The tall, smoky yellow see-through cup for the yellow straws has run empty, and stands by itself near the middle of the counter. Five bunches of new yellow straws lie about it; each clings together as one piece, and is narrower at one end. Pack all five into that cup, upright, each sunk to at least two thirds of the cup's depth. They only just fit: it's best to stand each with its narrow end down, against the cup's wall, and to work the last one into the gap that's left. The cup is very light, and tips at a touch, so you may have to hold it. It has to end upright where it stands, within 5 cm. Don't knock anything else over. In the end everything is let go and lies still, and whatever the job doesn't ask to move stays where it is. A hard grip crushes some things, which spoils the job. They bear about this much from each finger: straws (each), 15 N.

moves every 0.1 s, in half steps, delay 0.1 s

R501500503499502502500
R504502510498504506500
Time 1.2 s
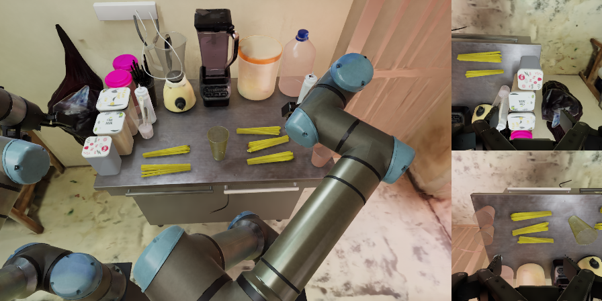C553 R559648392498588548400499498088 L373646384498587549400500495087

R511504526495510513500
R515508541493516523500
R521512554489524530500
R524520567485528535500
R530528578479532539500
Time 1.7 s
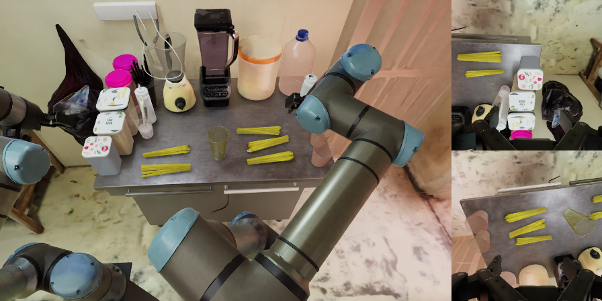C553 R562650399490590543402484510088 L373646384498587549400500495087

R532538589476536542500
R534550599473540545500
R533564607468544545500
R532578611463546547500
R528592614459548546500
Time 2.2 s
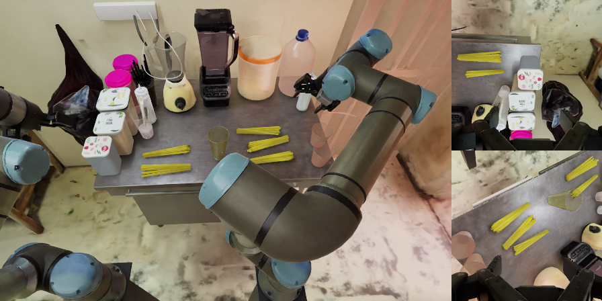C553 R569661420471591530420459544088 L373646384498587549400500495087

R524608614455550544500
R517620614453550541500
R512632607451548540500
R506640600448546537500
R501646591447544532500
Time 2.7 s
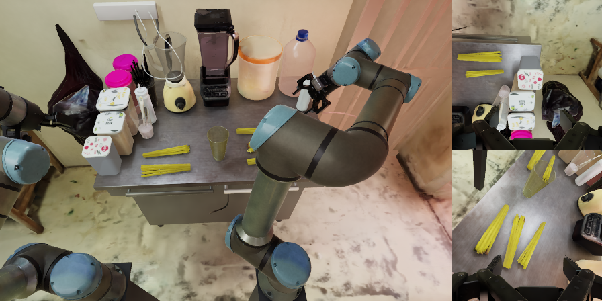C553 R574686445449585514458462583088 L373646384498587549400500495087

R494646582447542528500
R488646571451540525500
R484638558451536523500
R482628549456530518500
R482612538461524516500
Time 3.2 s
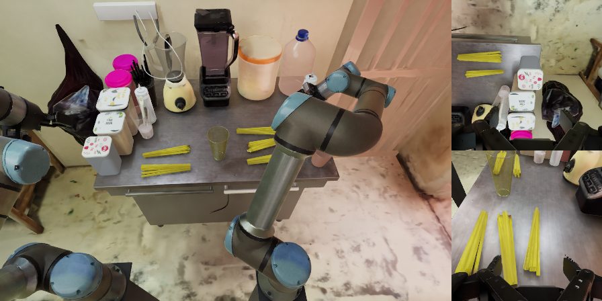C553 R572718462435576500492494600088 L373646384498587549400500495087

R484594528468520510500
R488570519477514508500
R491542511485508505500
R495518507495504502500
R498504504
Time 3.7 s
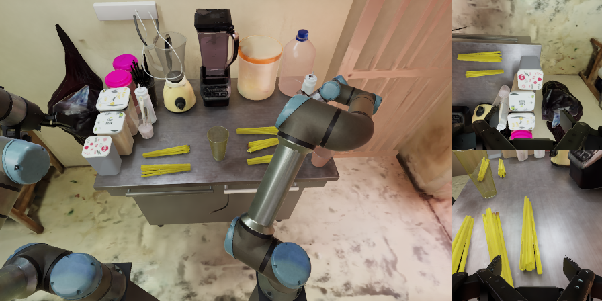C553 R569735467429570493504514599088 L373646384498587549400500495087

hold
hold
hold
R489504500500500500469
R478508500500500500469
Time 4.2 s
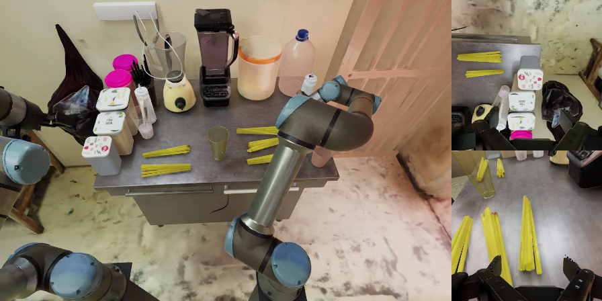C553 R569736467429570493505514599087 L373646384498587549400500495087

R470514500500500500470
R470514500500500500487
R478510500
R478510500
R478510500
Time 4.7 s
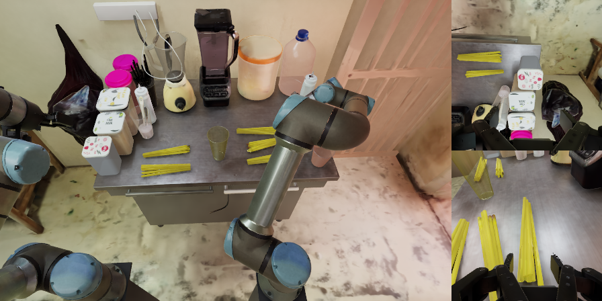C553 R564738467429570493505514599057 L373646384498587549400500495087

R474512500
R477510499
R478510500
R483508499
R487510499
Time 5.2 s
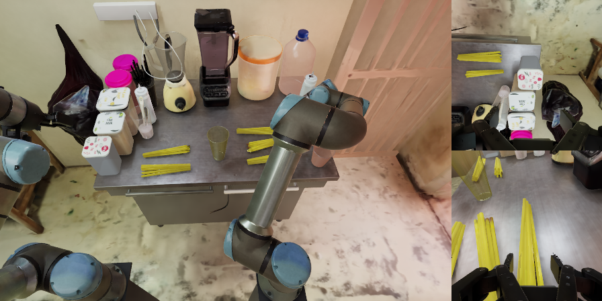C553 R558740467429570493505514599057 L373646384498587549400500495087

R489512500
R489514500
R491512501
R492514499
R493514497
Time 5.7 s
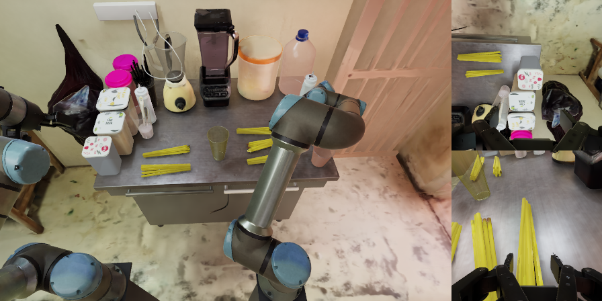C553 R556742467429570494505514599057 L373646384498587549400500495087

R493514497
R494512498
R494510500
R494510500
R494510500
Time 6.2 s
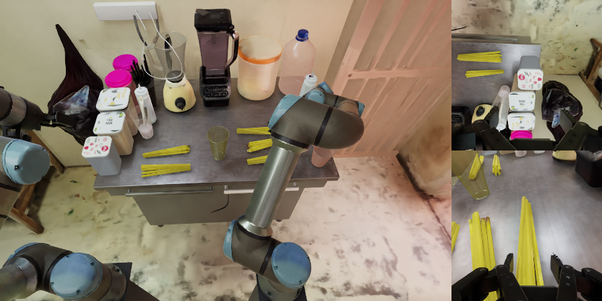C553 R555744467429570494505514599057 L373646384498587549400500495087

R496510498
R496508498
R496508498
R494510498
R494510498
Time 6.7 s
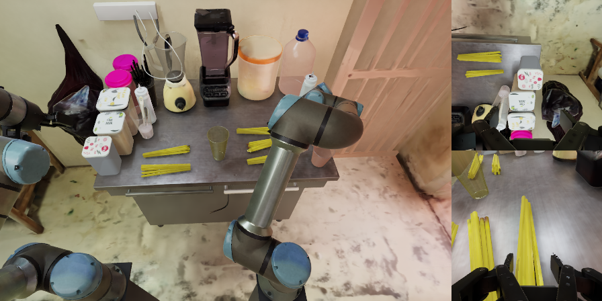C553 R554745467429570494505514599057 L373646384498587549400500495087

R496510498
R496508498
R496510498
R494508498
R496506500500500500484
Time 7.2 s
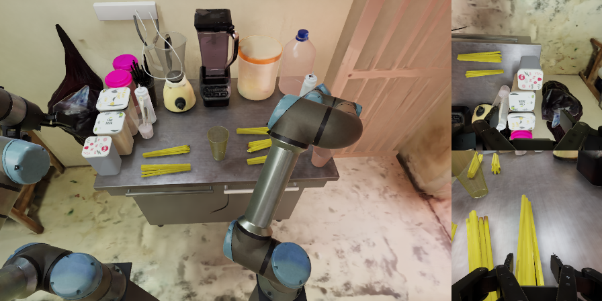C553 R554746467429570493505514599057 L373646384498587549400500495087

R496506498499500502484
R498504499499500502485
R498504499
hold
hold
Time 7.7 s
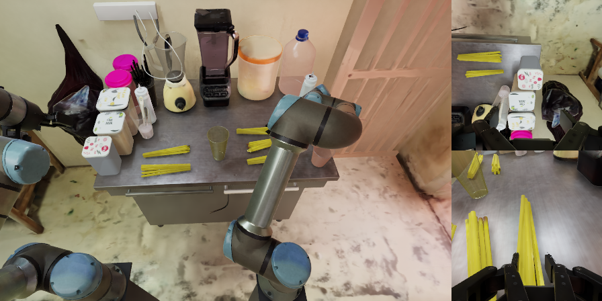C553 R553747467429570493505514599040 L373646384498587549400500495087

hold
hold
hold
hold
R502500501500500500507
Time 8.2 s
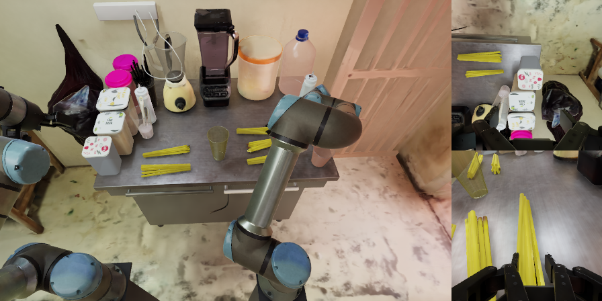C553 R553747467429570493505514599040 L373646384498587549400500495087

R503500499500500500507
R501500498
R498500499500500500493
R498500499500500500493
R500498500501500498493
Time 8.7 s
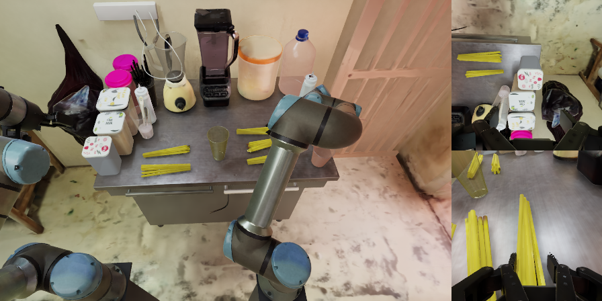C553 R553747467428570493505514599044 L373646384498587549400500495087

hold
hold
hold
hold
R500500500500500500507
R500500500500500500507
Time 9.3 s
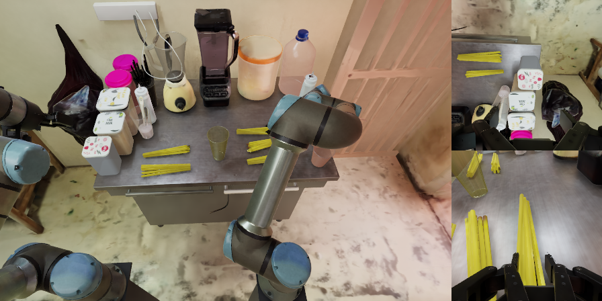C553 R553747467429570493505514599041 L373646384498587549400500495087

R500500500500500500496
R498500499500500500492
R498500499500500500493
hold
hold
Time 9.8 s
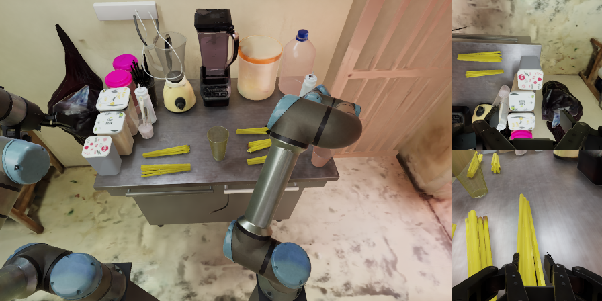C553 R553747467429570493505514599039 L373646384498587549400500495087

hold
R502500501500500500507
R502500501500500500507
R502500501500500500496
R500500500500500500492
R500500500500500500493
hold
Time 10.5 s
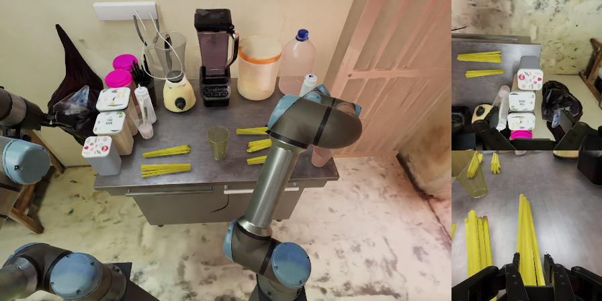C553 R553747467429570493505514599038 L373646384498587549400500495087

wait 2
R493484497495504496500
R484468496490510492500
R474444485483516484500
R470434479480520481500
R463420469478524475500
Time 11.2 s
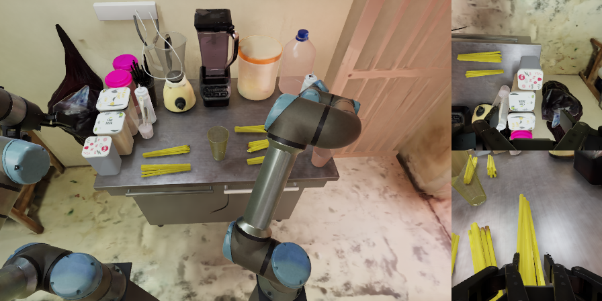C553 R550741465433574493512520597038 L373646384498587549400500495087

R460416466476526475500
R455408462474528474500
R454406459474528474500
R451406458476528475500
R446408458476528475500
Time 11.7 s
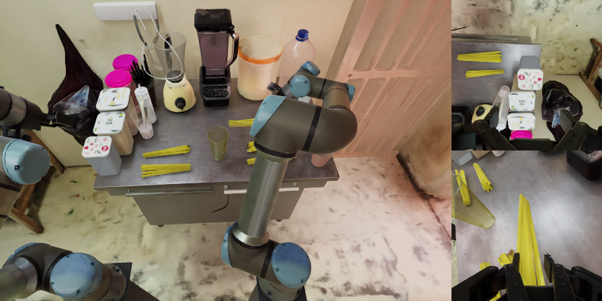C553 R541721458447584490537533587038 L373646384498587549400500495087

R443408459475530477500
R439410459475532477500
R436408462477532477500
R431412462477532477500
R427414461477532477500
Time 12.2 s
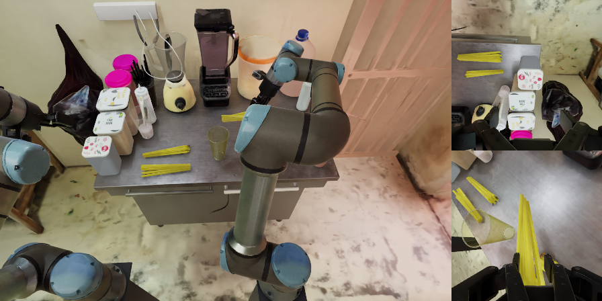C553 R528701449460590485563539568038 L373646384498587549400500495087

R424416459476534479500
R421418456476534479500
R421420456476534479500
R423426450477532477500
R428432448477532477500
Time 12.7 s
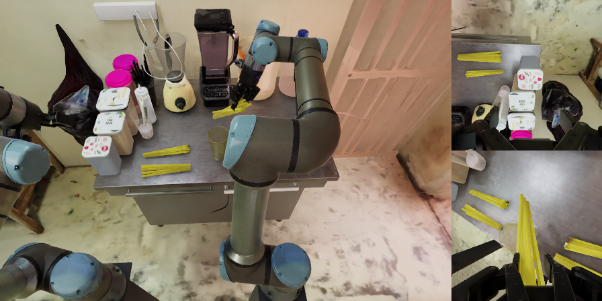C553 R511683439470593476583537541038 L373646384498587549400500495087

R441442443475530477500
R450448442473528476500
R466458447471526475500
R474466452470526474500
R486476462470524474500
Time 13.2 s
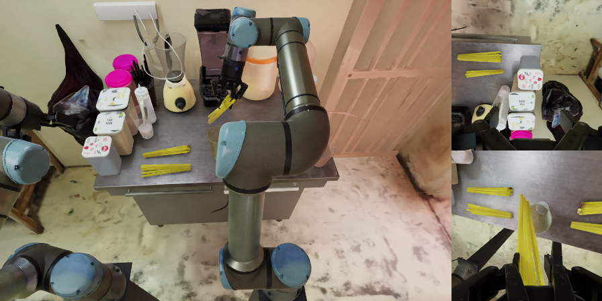C553 R499670427481591463596526514038 L373646384498587549400500495087

R488478467470522474500
R492484477470522474500
R494488482470522474500
R498492488473520478500
R499496491477516482500
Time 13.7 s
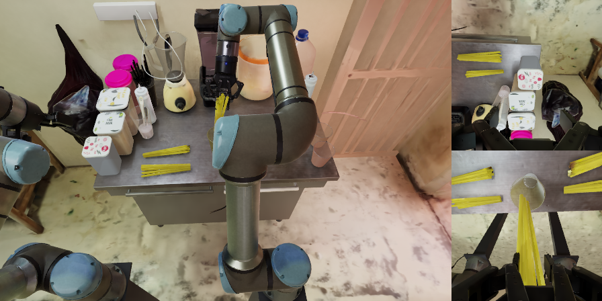C553 R497666421490583445599507492038 L373646384498587549400500495087

R499498497487508490500
R498500499495502496500
hold
hold
hold
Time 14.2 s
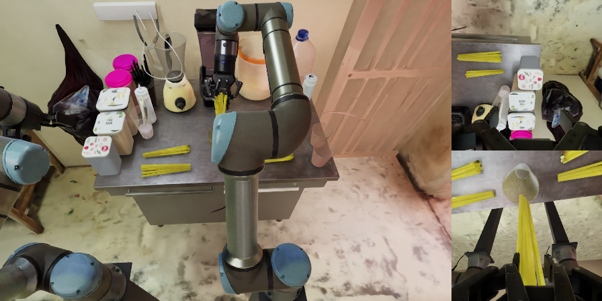C553 R497665420492579439599500487038 L373646384498587549400500495087

R500512500
R500524500
R500534500
R497534501501502498500
R497534501
R499532502
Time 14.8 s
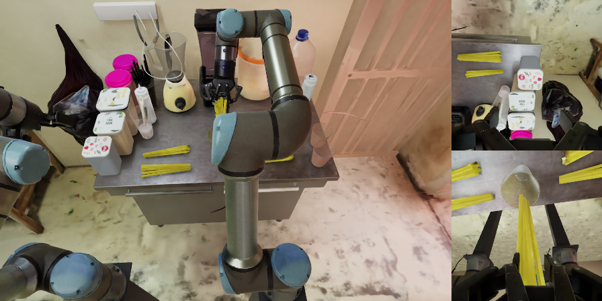C553 R497671420492579439599499487038 L373646384498587549400500495087

R500530500
R499530502
R499532502
R499534502
R499534502
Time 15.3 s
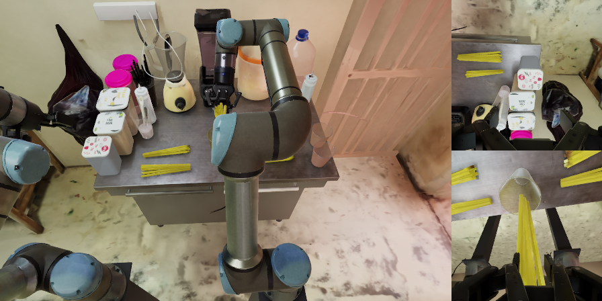C553 R497678421492579439599499486038 L373646384498587549400500495087

R499532502
R499532502
R499534502
R499534502
R499534502
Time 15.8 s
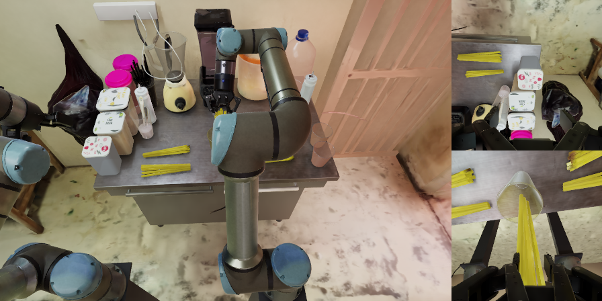C553 R497685421492579440599499486038 L373646384498587549400500495087

R499536502
R499536502
R498536504
R497536501
R497534501
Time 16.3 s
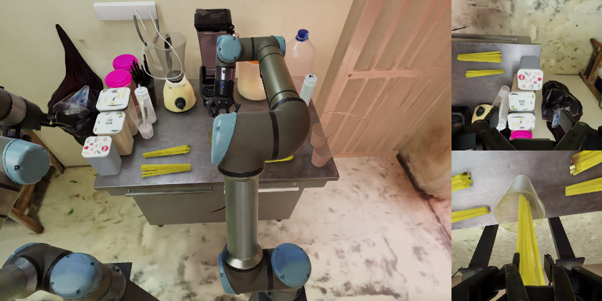C553 R497692422492579440599499486038 L373646384498587549400500495087

R498522499
R499520502
R499520502
R499526502
R499524502
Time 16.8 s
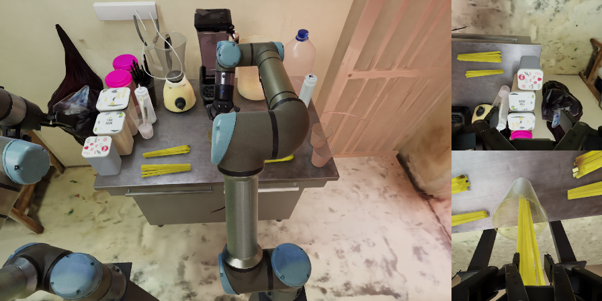C553 R497698422492579440599499486038 L373646384498587549400500495087

R499522502
R499520502
R499518502
R498516499
R498514499
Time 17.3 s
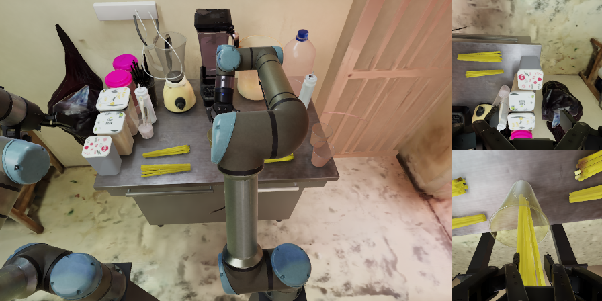C553 R496702422492579440599499486038 L373646384498587549400500495087

R498514499
R499512502
R499512502
R500510500
R500510500
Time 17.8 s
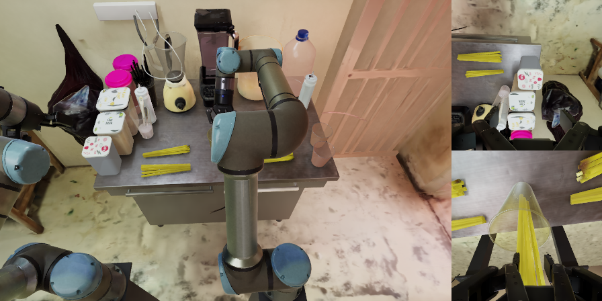C553 R496704423492579440599499486038 L373646384498587549400500495087

R498510499
R499508502
R500510500
R500508500
R500508500
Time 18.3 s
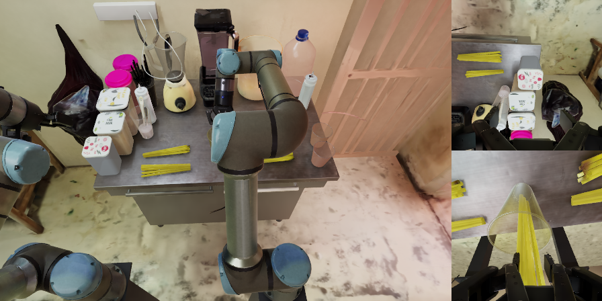C553 R496705423492579440599499486038 L373646384498587549400500495087

R500508500
R500508500
R500508500
R500508500
R500508500
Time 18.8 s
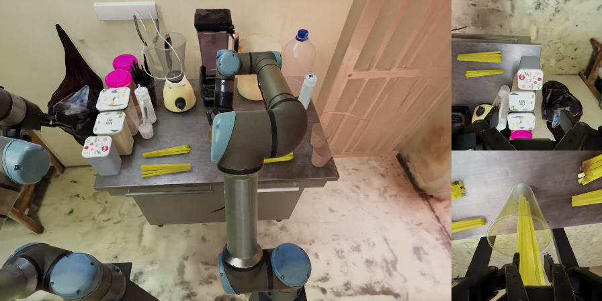C553 R496706423492579440599499486038 L373646384498587549400500495087

R500508500
R500506500
R500506500
hold
hold
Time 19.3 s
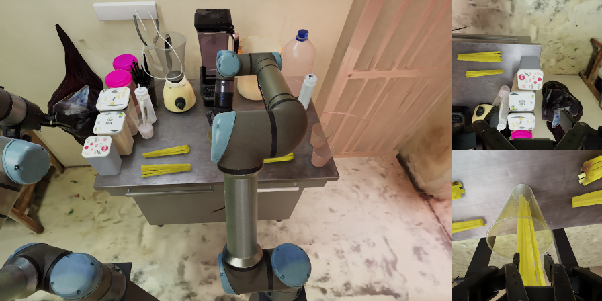C553 R496707423492579439599499486038 L373646384498587549400500495087

hold
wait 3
R500500500498500499511
R500498500498500499511
R499496502500500500510
R499494502
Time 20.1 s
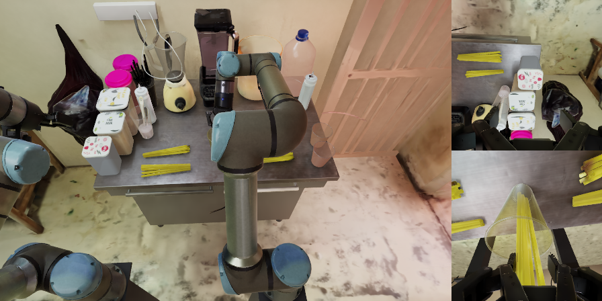C553 R496708423492579439599499486049 L373646384498587549400500495087

R500480504
R500468506
R501438513
R501422518
R542416513506486507514
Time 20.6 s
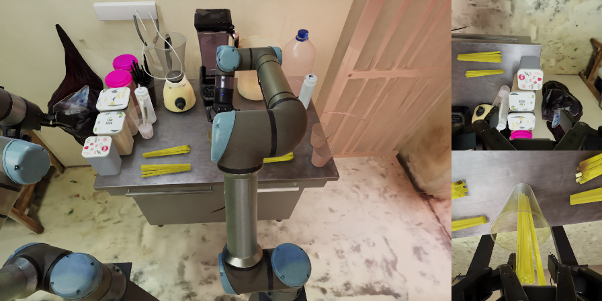C553 R496701424492579439599499486049 L373646384498587549400500495087

R585426505510472513514
R616428499516462518513
R616426499517462516500
R597438497516468513500
R581448499512472512500
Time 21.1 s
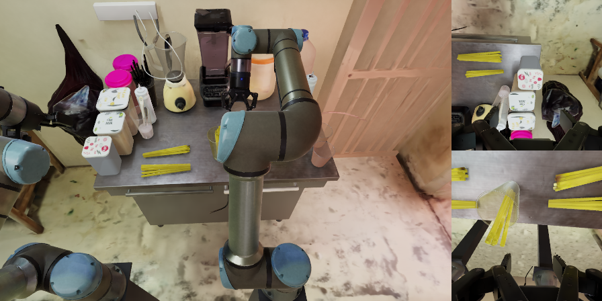C553 R515684426497584446599509508063 L373646384498587549400500495087

R544472499506484507500
R520486500503492503500
hold
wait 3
R500498500501468518500
R500498500500436537500
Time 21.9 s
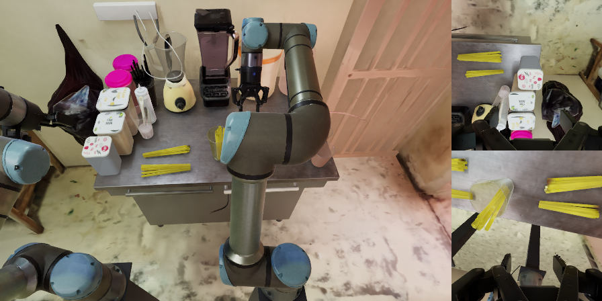C553 R523679425498586449597514520063 L373646384498587549400500495087

R500498500500412552500
R500498500500412552500
R500502500502414553500
R500502500502412553500
R500502500501444533500
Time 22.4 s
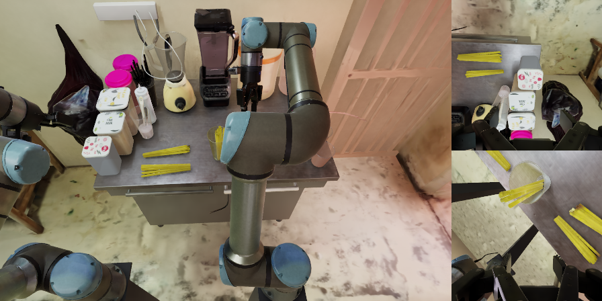C553 R523679425498586449555543571063 L373646384498587549400500495087

R502500501501476513500
hold
hold
R506506502501498503500
R518522510504496506500
R537548520507494514500
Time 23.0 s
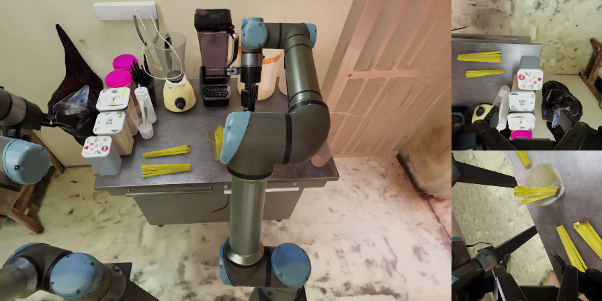C553 R523680425498586449537548580063 L373646384498587549400500495087

R557574528513492521500
R576594532520488526500
R588608528525484528500
R598616524527480529500
R605622514531478528500
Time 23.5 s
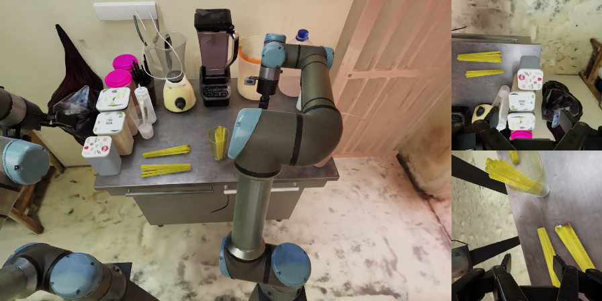C553 R538698431487591460521542588063 L373646384498587549400500495087

R609622504535476525500
R605616492537476520500
R598608483537476515500
R586594475534478512500
R573580470531478509500
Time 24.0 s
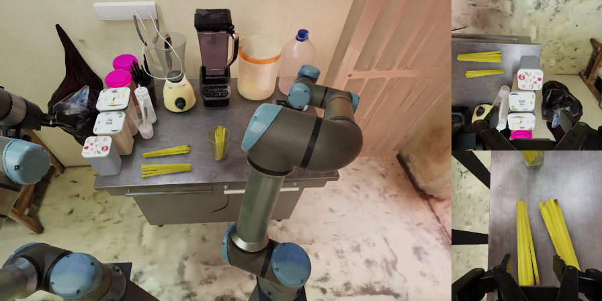C553 R561725431477596482499518598063 L373646384498587549400500495087

R559564473526482506500
R543548475521486502500
R526528485513492501500
R511512494506496500500
hold
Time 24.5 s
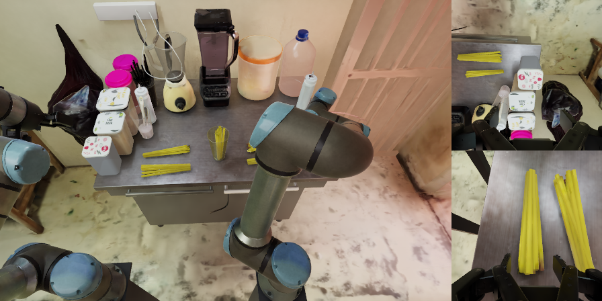C553 R572736426475597496487501599063 L373646384498587549400500495087

hold
hold
hold
R504512500
R508520501
R513526501
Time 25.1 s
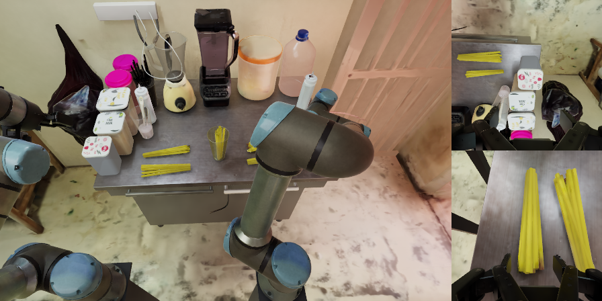C553 R573737426474597496486500599063 L373646384498587549400500495087

R511522500
R509520499
R509520499
R507518499
R505516498
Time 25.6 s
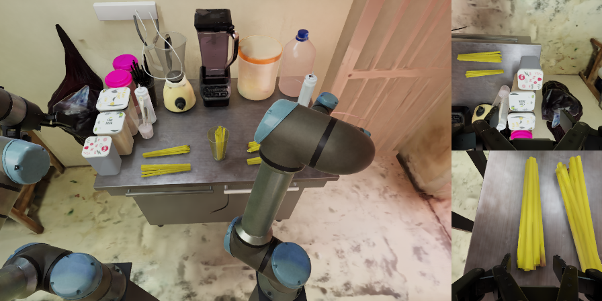C553 R575742426474597496486500599063 L373646384498587549400500495087

R501514498
R501514498
R500514500
R500512500
R500512500
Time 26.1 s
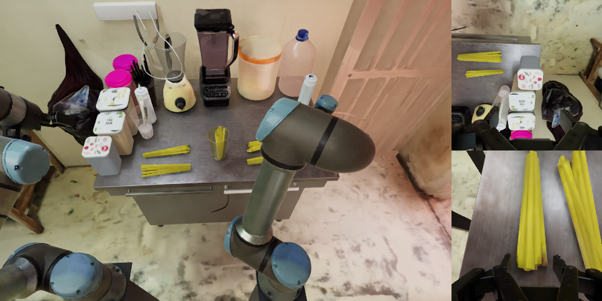C553 R575745426474597496486500599063 L373646384498587549400500495087

R501510498
R501510498
R501508498
R501508498
R501508498
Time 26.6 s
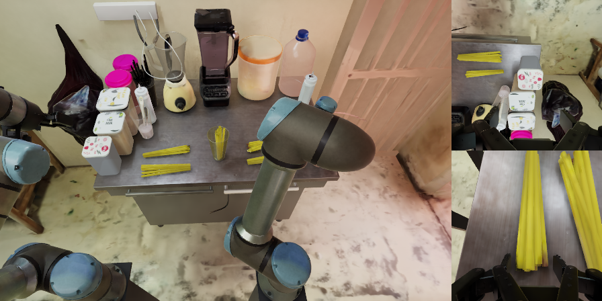C553 R576747426474597496486500599063 L373646384498587549400500495087

R501508498
R500508500
R499508497
R499508497
R499506497
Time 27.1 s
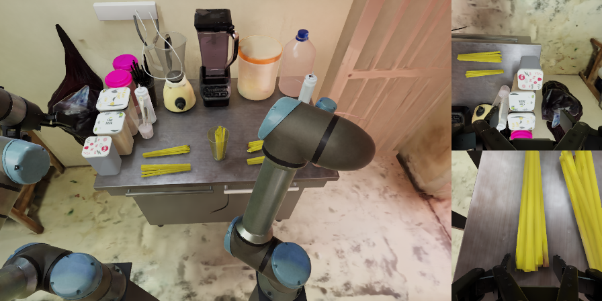C553 R576748426474597496486500599063 L373646384498587549400500495087

R500506500
R500506500
R500506500
R498504499500500500486
R498502499500500500486
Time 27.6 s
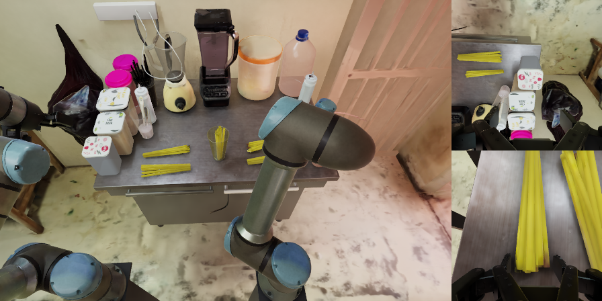C553 R576749426474597496486500599063 L373646384498587549400500495087

R499502497500500500487
hold
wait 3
R500500500500500500507
R502500501500500500507
R500500500500500500496
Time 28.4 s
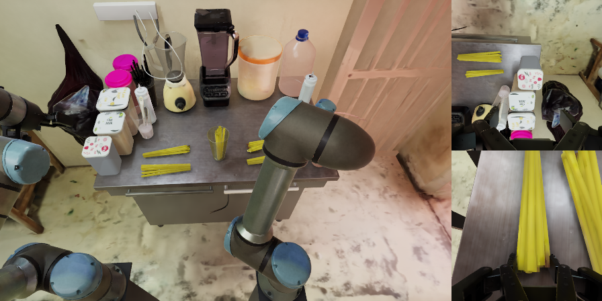C553 R576750426474597496486500599053 L373646384498587549400500495087

R500500500500500500492
R500500500500500500493
hold
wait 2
R490470502500500494500
R481440505500500489500
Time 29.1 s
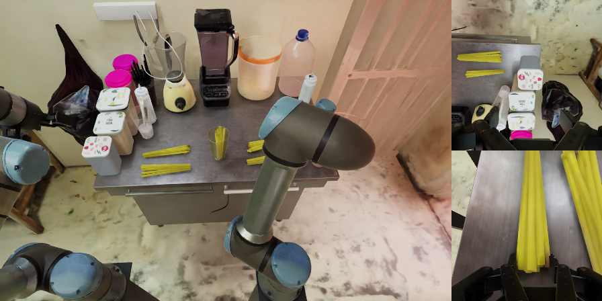C553 R576749426474597496486500599048 L373646384498587549400500495087

R468400508501500481500
R468384510503500477500
R462370512504500469500
R462370512503498467500
R458372513504496460500
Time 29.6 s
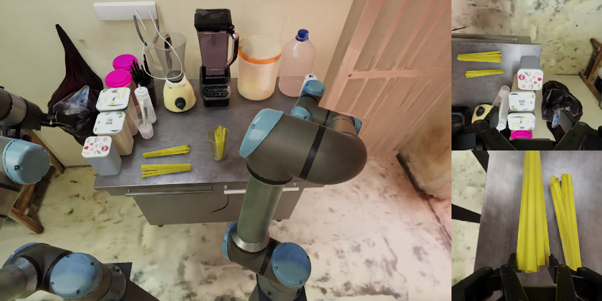C553 R569727428491600498486501599048 L373646384498587549400500495087

R458372513503494458500
R453372513503492456500
R453372515501492457500
R447376513499490456500
R442378515500490454500
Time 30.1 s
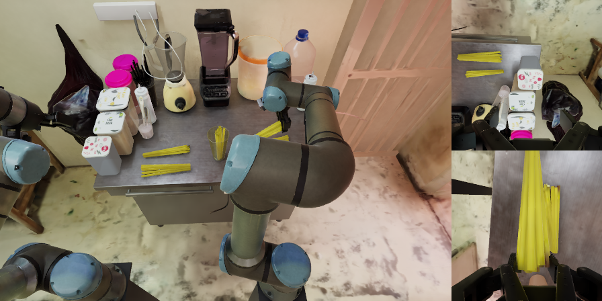C553 R559699430524597499482505598048 L373646384498587549400500495087

R436382514500488454500
R430384516501490455500
R421392517501492455500
R414398518503494456500
R403412520511500457500
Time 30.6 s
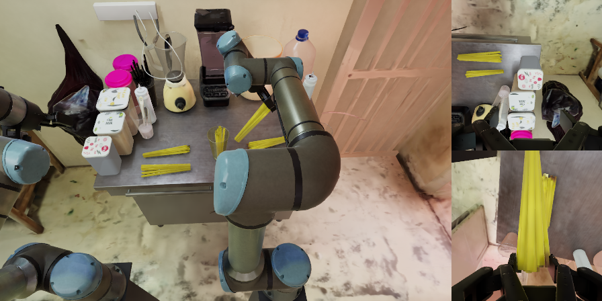C553 R544673434556583503478512597048 L373646384498587549400500495087

R397422524519506460500
R400436517524508463500
R409442510523508462500
R411444495519506460500
R405438488518506458500
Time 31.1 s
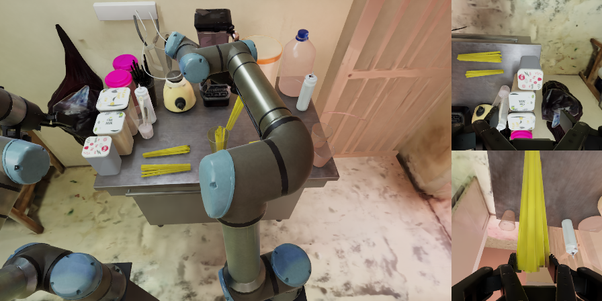C553 R522656437579560510484504599048 L373646384498587549400500495087

R409442484514504462500
R419448486510502465500
R453472493504502480500
R479490498502500490500
hold
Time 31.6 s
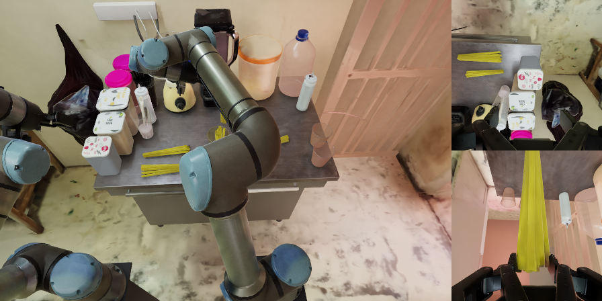C553 R506645434592538512487499599048 L373646384498587549400500495087

hold
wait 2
R499510497
R499522497
R498532495
R500534496
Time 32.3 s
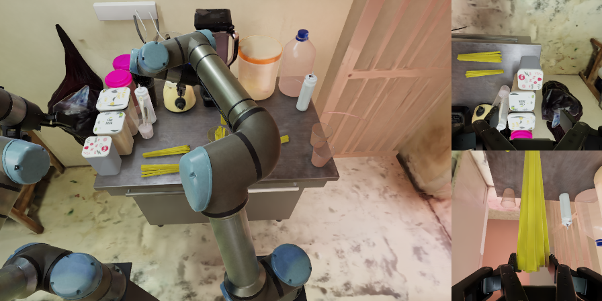C553 R506648434592537512487499599048 L373646384498587549400500495087

R498534495
R500534496
R498524495
R500524496
R498526495
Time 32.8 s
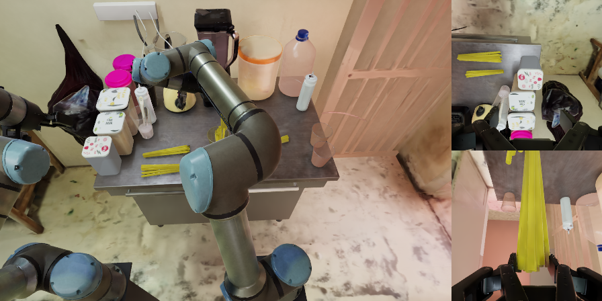C553 R506655433592537512487499599048 L373646384498587549400500495087

R498534495
R498534495
R498534495
R500534496
R499524497
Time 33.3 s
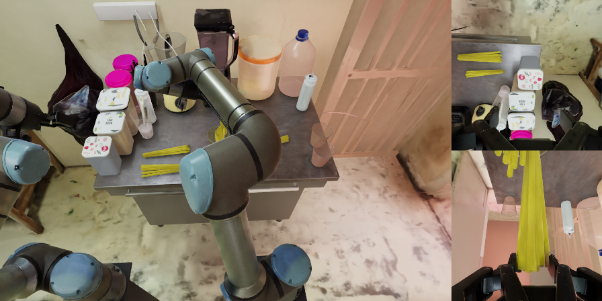C553 R505662432592537512487499599048 L373646384498587549400500495087

R499524497
R497526497
R498536495
R498536495
R500538496
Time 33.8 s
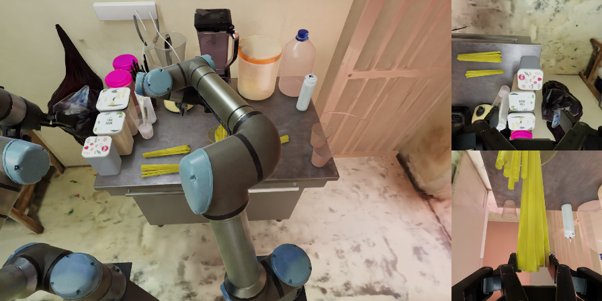C553 R505668431592537512487499599048 L373646384498587549400500495087

R497536497
R498526499
R496526498
R499530497
R497538497
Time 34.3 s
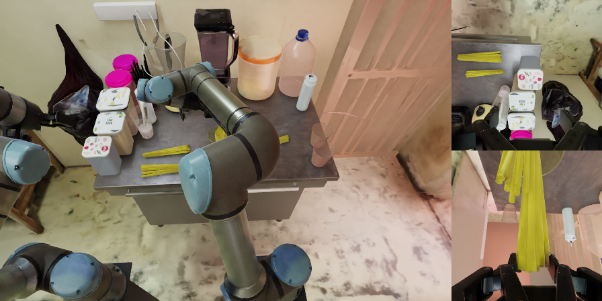C553 R505674431592537512487499599048 L373646384498587549400500495087

R499538497
R497536497
R499534497
R497526497
R499526497
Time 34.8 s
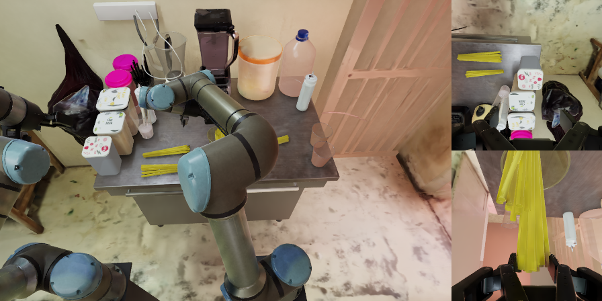C553 R505681430592537512487499599048 L373646384498587549400500495087

R499524497
R498526499
R498522499
R498520499
R499518497
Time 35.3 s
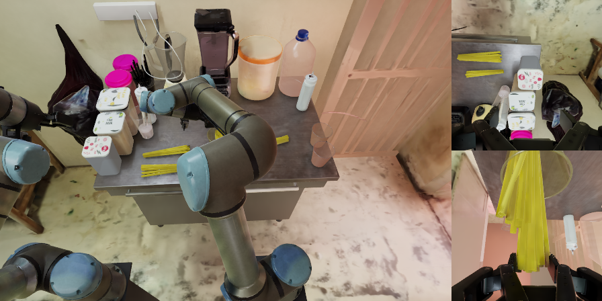C553 R504685430592537512487499599048 L373646384498587549400500495087

R499518497
R499516497
R498516499
R498514499
R498514499
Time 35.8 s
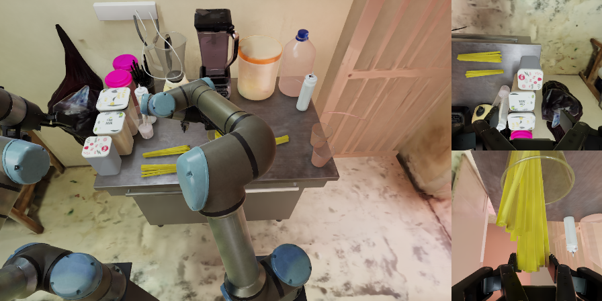C553 R504688430592537512487499599048 L373646384498587549400500495087

R499512497
R498512499
R500510500
R500510500
R501510498
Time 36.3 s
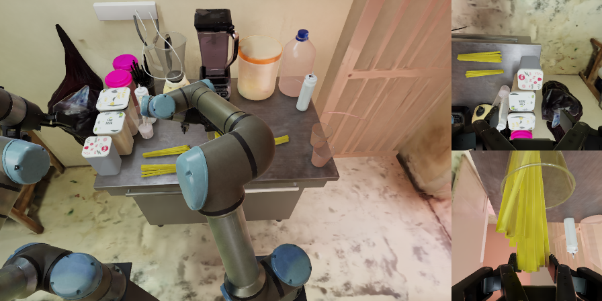C553 R504689430592537512487499599048 L373646384498587549400500495087

R501510498
R498510499
R498510499
R498508499
R500506500
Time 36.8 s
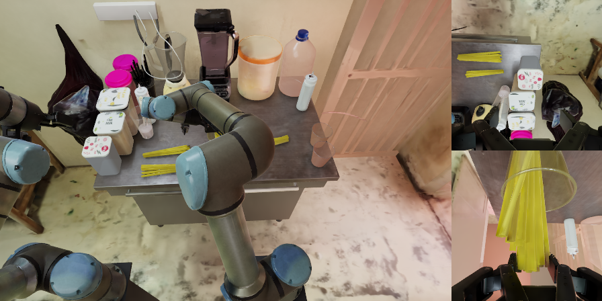C553 R504691429592537512487499599048 L373646384498587549400500495087

R500508500
R500510500
R500510500
R500506500
R500504500
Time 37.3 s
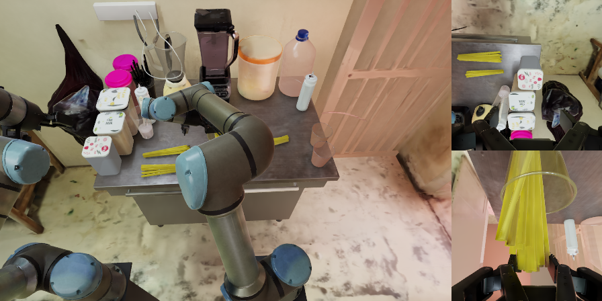C553 R504692430592537512487499599048 L373646384498587549400500495087

hold
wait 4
R500500500500500500514
R498500499500500500514
R498498499500500500513
hold
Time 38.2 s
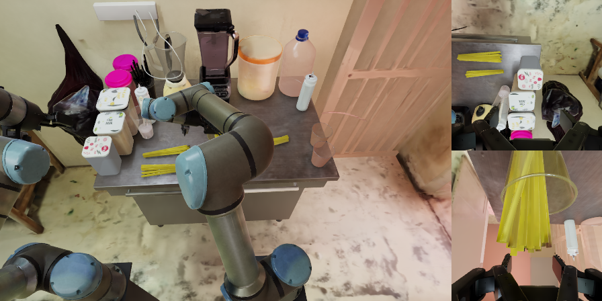C553 R504692429592537512487499599062 L373646384498587549400500495087

R494482500
R487468499
R477440497
R471424497
R441418480499500517500
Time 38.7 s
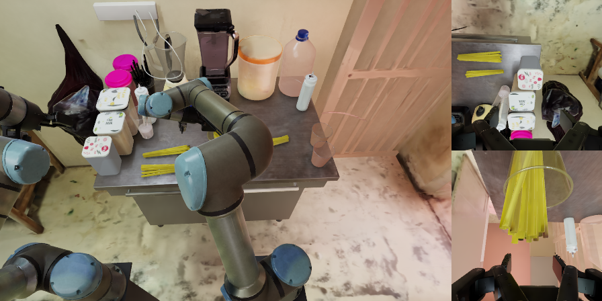C553 R501686429592537512487500599062 L373646384498587549400500495087

R415424464495500533500
R395430451492498544500
R394428453492498544500
R409440458495498539500
R425448466495498533500
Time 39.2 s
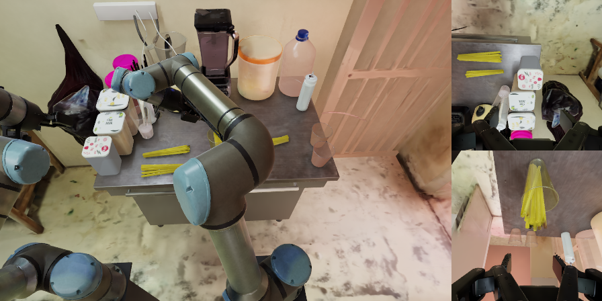C553 R482670421579560510487501599062 L373646384498587549400500495087

R461472479498498516500
R482484492500500506500
R501496498
hold
hold
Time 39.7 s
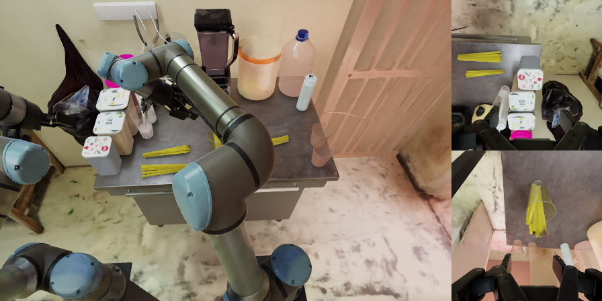C553 R475665418573568510486501599062 L373646384498587549400500495087

hold
R497508501498500504500
R494532504496502509500
R485568509492506518500
R476600516490508528500
R465630522487508536500
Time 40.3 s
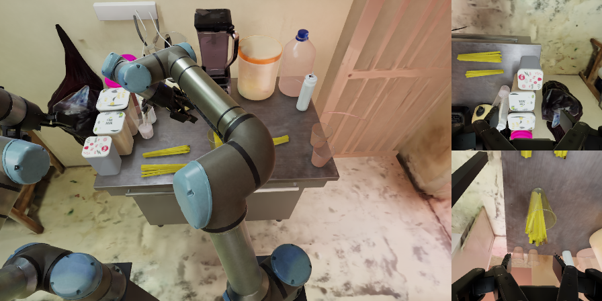C553 R473672419568573506488502599062 L373646384498587549400500495087

R458648528486508544500
R449660533485506550500
R444660540488504556500
R439654542489500556500
R441640543494498556500
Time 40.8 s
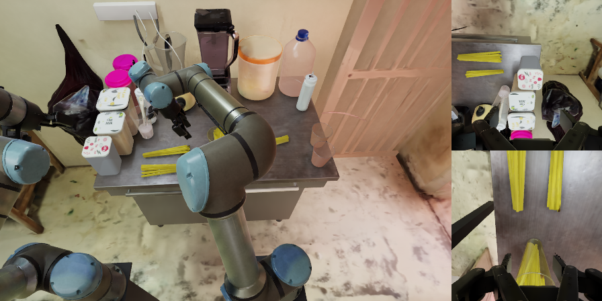C553 R462706426536593495491509599062 L373646384498587549400500495087

R444624541497496555500
R449604539500494552500
R454584537502492546500
R463564530505492539500
R474544521505494528500
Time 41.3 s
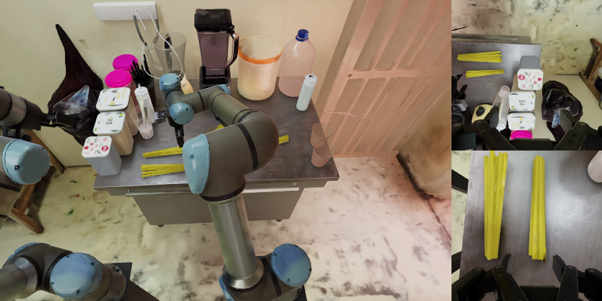C553 R451729434500600495484505599062 L373646384498587549400500495087

R484526513504496517500
R493512506501498507500
R499506502
hold
hold
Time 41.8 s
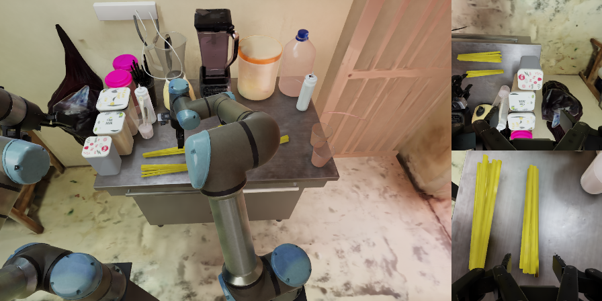C553 R448734437487599497481500598062 L373646384498587549400500495087

hold
R506510500
R513520501
R518528503
R518526503
R517524505
R516522504
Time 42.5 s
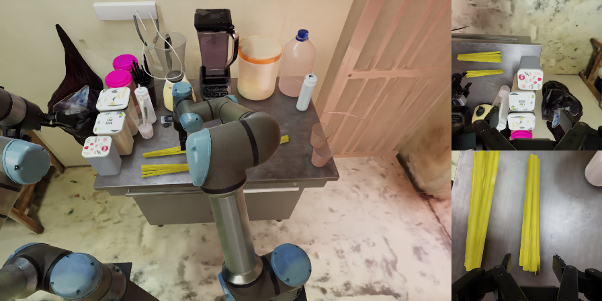C553 R450738438487599497481500598062 L373646384498587549400500495087

R514520504
R512518503
R508512501
R506514500
R504514500
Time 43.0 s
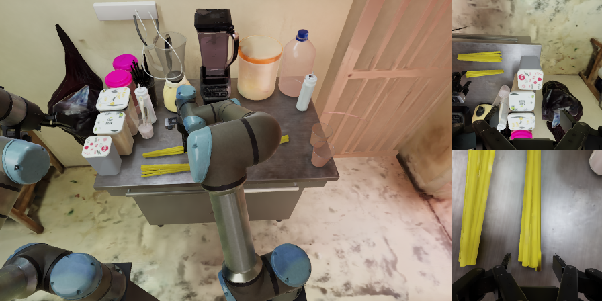C553 R453743438487599497481500598062 L373646384498587549400500495087

R504516502
R502512501
R502512501
R503510499
R502510501
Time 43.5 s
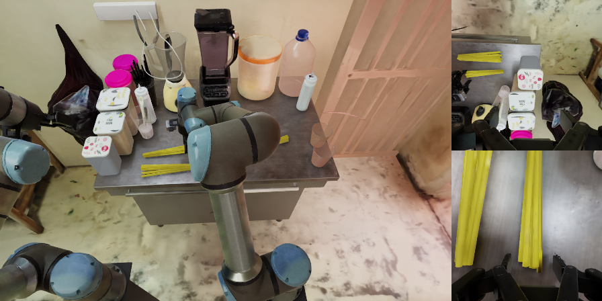C553 R454746438487599497481500598062 L373646384498587549400500495087

R502508501
R502508501
R502508501
R502508501
R502506501
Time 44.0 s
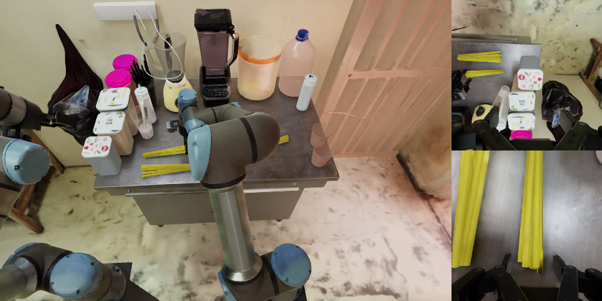C553 R454747439487599497481500598062 L373646384498587549400500495087

R500506500
R500506500
R500506500
R503506499
R503506499
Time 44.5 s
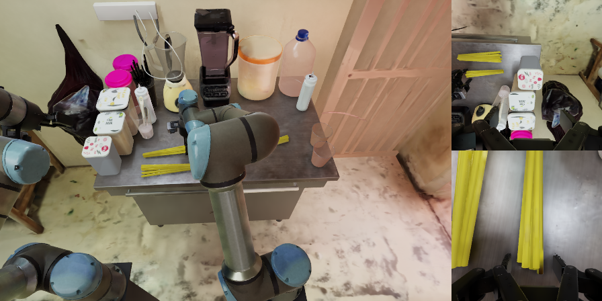C553 R454749439487599497481500598062 L373646384498587549400500495087

R502506501
R500506500
R500504500
R500502500500502500485
R498500499500502500485
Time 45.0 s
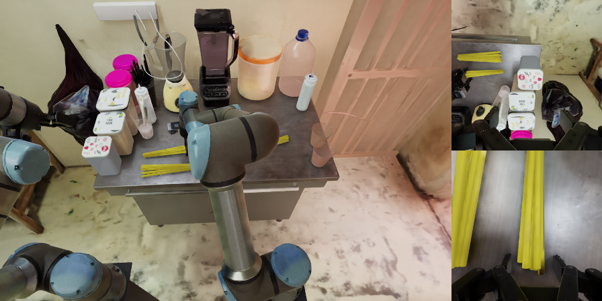C553 R455750439487599497481500598062 L373646384498587549400500495087

R498500499500502500487
hold
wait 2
R506476500505494493500
R512450503510490487500
R522412505517484479500
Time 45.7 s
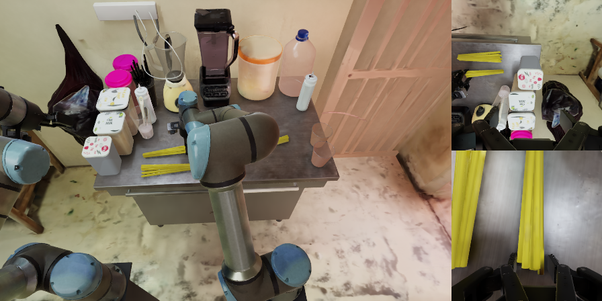C553 R455750438487599497481500598048 L373646384498587549400500495087

R525392508523482477500
R532374507527478472500
R532368507526478470500
R534366506526478470500
R534364508526478470500
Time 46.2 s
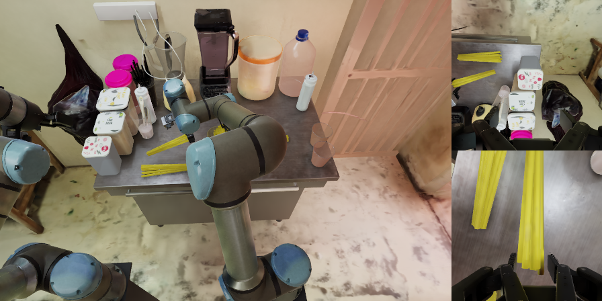C553 R462724440508599515464489593048 L373646384498587549400500495087

R536364507528476470500
R537364505527476468500
R538364507528476470500
R539368505526478470500
R538372507528478470500
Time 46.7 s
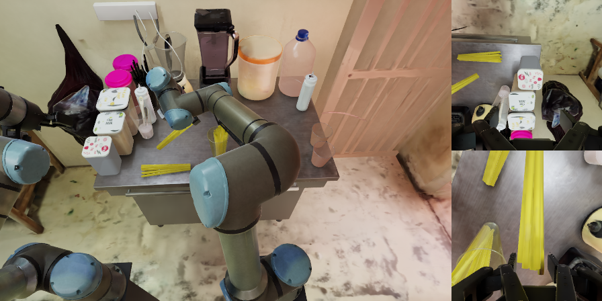C553 R470695441526589538445482581048 L373646384498587549400500495087

R539378505526478470500
R539384505528476470500
R541390506526476470500
R540400504526478470500
R541404506526478470500
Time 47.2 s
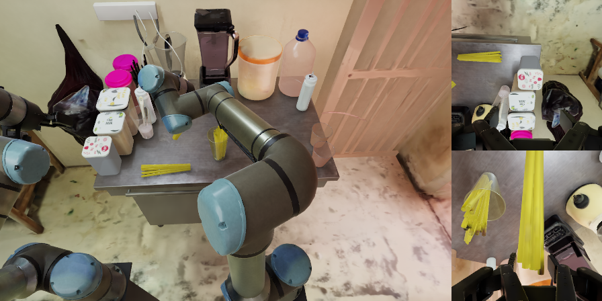C553 R479669443536571560427482566048 L373646384498587549400500495087

R540412504528478470500
R539416505527476468500
R538424503526478470500
R535430504526478470500
R532440502525480471500
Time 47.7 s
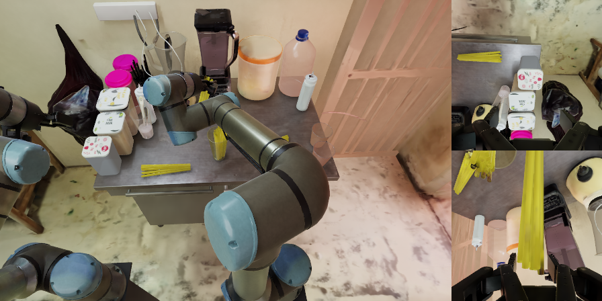C553 R487650444538548579413489548048 L373646384498587549400500495087

R529446503525480471500
R524458504521482476500
R520468504517484479500
R510484502509492489500
R504492500504498495500
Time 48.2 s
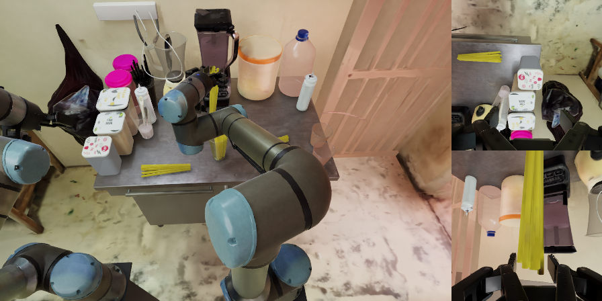C553 R492640445533527591406500534048 L373646384498587549400500495087

hold
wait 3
R502512501
R503524499
R505534498
R505534498
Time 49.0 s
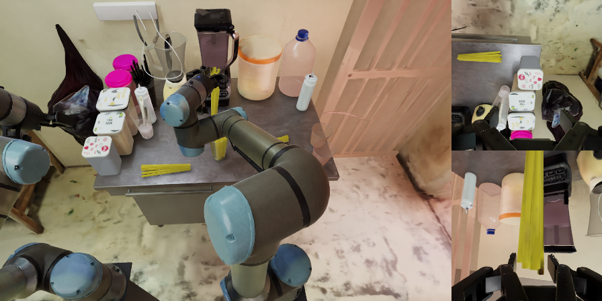C553 R493642444533526591406500534048 L373646384498587549400500495087

R505534498
R505534498
R505534498
R505534498
R503534497
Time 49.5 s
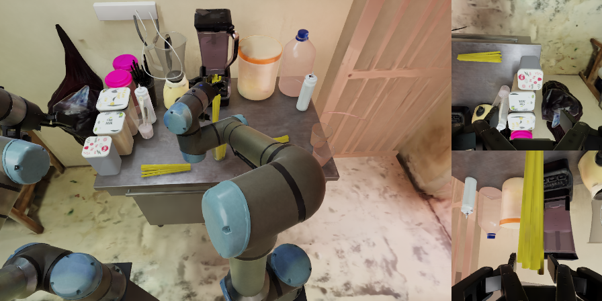C553 R494650444533526591406500534048 L373646384498587549400500495087

R503534497
R503534497
R505536498
R505536498
R504534500
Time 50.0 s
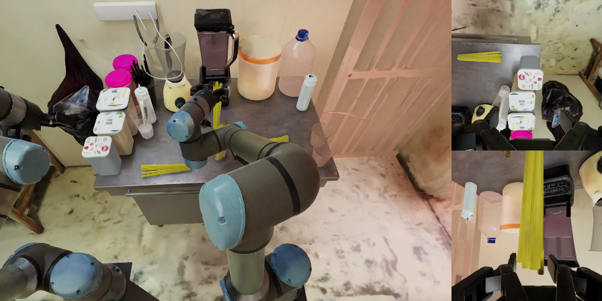C553 R495657443533526591406500534048 L373646384498587549400500495087

R503532497
R503534497
R503536497
R503536499
R503534497
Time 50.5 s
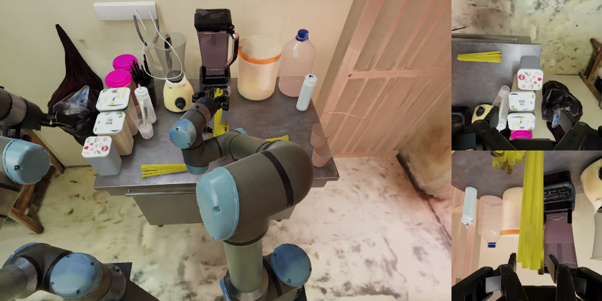C553 R495664443533526591406500534048 L373646384498587549400500495087

R503534497
R503534497
R503534499
R503534497
R503534497
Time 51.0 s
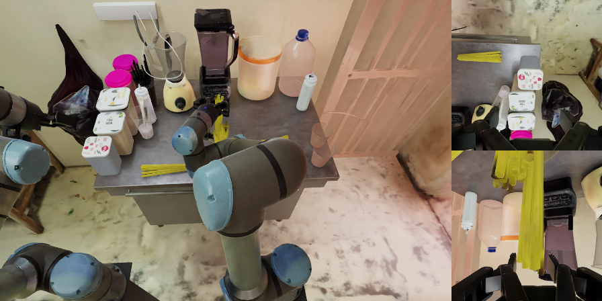C553 R496672442533526591406500534048 L373646384498587549400500495087

R503534497
R503534497
R503534497
R503532497
R503522499
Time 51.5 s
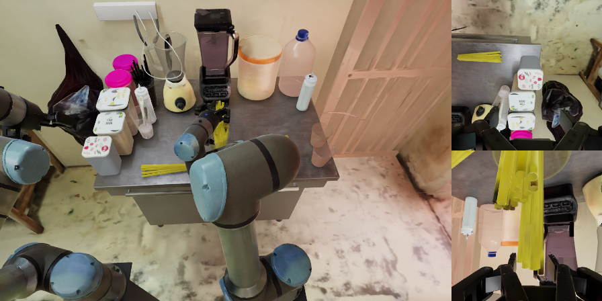C553 R496679442533526591406500534048 L373646384498587549400500495087

R503520499
R503520499
R501524498
R501522498
R501520498
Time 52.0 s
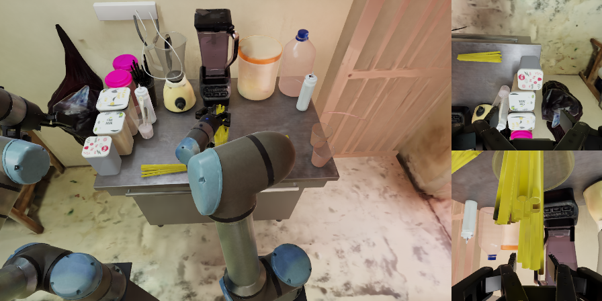C553 R497684442533526591406500534048 L373646384498587549400500495087

R501518498
R501516498
R501514498
R501512498
R501512498
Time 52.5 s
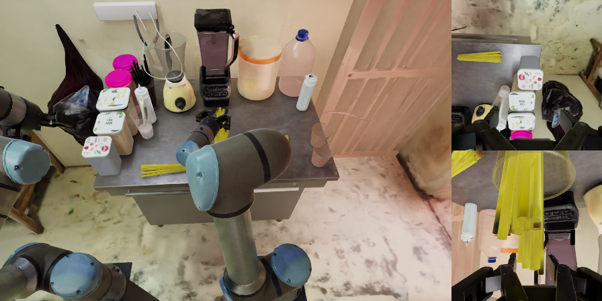C553 R497687441533526591406500534048 L373646384498587549400500495087

R501510498
R501510498
R501508498
R501508498
R501508498
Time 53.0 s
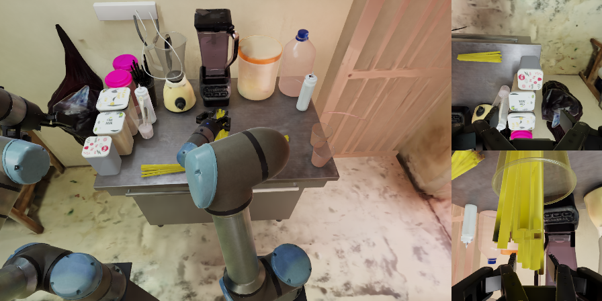C553 R497689441533526591406500534048 L373646384498587549400500495087

R501508498
R501508498
R501506498
R501506498
R501506498
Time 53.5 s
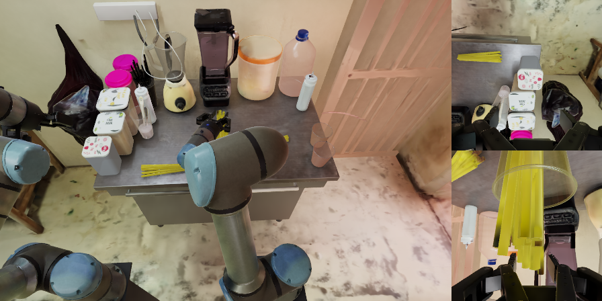C553 R497690441533526591406500534048 L373646384498587549400500495087

R501506498
R501506498
R501506498
R500506500
R500506500
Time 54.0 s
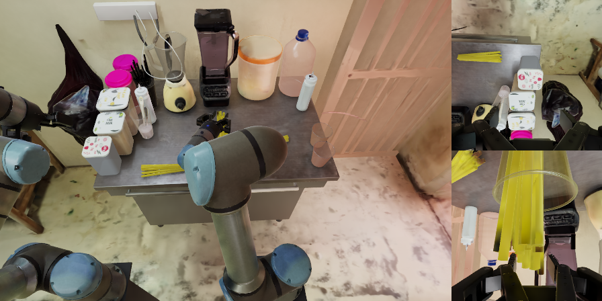C553 R497692441533526591406500534048 L373646384498587549400500495087

R500504500
hold
hold
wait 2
R501500498500500500512
R501500498500500500512
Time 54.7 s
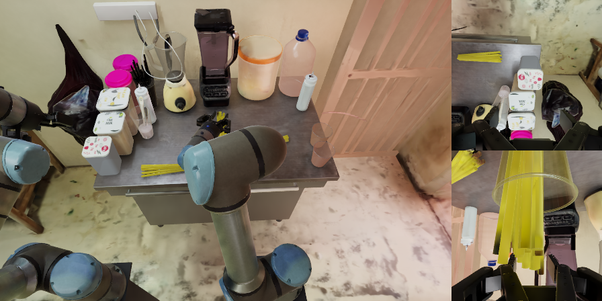C553 R497692441533526591406500534049 L373646384498587549400500495087

R501498498500500500510
R500496500
R499482493
R496470488
R492442477
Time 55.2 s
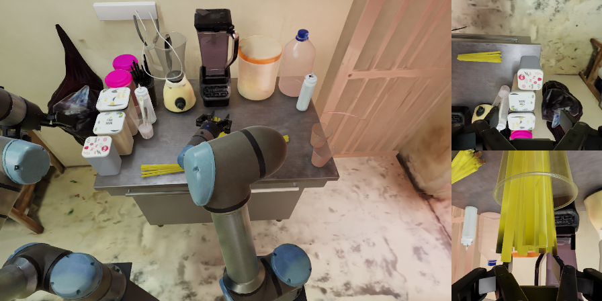C553 R497691440533526591406500534059 L373646384498587549400500495087

R488428471
R492398477490488492500
R496382490483478484500
R500366500477470477500
R497366501477470477500
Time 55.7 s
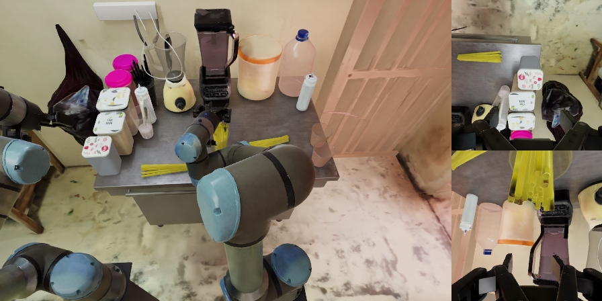C553 R495671436527530591404508526059 L373646384498587549400500495087

R500364500477470477500
R500364500476470479500
R500384500479474483500
R500402500483478484500
R500448500490488492500
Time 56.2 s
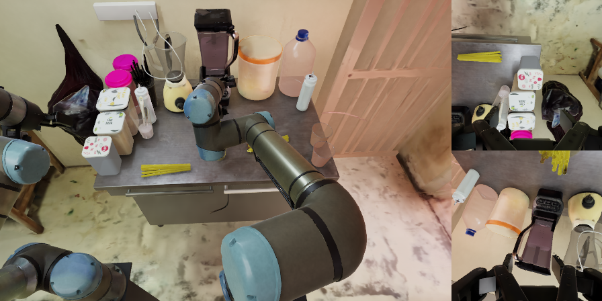C553 R495643436512544589404526501059 L373646384498587549400500495087

R500474500497496497500
hold
hold
hold
hold
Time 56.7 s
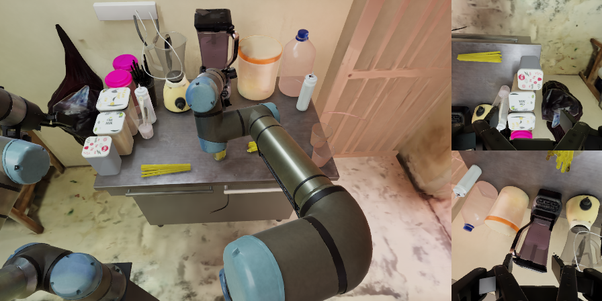C553 R495638436511546588404529497059 L373646384498587549400500495087

R485512505495496496500
R446552516481484483500
R387610526462464467500
R331668525446446453500
R292716504434430444500
R355652494453452461500
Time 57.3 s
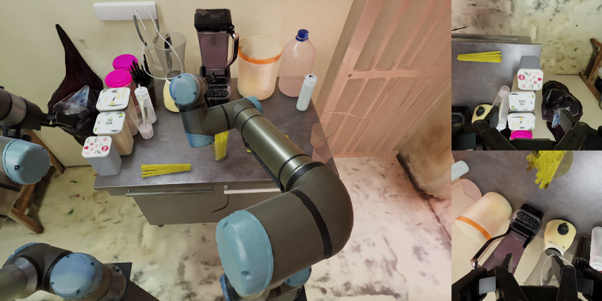C553 R474659440503565576416543466059 L373646384498587549400500495087

R348670469451444458500
R337696438446434453500
R353676443452440458500
R373670421453440461500
R381672400452438460500
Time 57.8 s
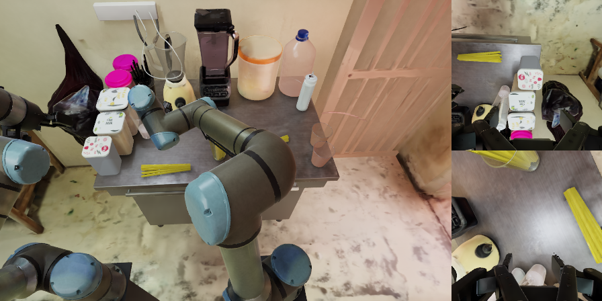C553 R439699431501589546459542419059 L373646384498587549400500495087

R393652409457446467500
R422624411464456472500
R443602420470462479500
R442604417468460478500
R477548462487482490500
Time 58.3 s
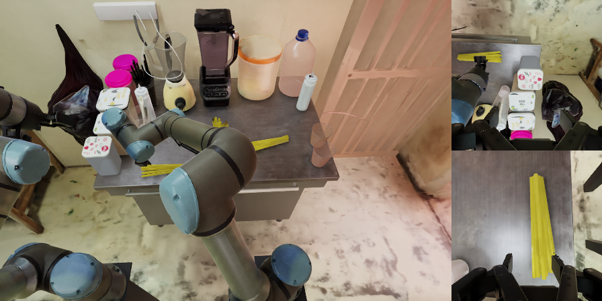C553 R418730411511598518503518402059 L373646384498587549400500495087

R494512489497496497500
hold
hold
hold
R494512498
R487520499
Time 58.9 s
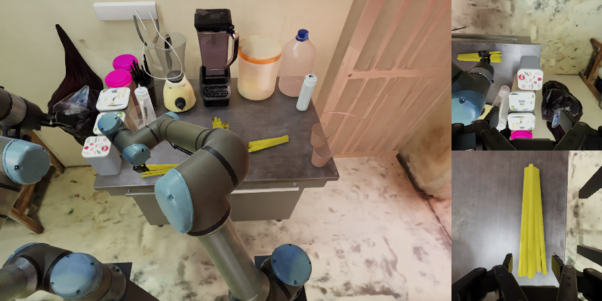C553 R416733408513598516508515401059 L373646384498587549400500495087

R480528500
R480524502
R480524500
R485520500
R485518500
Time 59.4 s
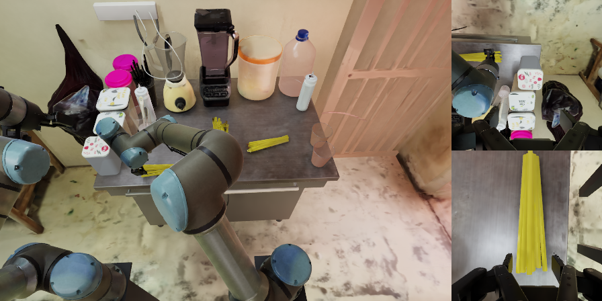C553 R413739407513598515508514401059 L373646384498587549400500495087

R487516501
R488512502
R495512502
R497512503
R497516501
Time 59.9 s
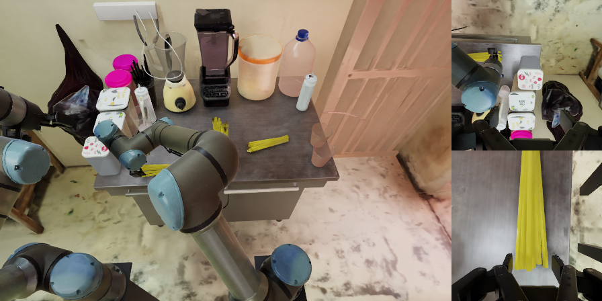C553 R410742408513598515508514401059 L373646384498587549400500495087

R497516501
R497514501
R498512499
R497510501
R497508501
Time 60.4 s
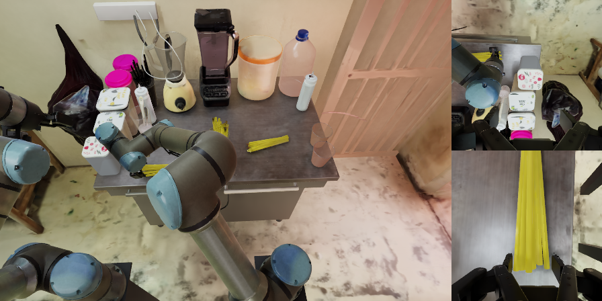C553 R410745408513598515508514401059 L373646384498587549400500495087

R499510502
R499508502
R497506501
R500506500
R498506499
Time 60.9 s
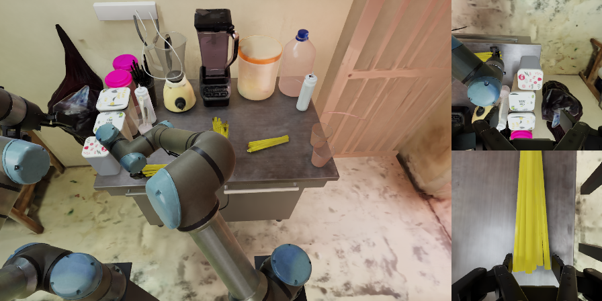C553 R410747408513598515508514401059 L373646384498587549400500495087

R499506502
R500508500
R499506502
R499506502
R500508500
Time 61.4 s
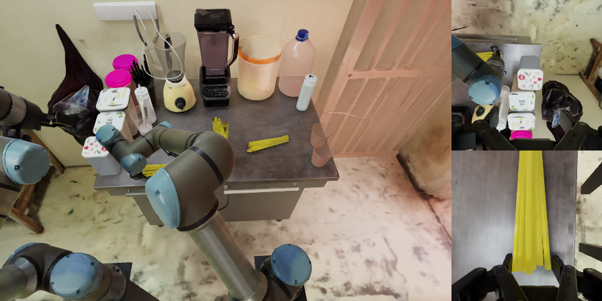C553 R409748408513598515508514401059 L373646384498587549400500495087

R499506502
R499506502
R500504500498500499480
R502502501500500500480
R500500500500500500482
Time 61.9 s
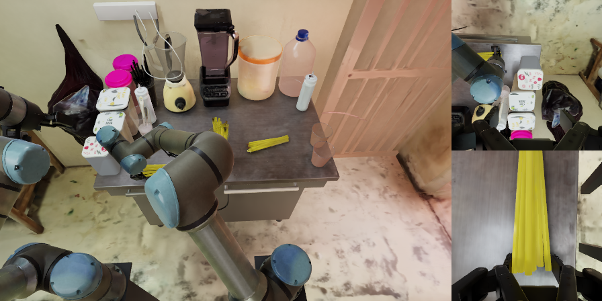C553 R409749408513598515508514401058 L373646384498587549400500495087

hold
hold
hold
hold
R511474505502504510500
R522450509505508519500
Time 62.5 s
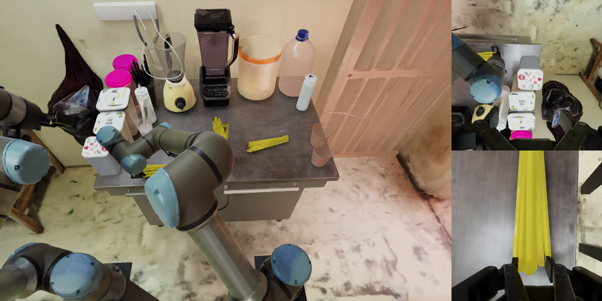C553 R409749408513598515508514401040 L373646384498587549400500495087

R540414514508514532500
R543400516511516537500
R552384520512518540500
R552382520511516541500
R556378521511518541500
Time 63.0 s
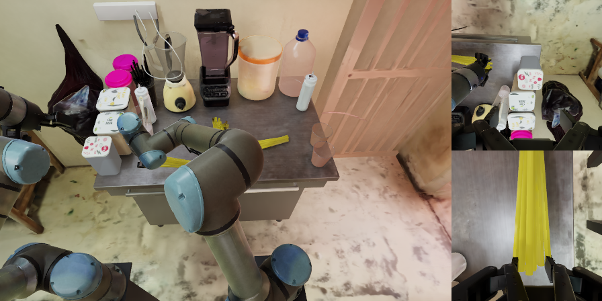C553 R417732411493597521495521402040 L373646384498587549400500495087

R557378519511518541500
R556378521512518540500
R558380522513518542500
R560382523513518542500
R562382522511518541500
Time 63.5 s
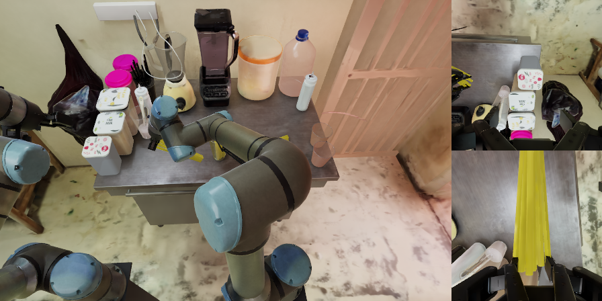C553 R431702416464587534472524407040 L373646384498587549400500495087

R564382523512518540500
R566382523511518541500
R570386525511518541500
R572388526511516541500
R577392528513518540500
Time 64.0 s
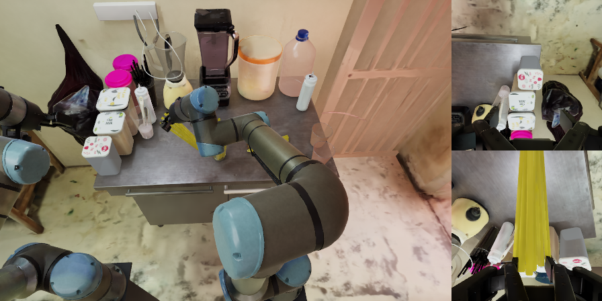C553 R445675422444568547452520414040 L373646384498587549400500495087

R581396530513518540500
R586400532513518540500
R589402531513516540500
R590408529513516540500
R590414529512516538500
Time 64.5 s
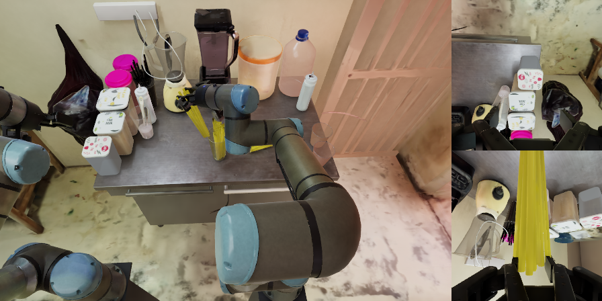C553 R464652429434543561436511424040 L373646384498587549400500495087

R583432524508514532500
R576444521509512525500
R544472510505508515500
R518488503502504505500
R499504497
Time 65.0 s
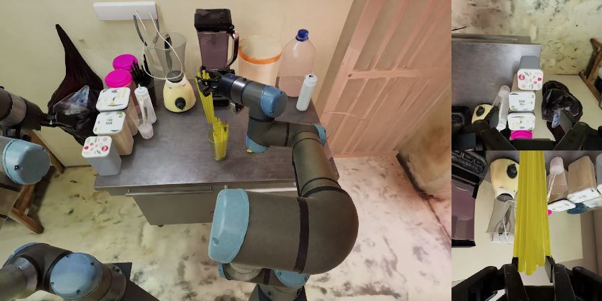C553 R480639434433525570428502431040 L373646384498587549400500495087

hold
hold
hold
R500512500
R501524503
R503534503
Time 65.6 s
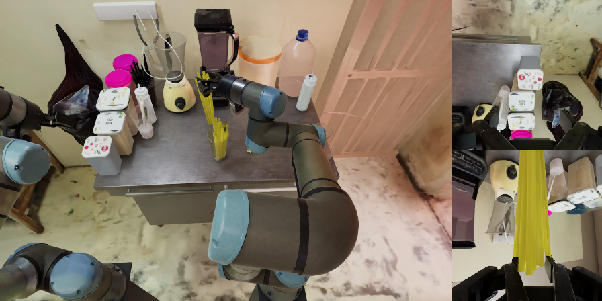C553 R480640434433525570428502431040 L373646384498587549400500495087

R505536504
R505534504
R505534504
R503534503
R504524502
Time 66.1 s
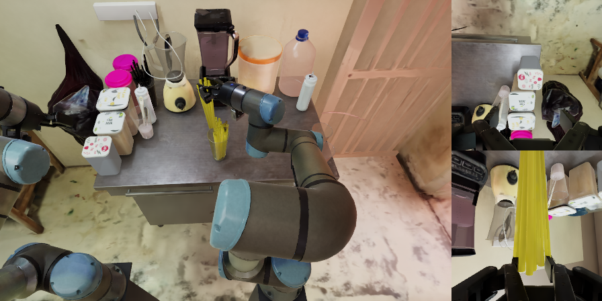C553 R480647434433525570428502431040 L373646384498587549400500495087

R503524503
R504526502
R503536503
R504534502
R503536503
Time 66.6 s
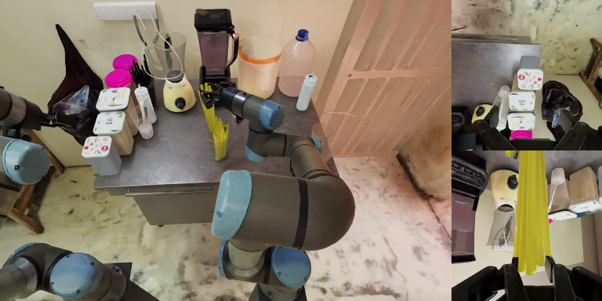C553 R481653435433525570428502431040 L373646384498587549400500495087

R504534502
R505536504
R506534502
R505536504
R504534502
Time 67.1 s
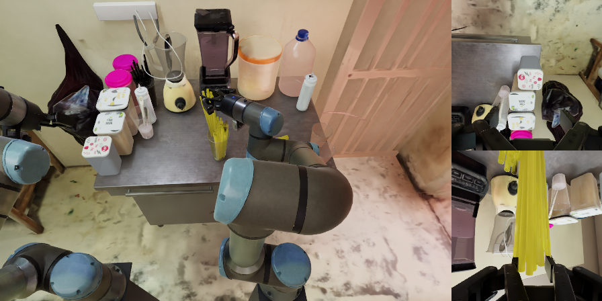C553 R482661435433525570428502431040 L373646384498587549400500495087

R503536503
R504536502
R504536502
R504534502
R504534502
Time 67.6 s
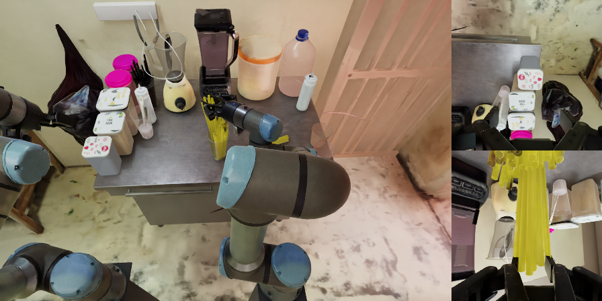C553 R482668436433525570428502431040 L373646384498587549400500495087

R504536502
R504536502
R504536502
R504534502
R504534502
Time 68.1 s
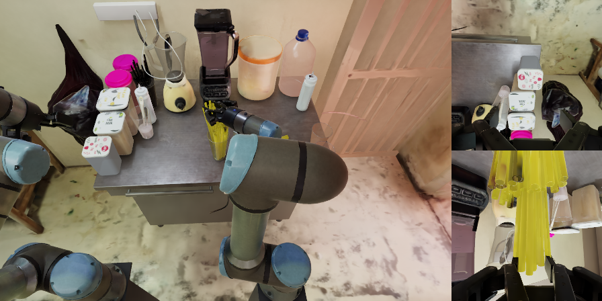C553 R483676436433525570428502431040 L373646384498587549400500495087

R502532501
R502524501
R502522501
R502520501
R502524501
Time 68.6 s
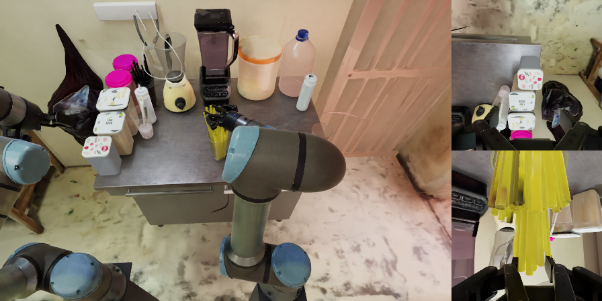C553 R484681436433525570428502431040 L373646384498587549400500495087

R502522501
R502520501
R502518501
R503516499
R503516499
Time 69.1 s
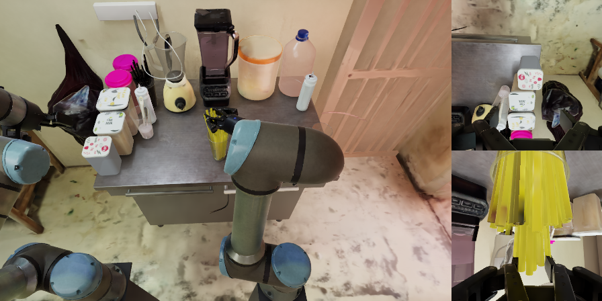C553 R484686436433525570428502431040 L373646384498587549400500495087

R503514499
R502514501
R502512501
R500512500
R500510500
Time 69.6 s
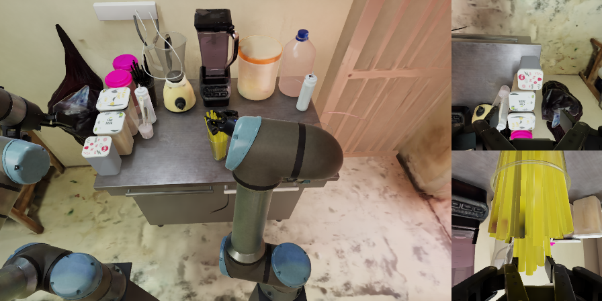C553 R484688436433525570428502431040 L373646384498587549400500495087

R500508500
R500508500
R500508500
R502508501
R502508501
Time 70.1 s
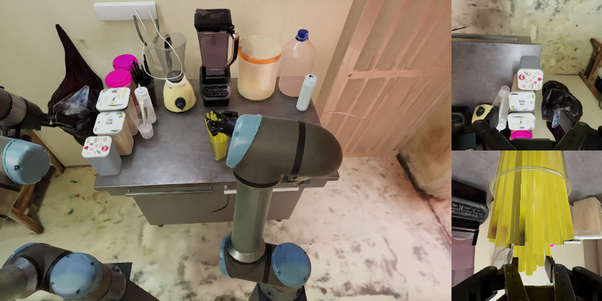C553 R484690436433525570428502431040 L373646384498587549400500495087

R500508500
R500508500
R500506500
R500506500
R501506498
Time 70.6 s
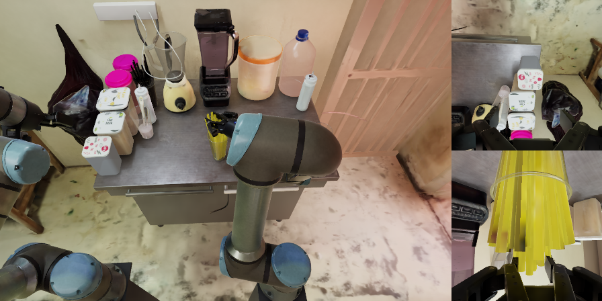C553 R484691436433525570428502431040 L373646384498587549400500495087

R501508498
R503508499
R502506501
hold
hold
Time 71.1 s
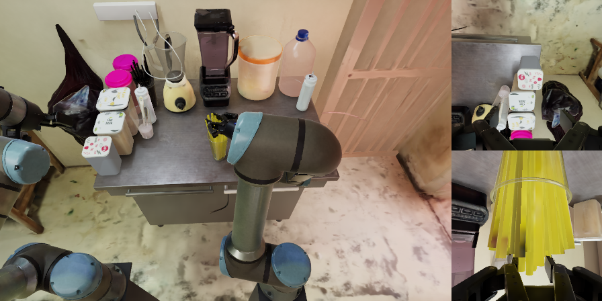C553 R484692436433525570428502431040 L373646384498587549400500495087

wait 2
R500500500502500501512
R500498500502500501512
R500498500499500502510
R500496500
R504482495
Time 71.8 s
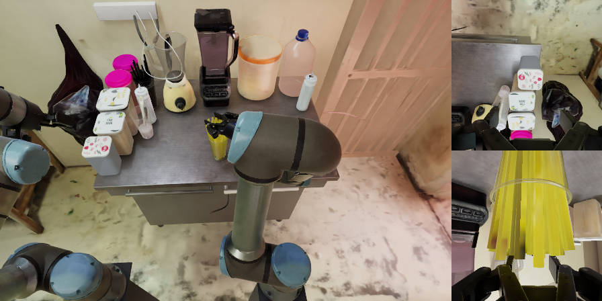C553 R484692436433525570428501431052 L373646384498587549400500495087

R510470491
R518444482
R523428477
R535422452499492487511
R529450458497492486511
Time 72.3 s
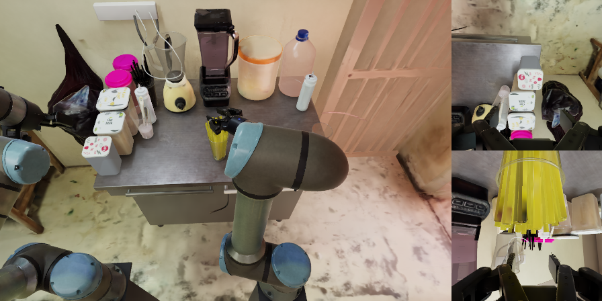C553 R487684434433525570428501431051 L373646384498587549400500495087

R534458445496488479511
R523474462495492485500
R534458445496488479500
R525472456496490483500
R535456447496488479500
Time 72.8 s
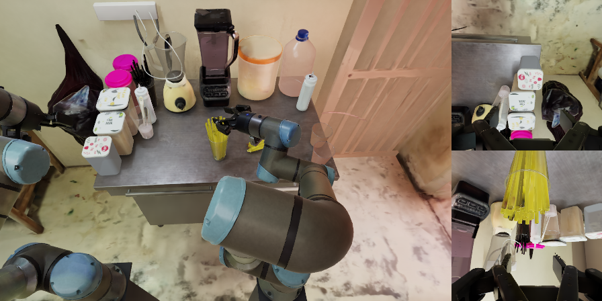C553 R495674422432538563435508424062 L373646384498587549400500495087

R526468459498490484500
R533460451498488480500
R532466450495488481500
R524470463498490484500
R511486485500496494500
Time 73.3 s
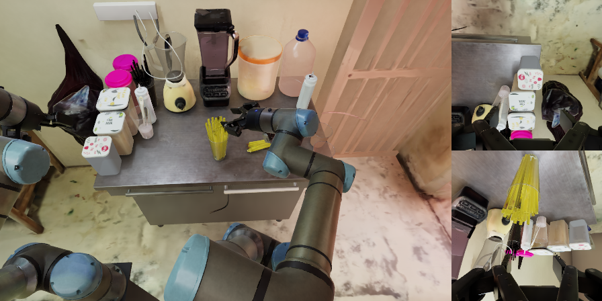C553 R502666411433550555444514418062 L373646384498587549400500495087

hold
hold
hold
hold
R503506503499500497500
R509520510498498490500
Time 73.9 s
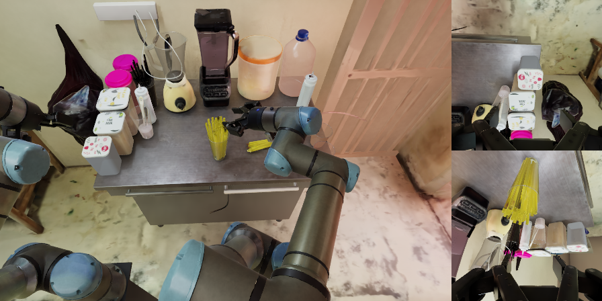C553 R502665410433551554445515418062 L373646384498587549400500495087

R519540521493494480500
R530560532491490470500
R539580540488486460500
R547600548487482453500
R554612553485476448500
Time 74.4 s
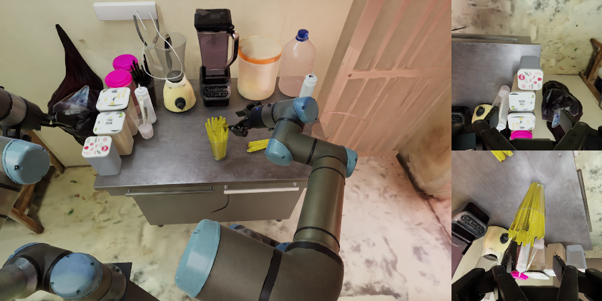C553 R507675415440564548452519414063 L373646384498587549400500495087

R561622556482472445500
R564628555482468440500
R566632556482464438500
R566630556482462440500
R563622557481460442500
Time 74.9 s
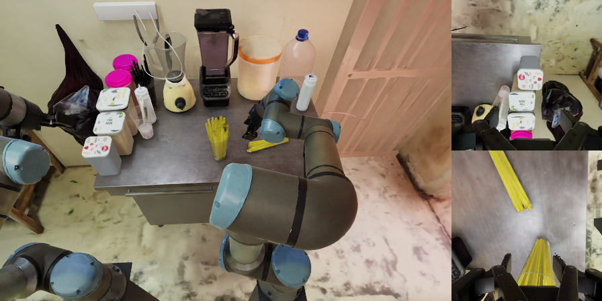C553 R522706428469592525485521403063 L373646384498587549400500495087

R556612552482462445500
R549600549482462449500
R541588541484466456500
R532570537487472464500
R521552526490478472500
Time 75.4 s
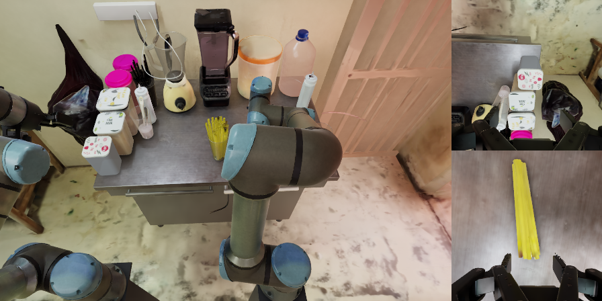C553 R534729438503600507519506402063 L373646384498587549400500495087

R514530519494486482500
R505512509497494492500
R502502505
hold
hold
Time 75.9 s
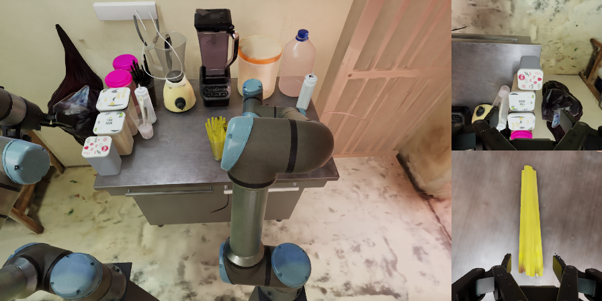C553 R536735441513599504527500404063 L373646384498587549400500495087

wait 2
R492508499
R486518496
R481526494
R483528493
R483526493
R484524496
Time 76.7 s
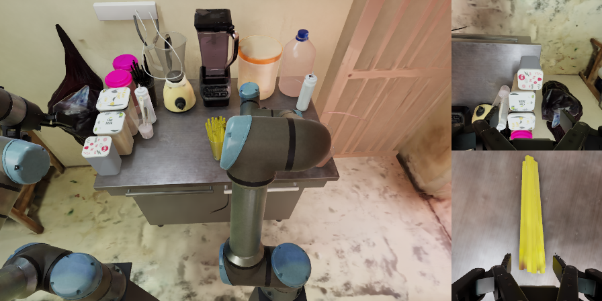C553 R533739441513599504527500404063 L373646384498587549400500495087

R484520496
R487518495
R491514496
R494514498
R496514498
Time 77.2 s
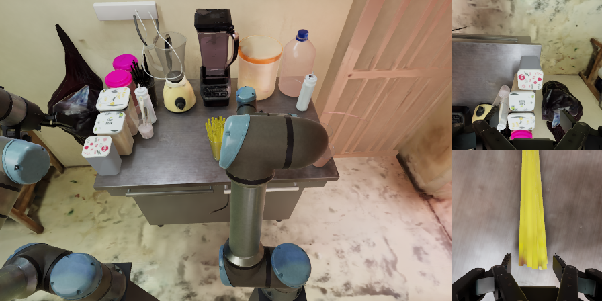C553 R530742440513599504527500404063 L373646384498587549400500495087

R497516497
R497516497
R497514497
R496512498
R498510499
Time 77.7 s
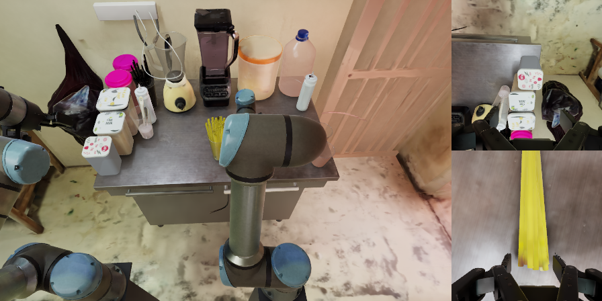C553 R530745440513599504527500404063 L373646384498587549400500495087

R498510499
R499510497
R499508497
R499508497
R498506499
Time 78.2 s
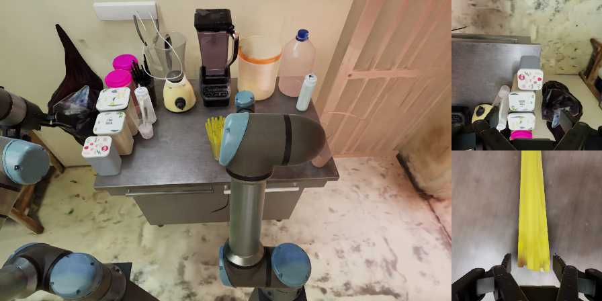C553 R529747440513599504527500404063 L373646384498587549400500495087

R498508499
R498508499
R499508497
R499506497
R499506497
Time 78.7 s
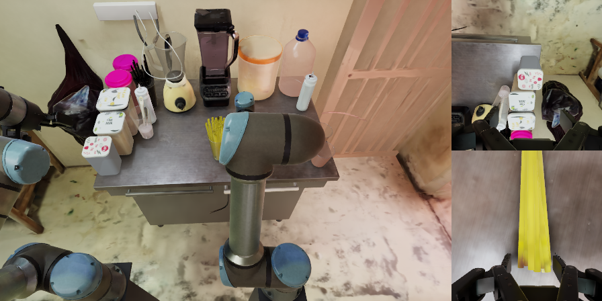C553 R529748440513599504527500404063 L373646384498587549400500495087

R498506499
R498506499
R499506497
R499504497500500500484
R501504498500500500484
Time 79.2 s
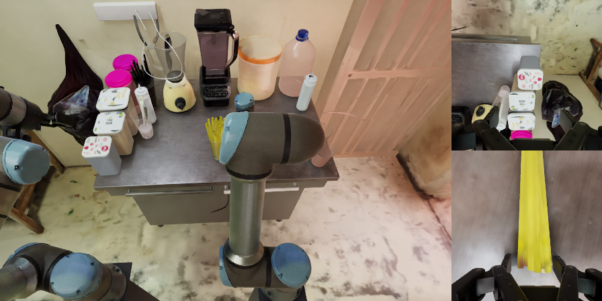C553 R529749440513599504527500404062 L373646384498587549400500495087

R500502500500500500485
hold
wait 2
R495470491498498504500
R489440485497496507500
R484396476495494513500
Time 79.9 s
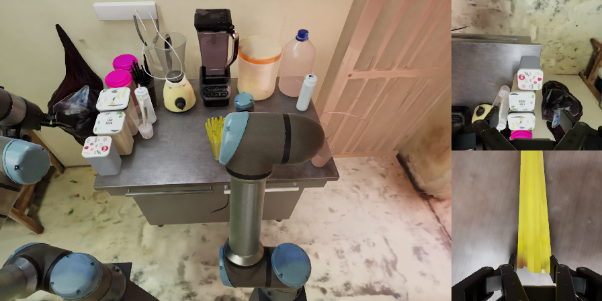C553 R529748438512599503528500404047 L373646384498587549400500495087

R482378475495494517500
R479366472493494523500
R479366472492494525500
R477366471488492528500
R477366471488492530500
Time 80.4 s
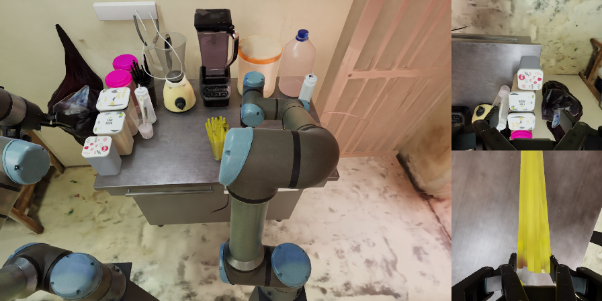C553 R525724433499600498532498405047 L373646384498587549400500495087

R471366471486492533500
R469366472486492533500
R459368470483492534500
R452372469482492534500
R442378467477494534500
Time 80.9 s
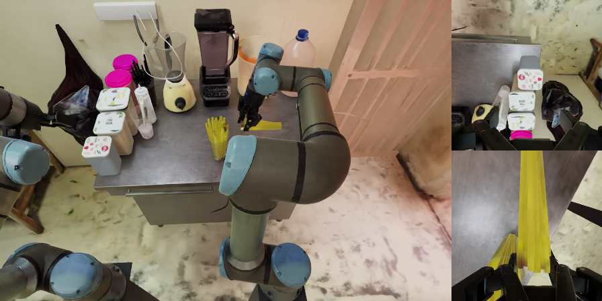C553 R517692425472595483539495408047 L373646384498587549400500495087

R437382465477496534500
R430386464475496533500
R428388465475496533500
R421390467473496532500
R416394467473496532500
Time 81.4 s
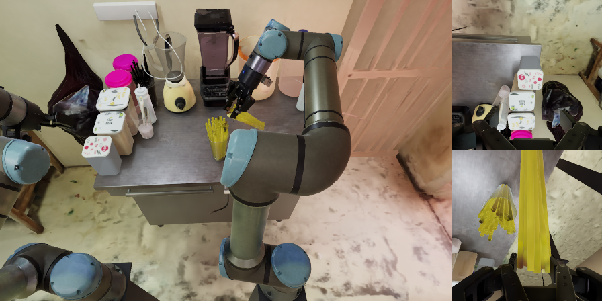C553 R502666417450579465544489411047 L373646384498587549400500495087

R409398473477496534500
R407402478478496536500
R405414495483496541500
R406428508485494541500
R426450517490492544500
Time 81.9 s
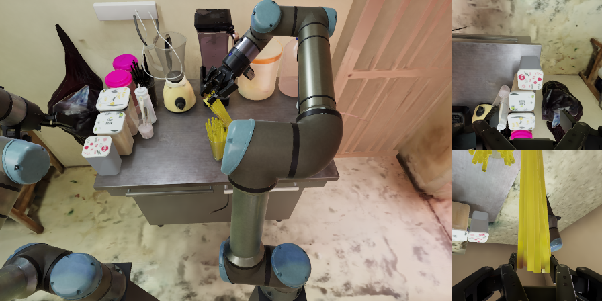C553 R483646412434558452550486415047 L373646384498587549400500495087

R444462514490492544500
R472476510493494543500
R482482508494496541500
R494492504496498524500
R497496501500498511500
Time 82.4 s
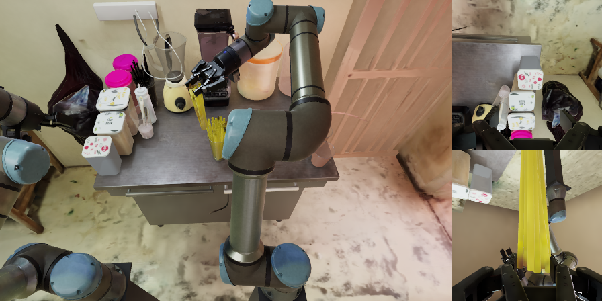C553 R472638414421528445557499418047 L373646384498587549400500495087

hold
hold
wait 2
R508504508
R516510513
R525516519
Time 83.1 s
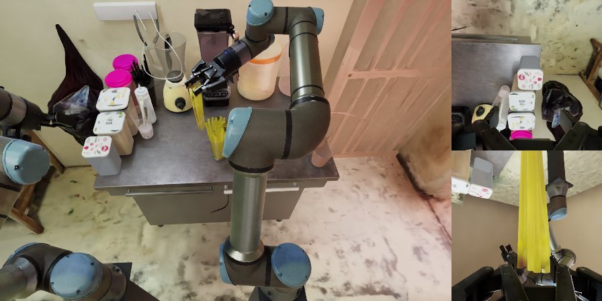C553 R472638415421526444558500419047 L373646384498587549400500495087

R525518517
R519514512
R515518511
R511522509
R513530510
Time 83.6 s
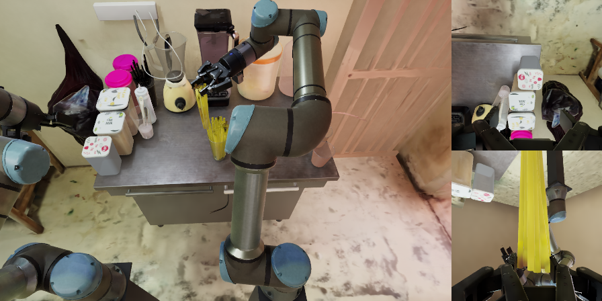C553 R476641418421526444558500419047 L373646384498587549400500495087

R514530508
R514532508
R513532510
R511528509
R510528506
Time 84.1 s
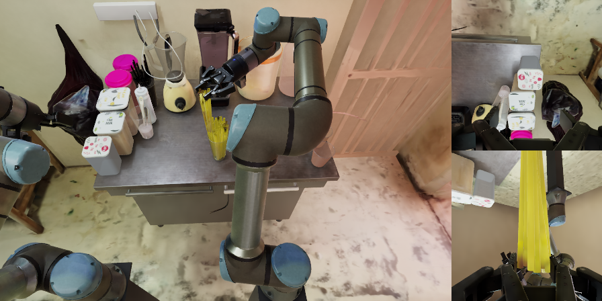C553 R479648420421526444558501419047 L373646384498587549400500495087

R507530503
R506534502
R506532502
R507534505
R507534505
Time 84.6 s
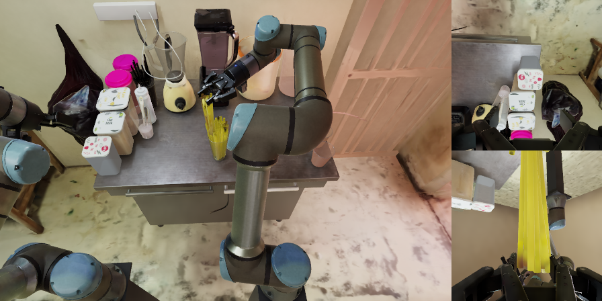C553 R480655421421526444558501419047 L373646384498587549400500495087

R507534505
R507534503
R506524502
R504524502
R502526501
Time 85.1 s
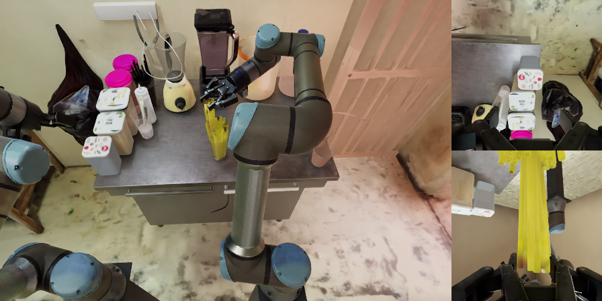C553 R482661422421526444558501419047 L373646384498587549400500495087

R502536501
R504536502
R504534502
R504534502
R502530501
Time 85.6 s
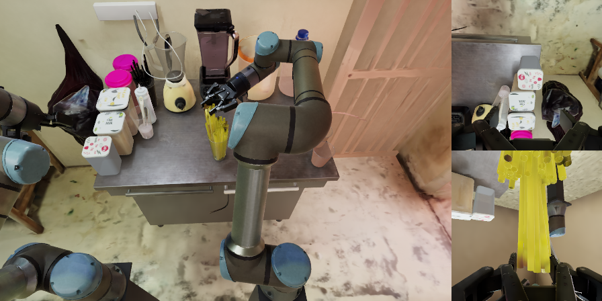C553 R482668422421526444558501419047 L373646384498587549400500495087

R502530501
R502530501
R504534500
R504536500
R504534502
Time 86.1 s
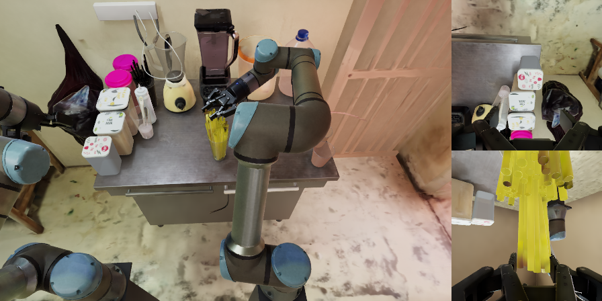C553 R482675422421526444558501419047 L373646384498587549400500495087

R502534501
R502530501
R503528499
R504524502
R504522502
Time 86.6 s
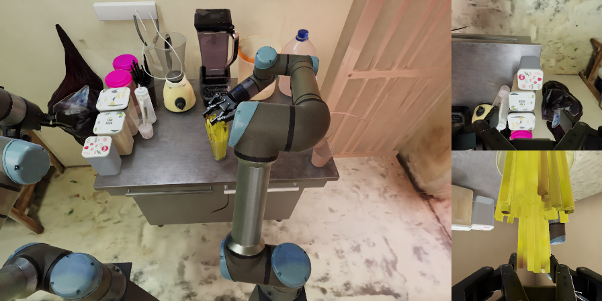C553 R483682423421526444558501419047 L373646384498587549400500495087

R502520501
R502518501
R503518499
R502516501
R501514498
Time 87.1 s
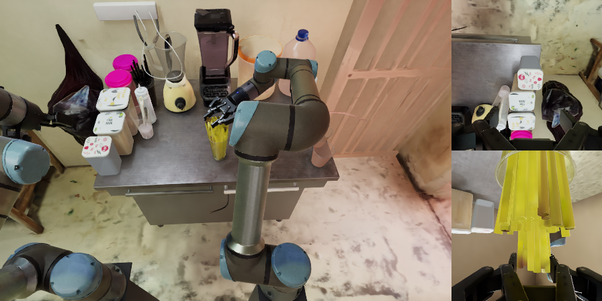C553 R483686423421526444558501419047 L373646384498587549400500495087

R500512500
R501512498
R502512501
R502510501
R502510501
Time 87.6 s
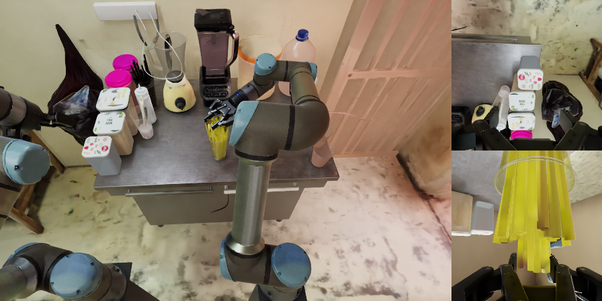C553 R483688423421526444558500419047 L373646384498587549400500495087

R501508498
R501508498
R501506498
R502506501
R502508501
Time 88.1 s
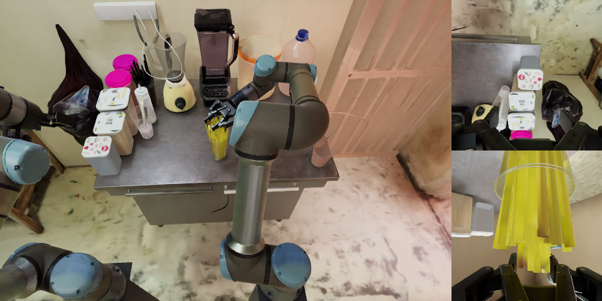C553 R483690423421526444558501419047 L373646384498587549400500495087

R502508501
R500506500
R501506498
R501506498
R501508498
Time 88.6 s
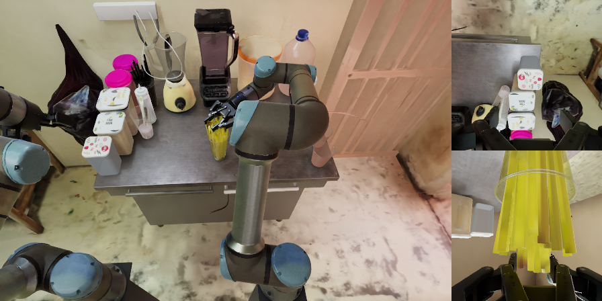C553 R483691423421526444558501419047 L373646384498587549400500495087

R502508501
R502506501
hold
hold
hold
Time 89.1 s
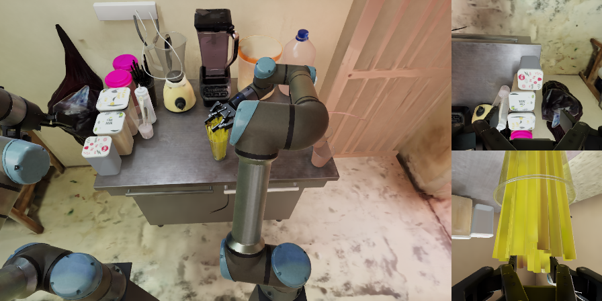C553 R483692423421526444558500419047 L373646384498587549400500495087

hold
R500500500498500499511
R500498500498500499511
R500498500498500499510
R502496501
R505484504
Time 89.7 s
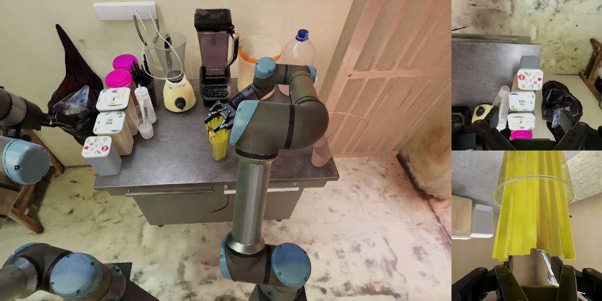C553 R484692423421526444558500418058 L373646384498587549400500495087

R510470506
R520444515
R525426517
R552418537502500501530
R575424553500500500530
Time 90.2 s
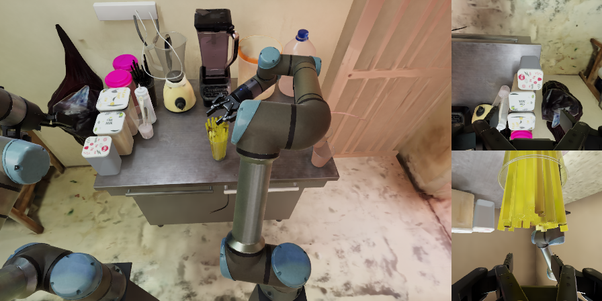C553 R487682426421526444558500419058 L373646384498587549400500495087

R593430567500500500529
R594430565500500500515
R579442555
R567452548
R535476525
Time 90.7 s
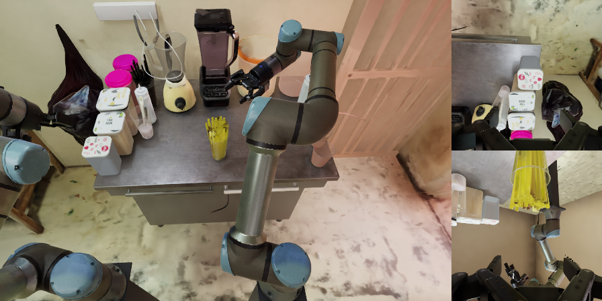C553 R505667438421526444558500419088 L373646384498587549400500495087

R517488511
R499500497
hold
hold
hold
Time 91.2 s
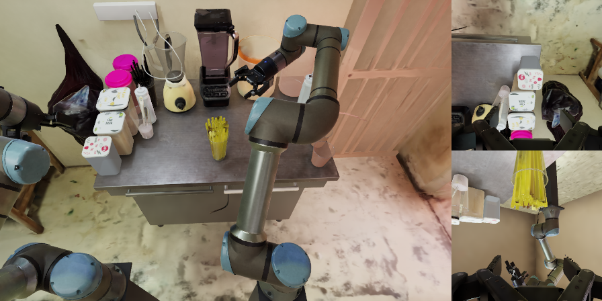C553 R509665441421526444558500419088 L373646384498587549400500495087

hold
hold
hold
hold
hold
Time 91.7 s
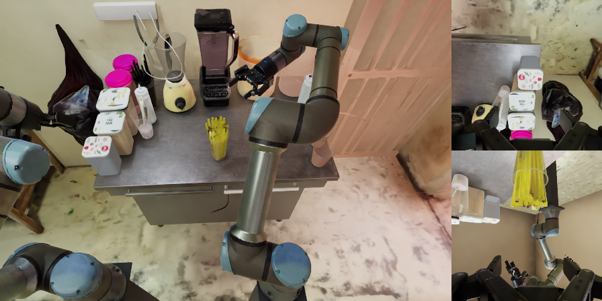C553 R509664441421526444558500419088 L373646384498587549400500495087

hold
hold
hold
hold
hold
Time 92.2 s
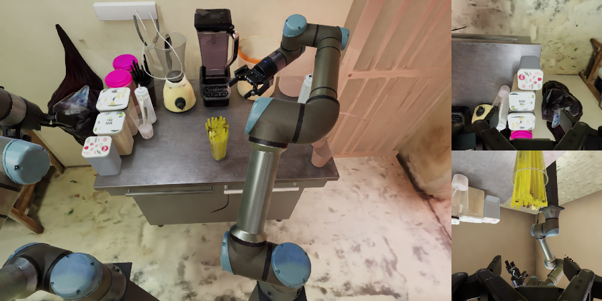C553 R509664441421526444558500419088 L373646384498587549400500495087

hold
hold
hold
hold
hold
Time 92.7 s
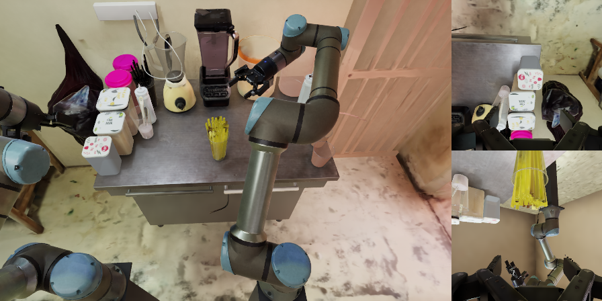C553 R509664441421526444558500419088 L373646384498587549400500495087

done
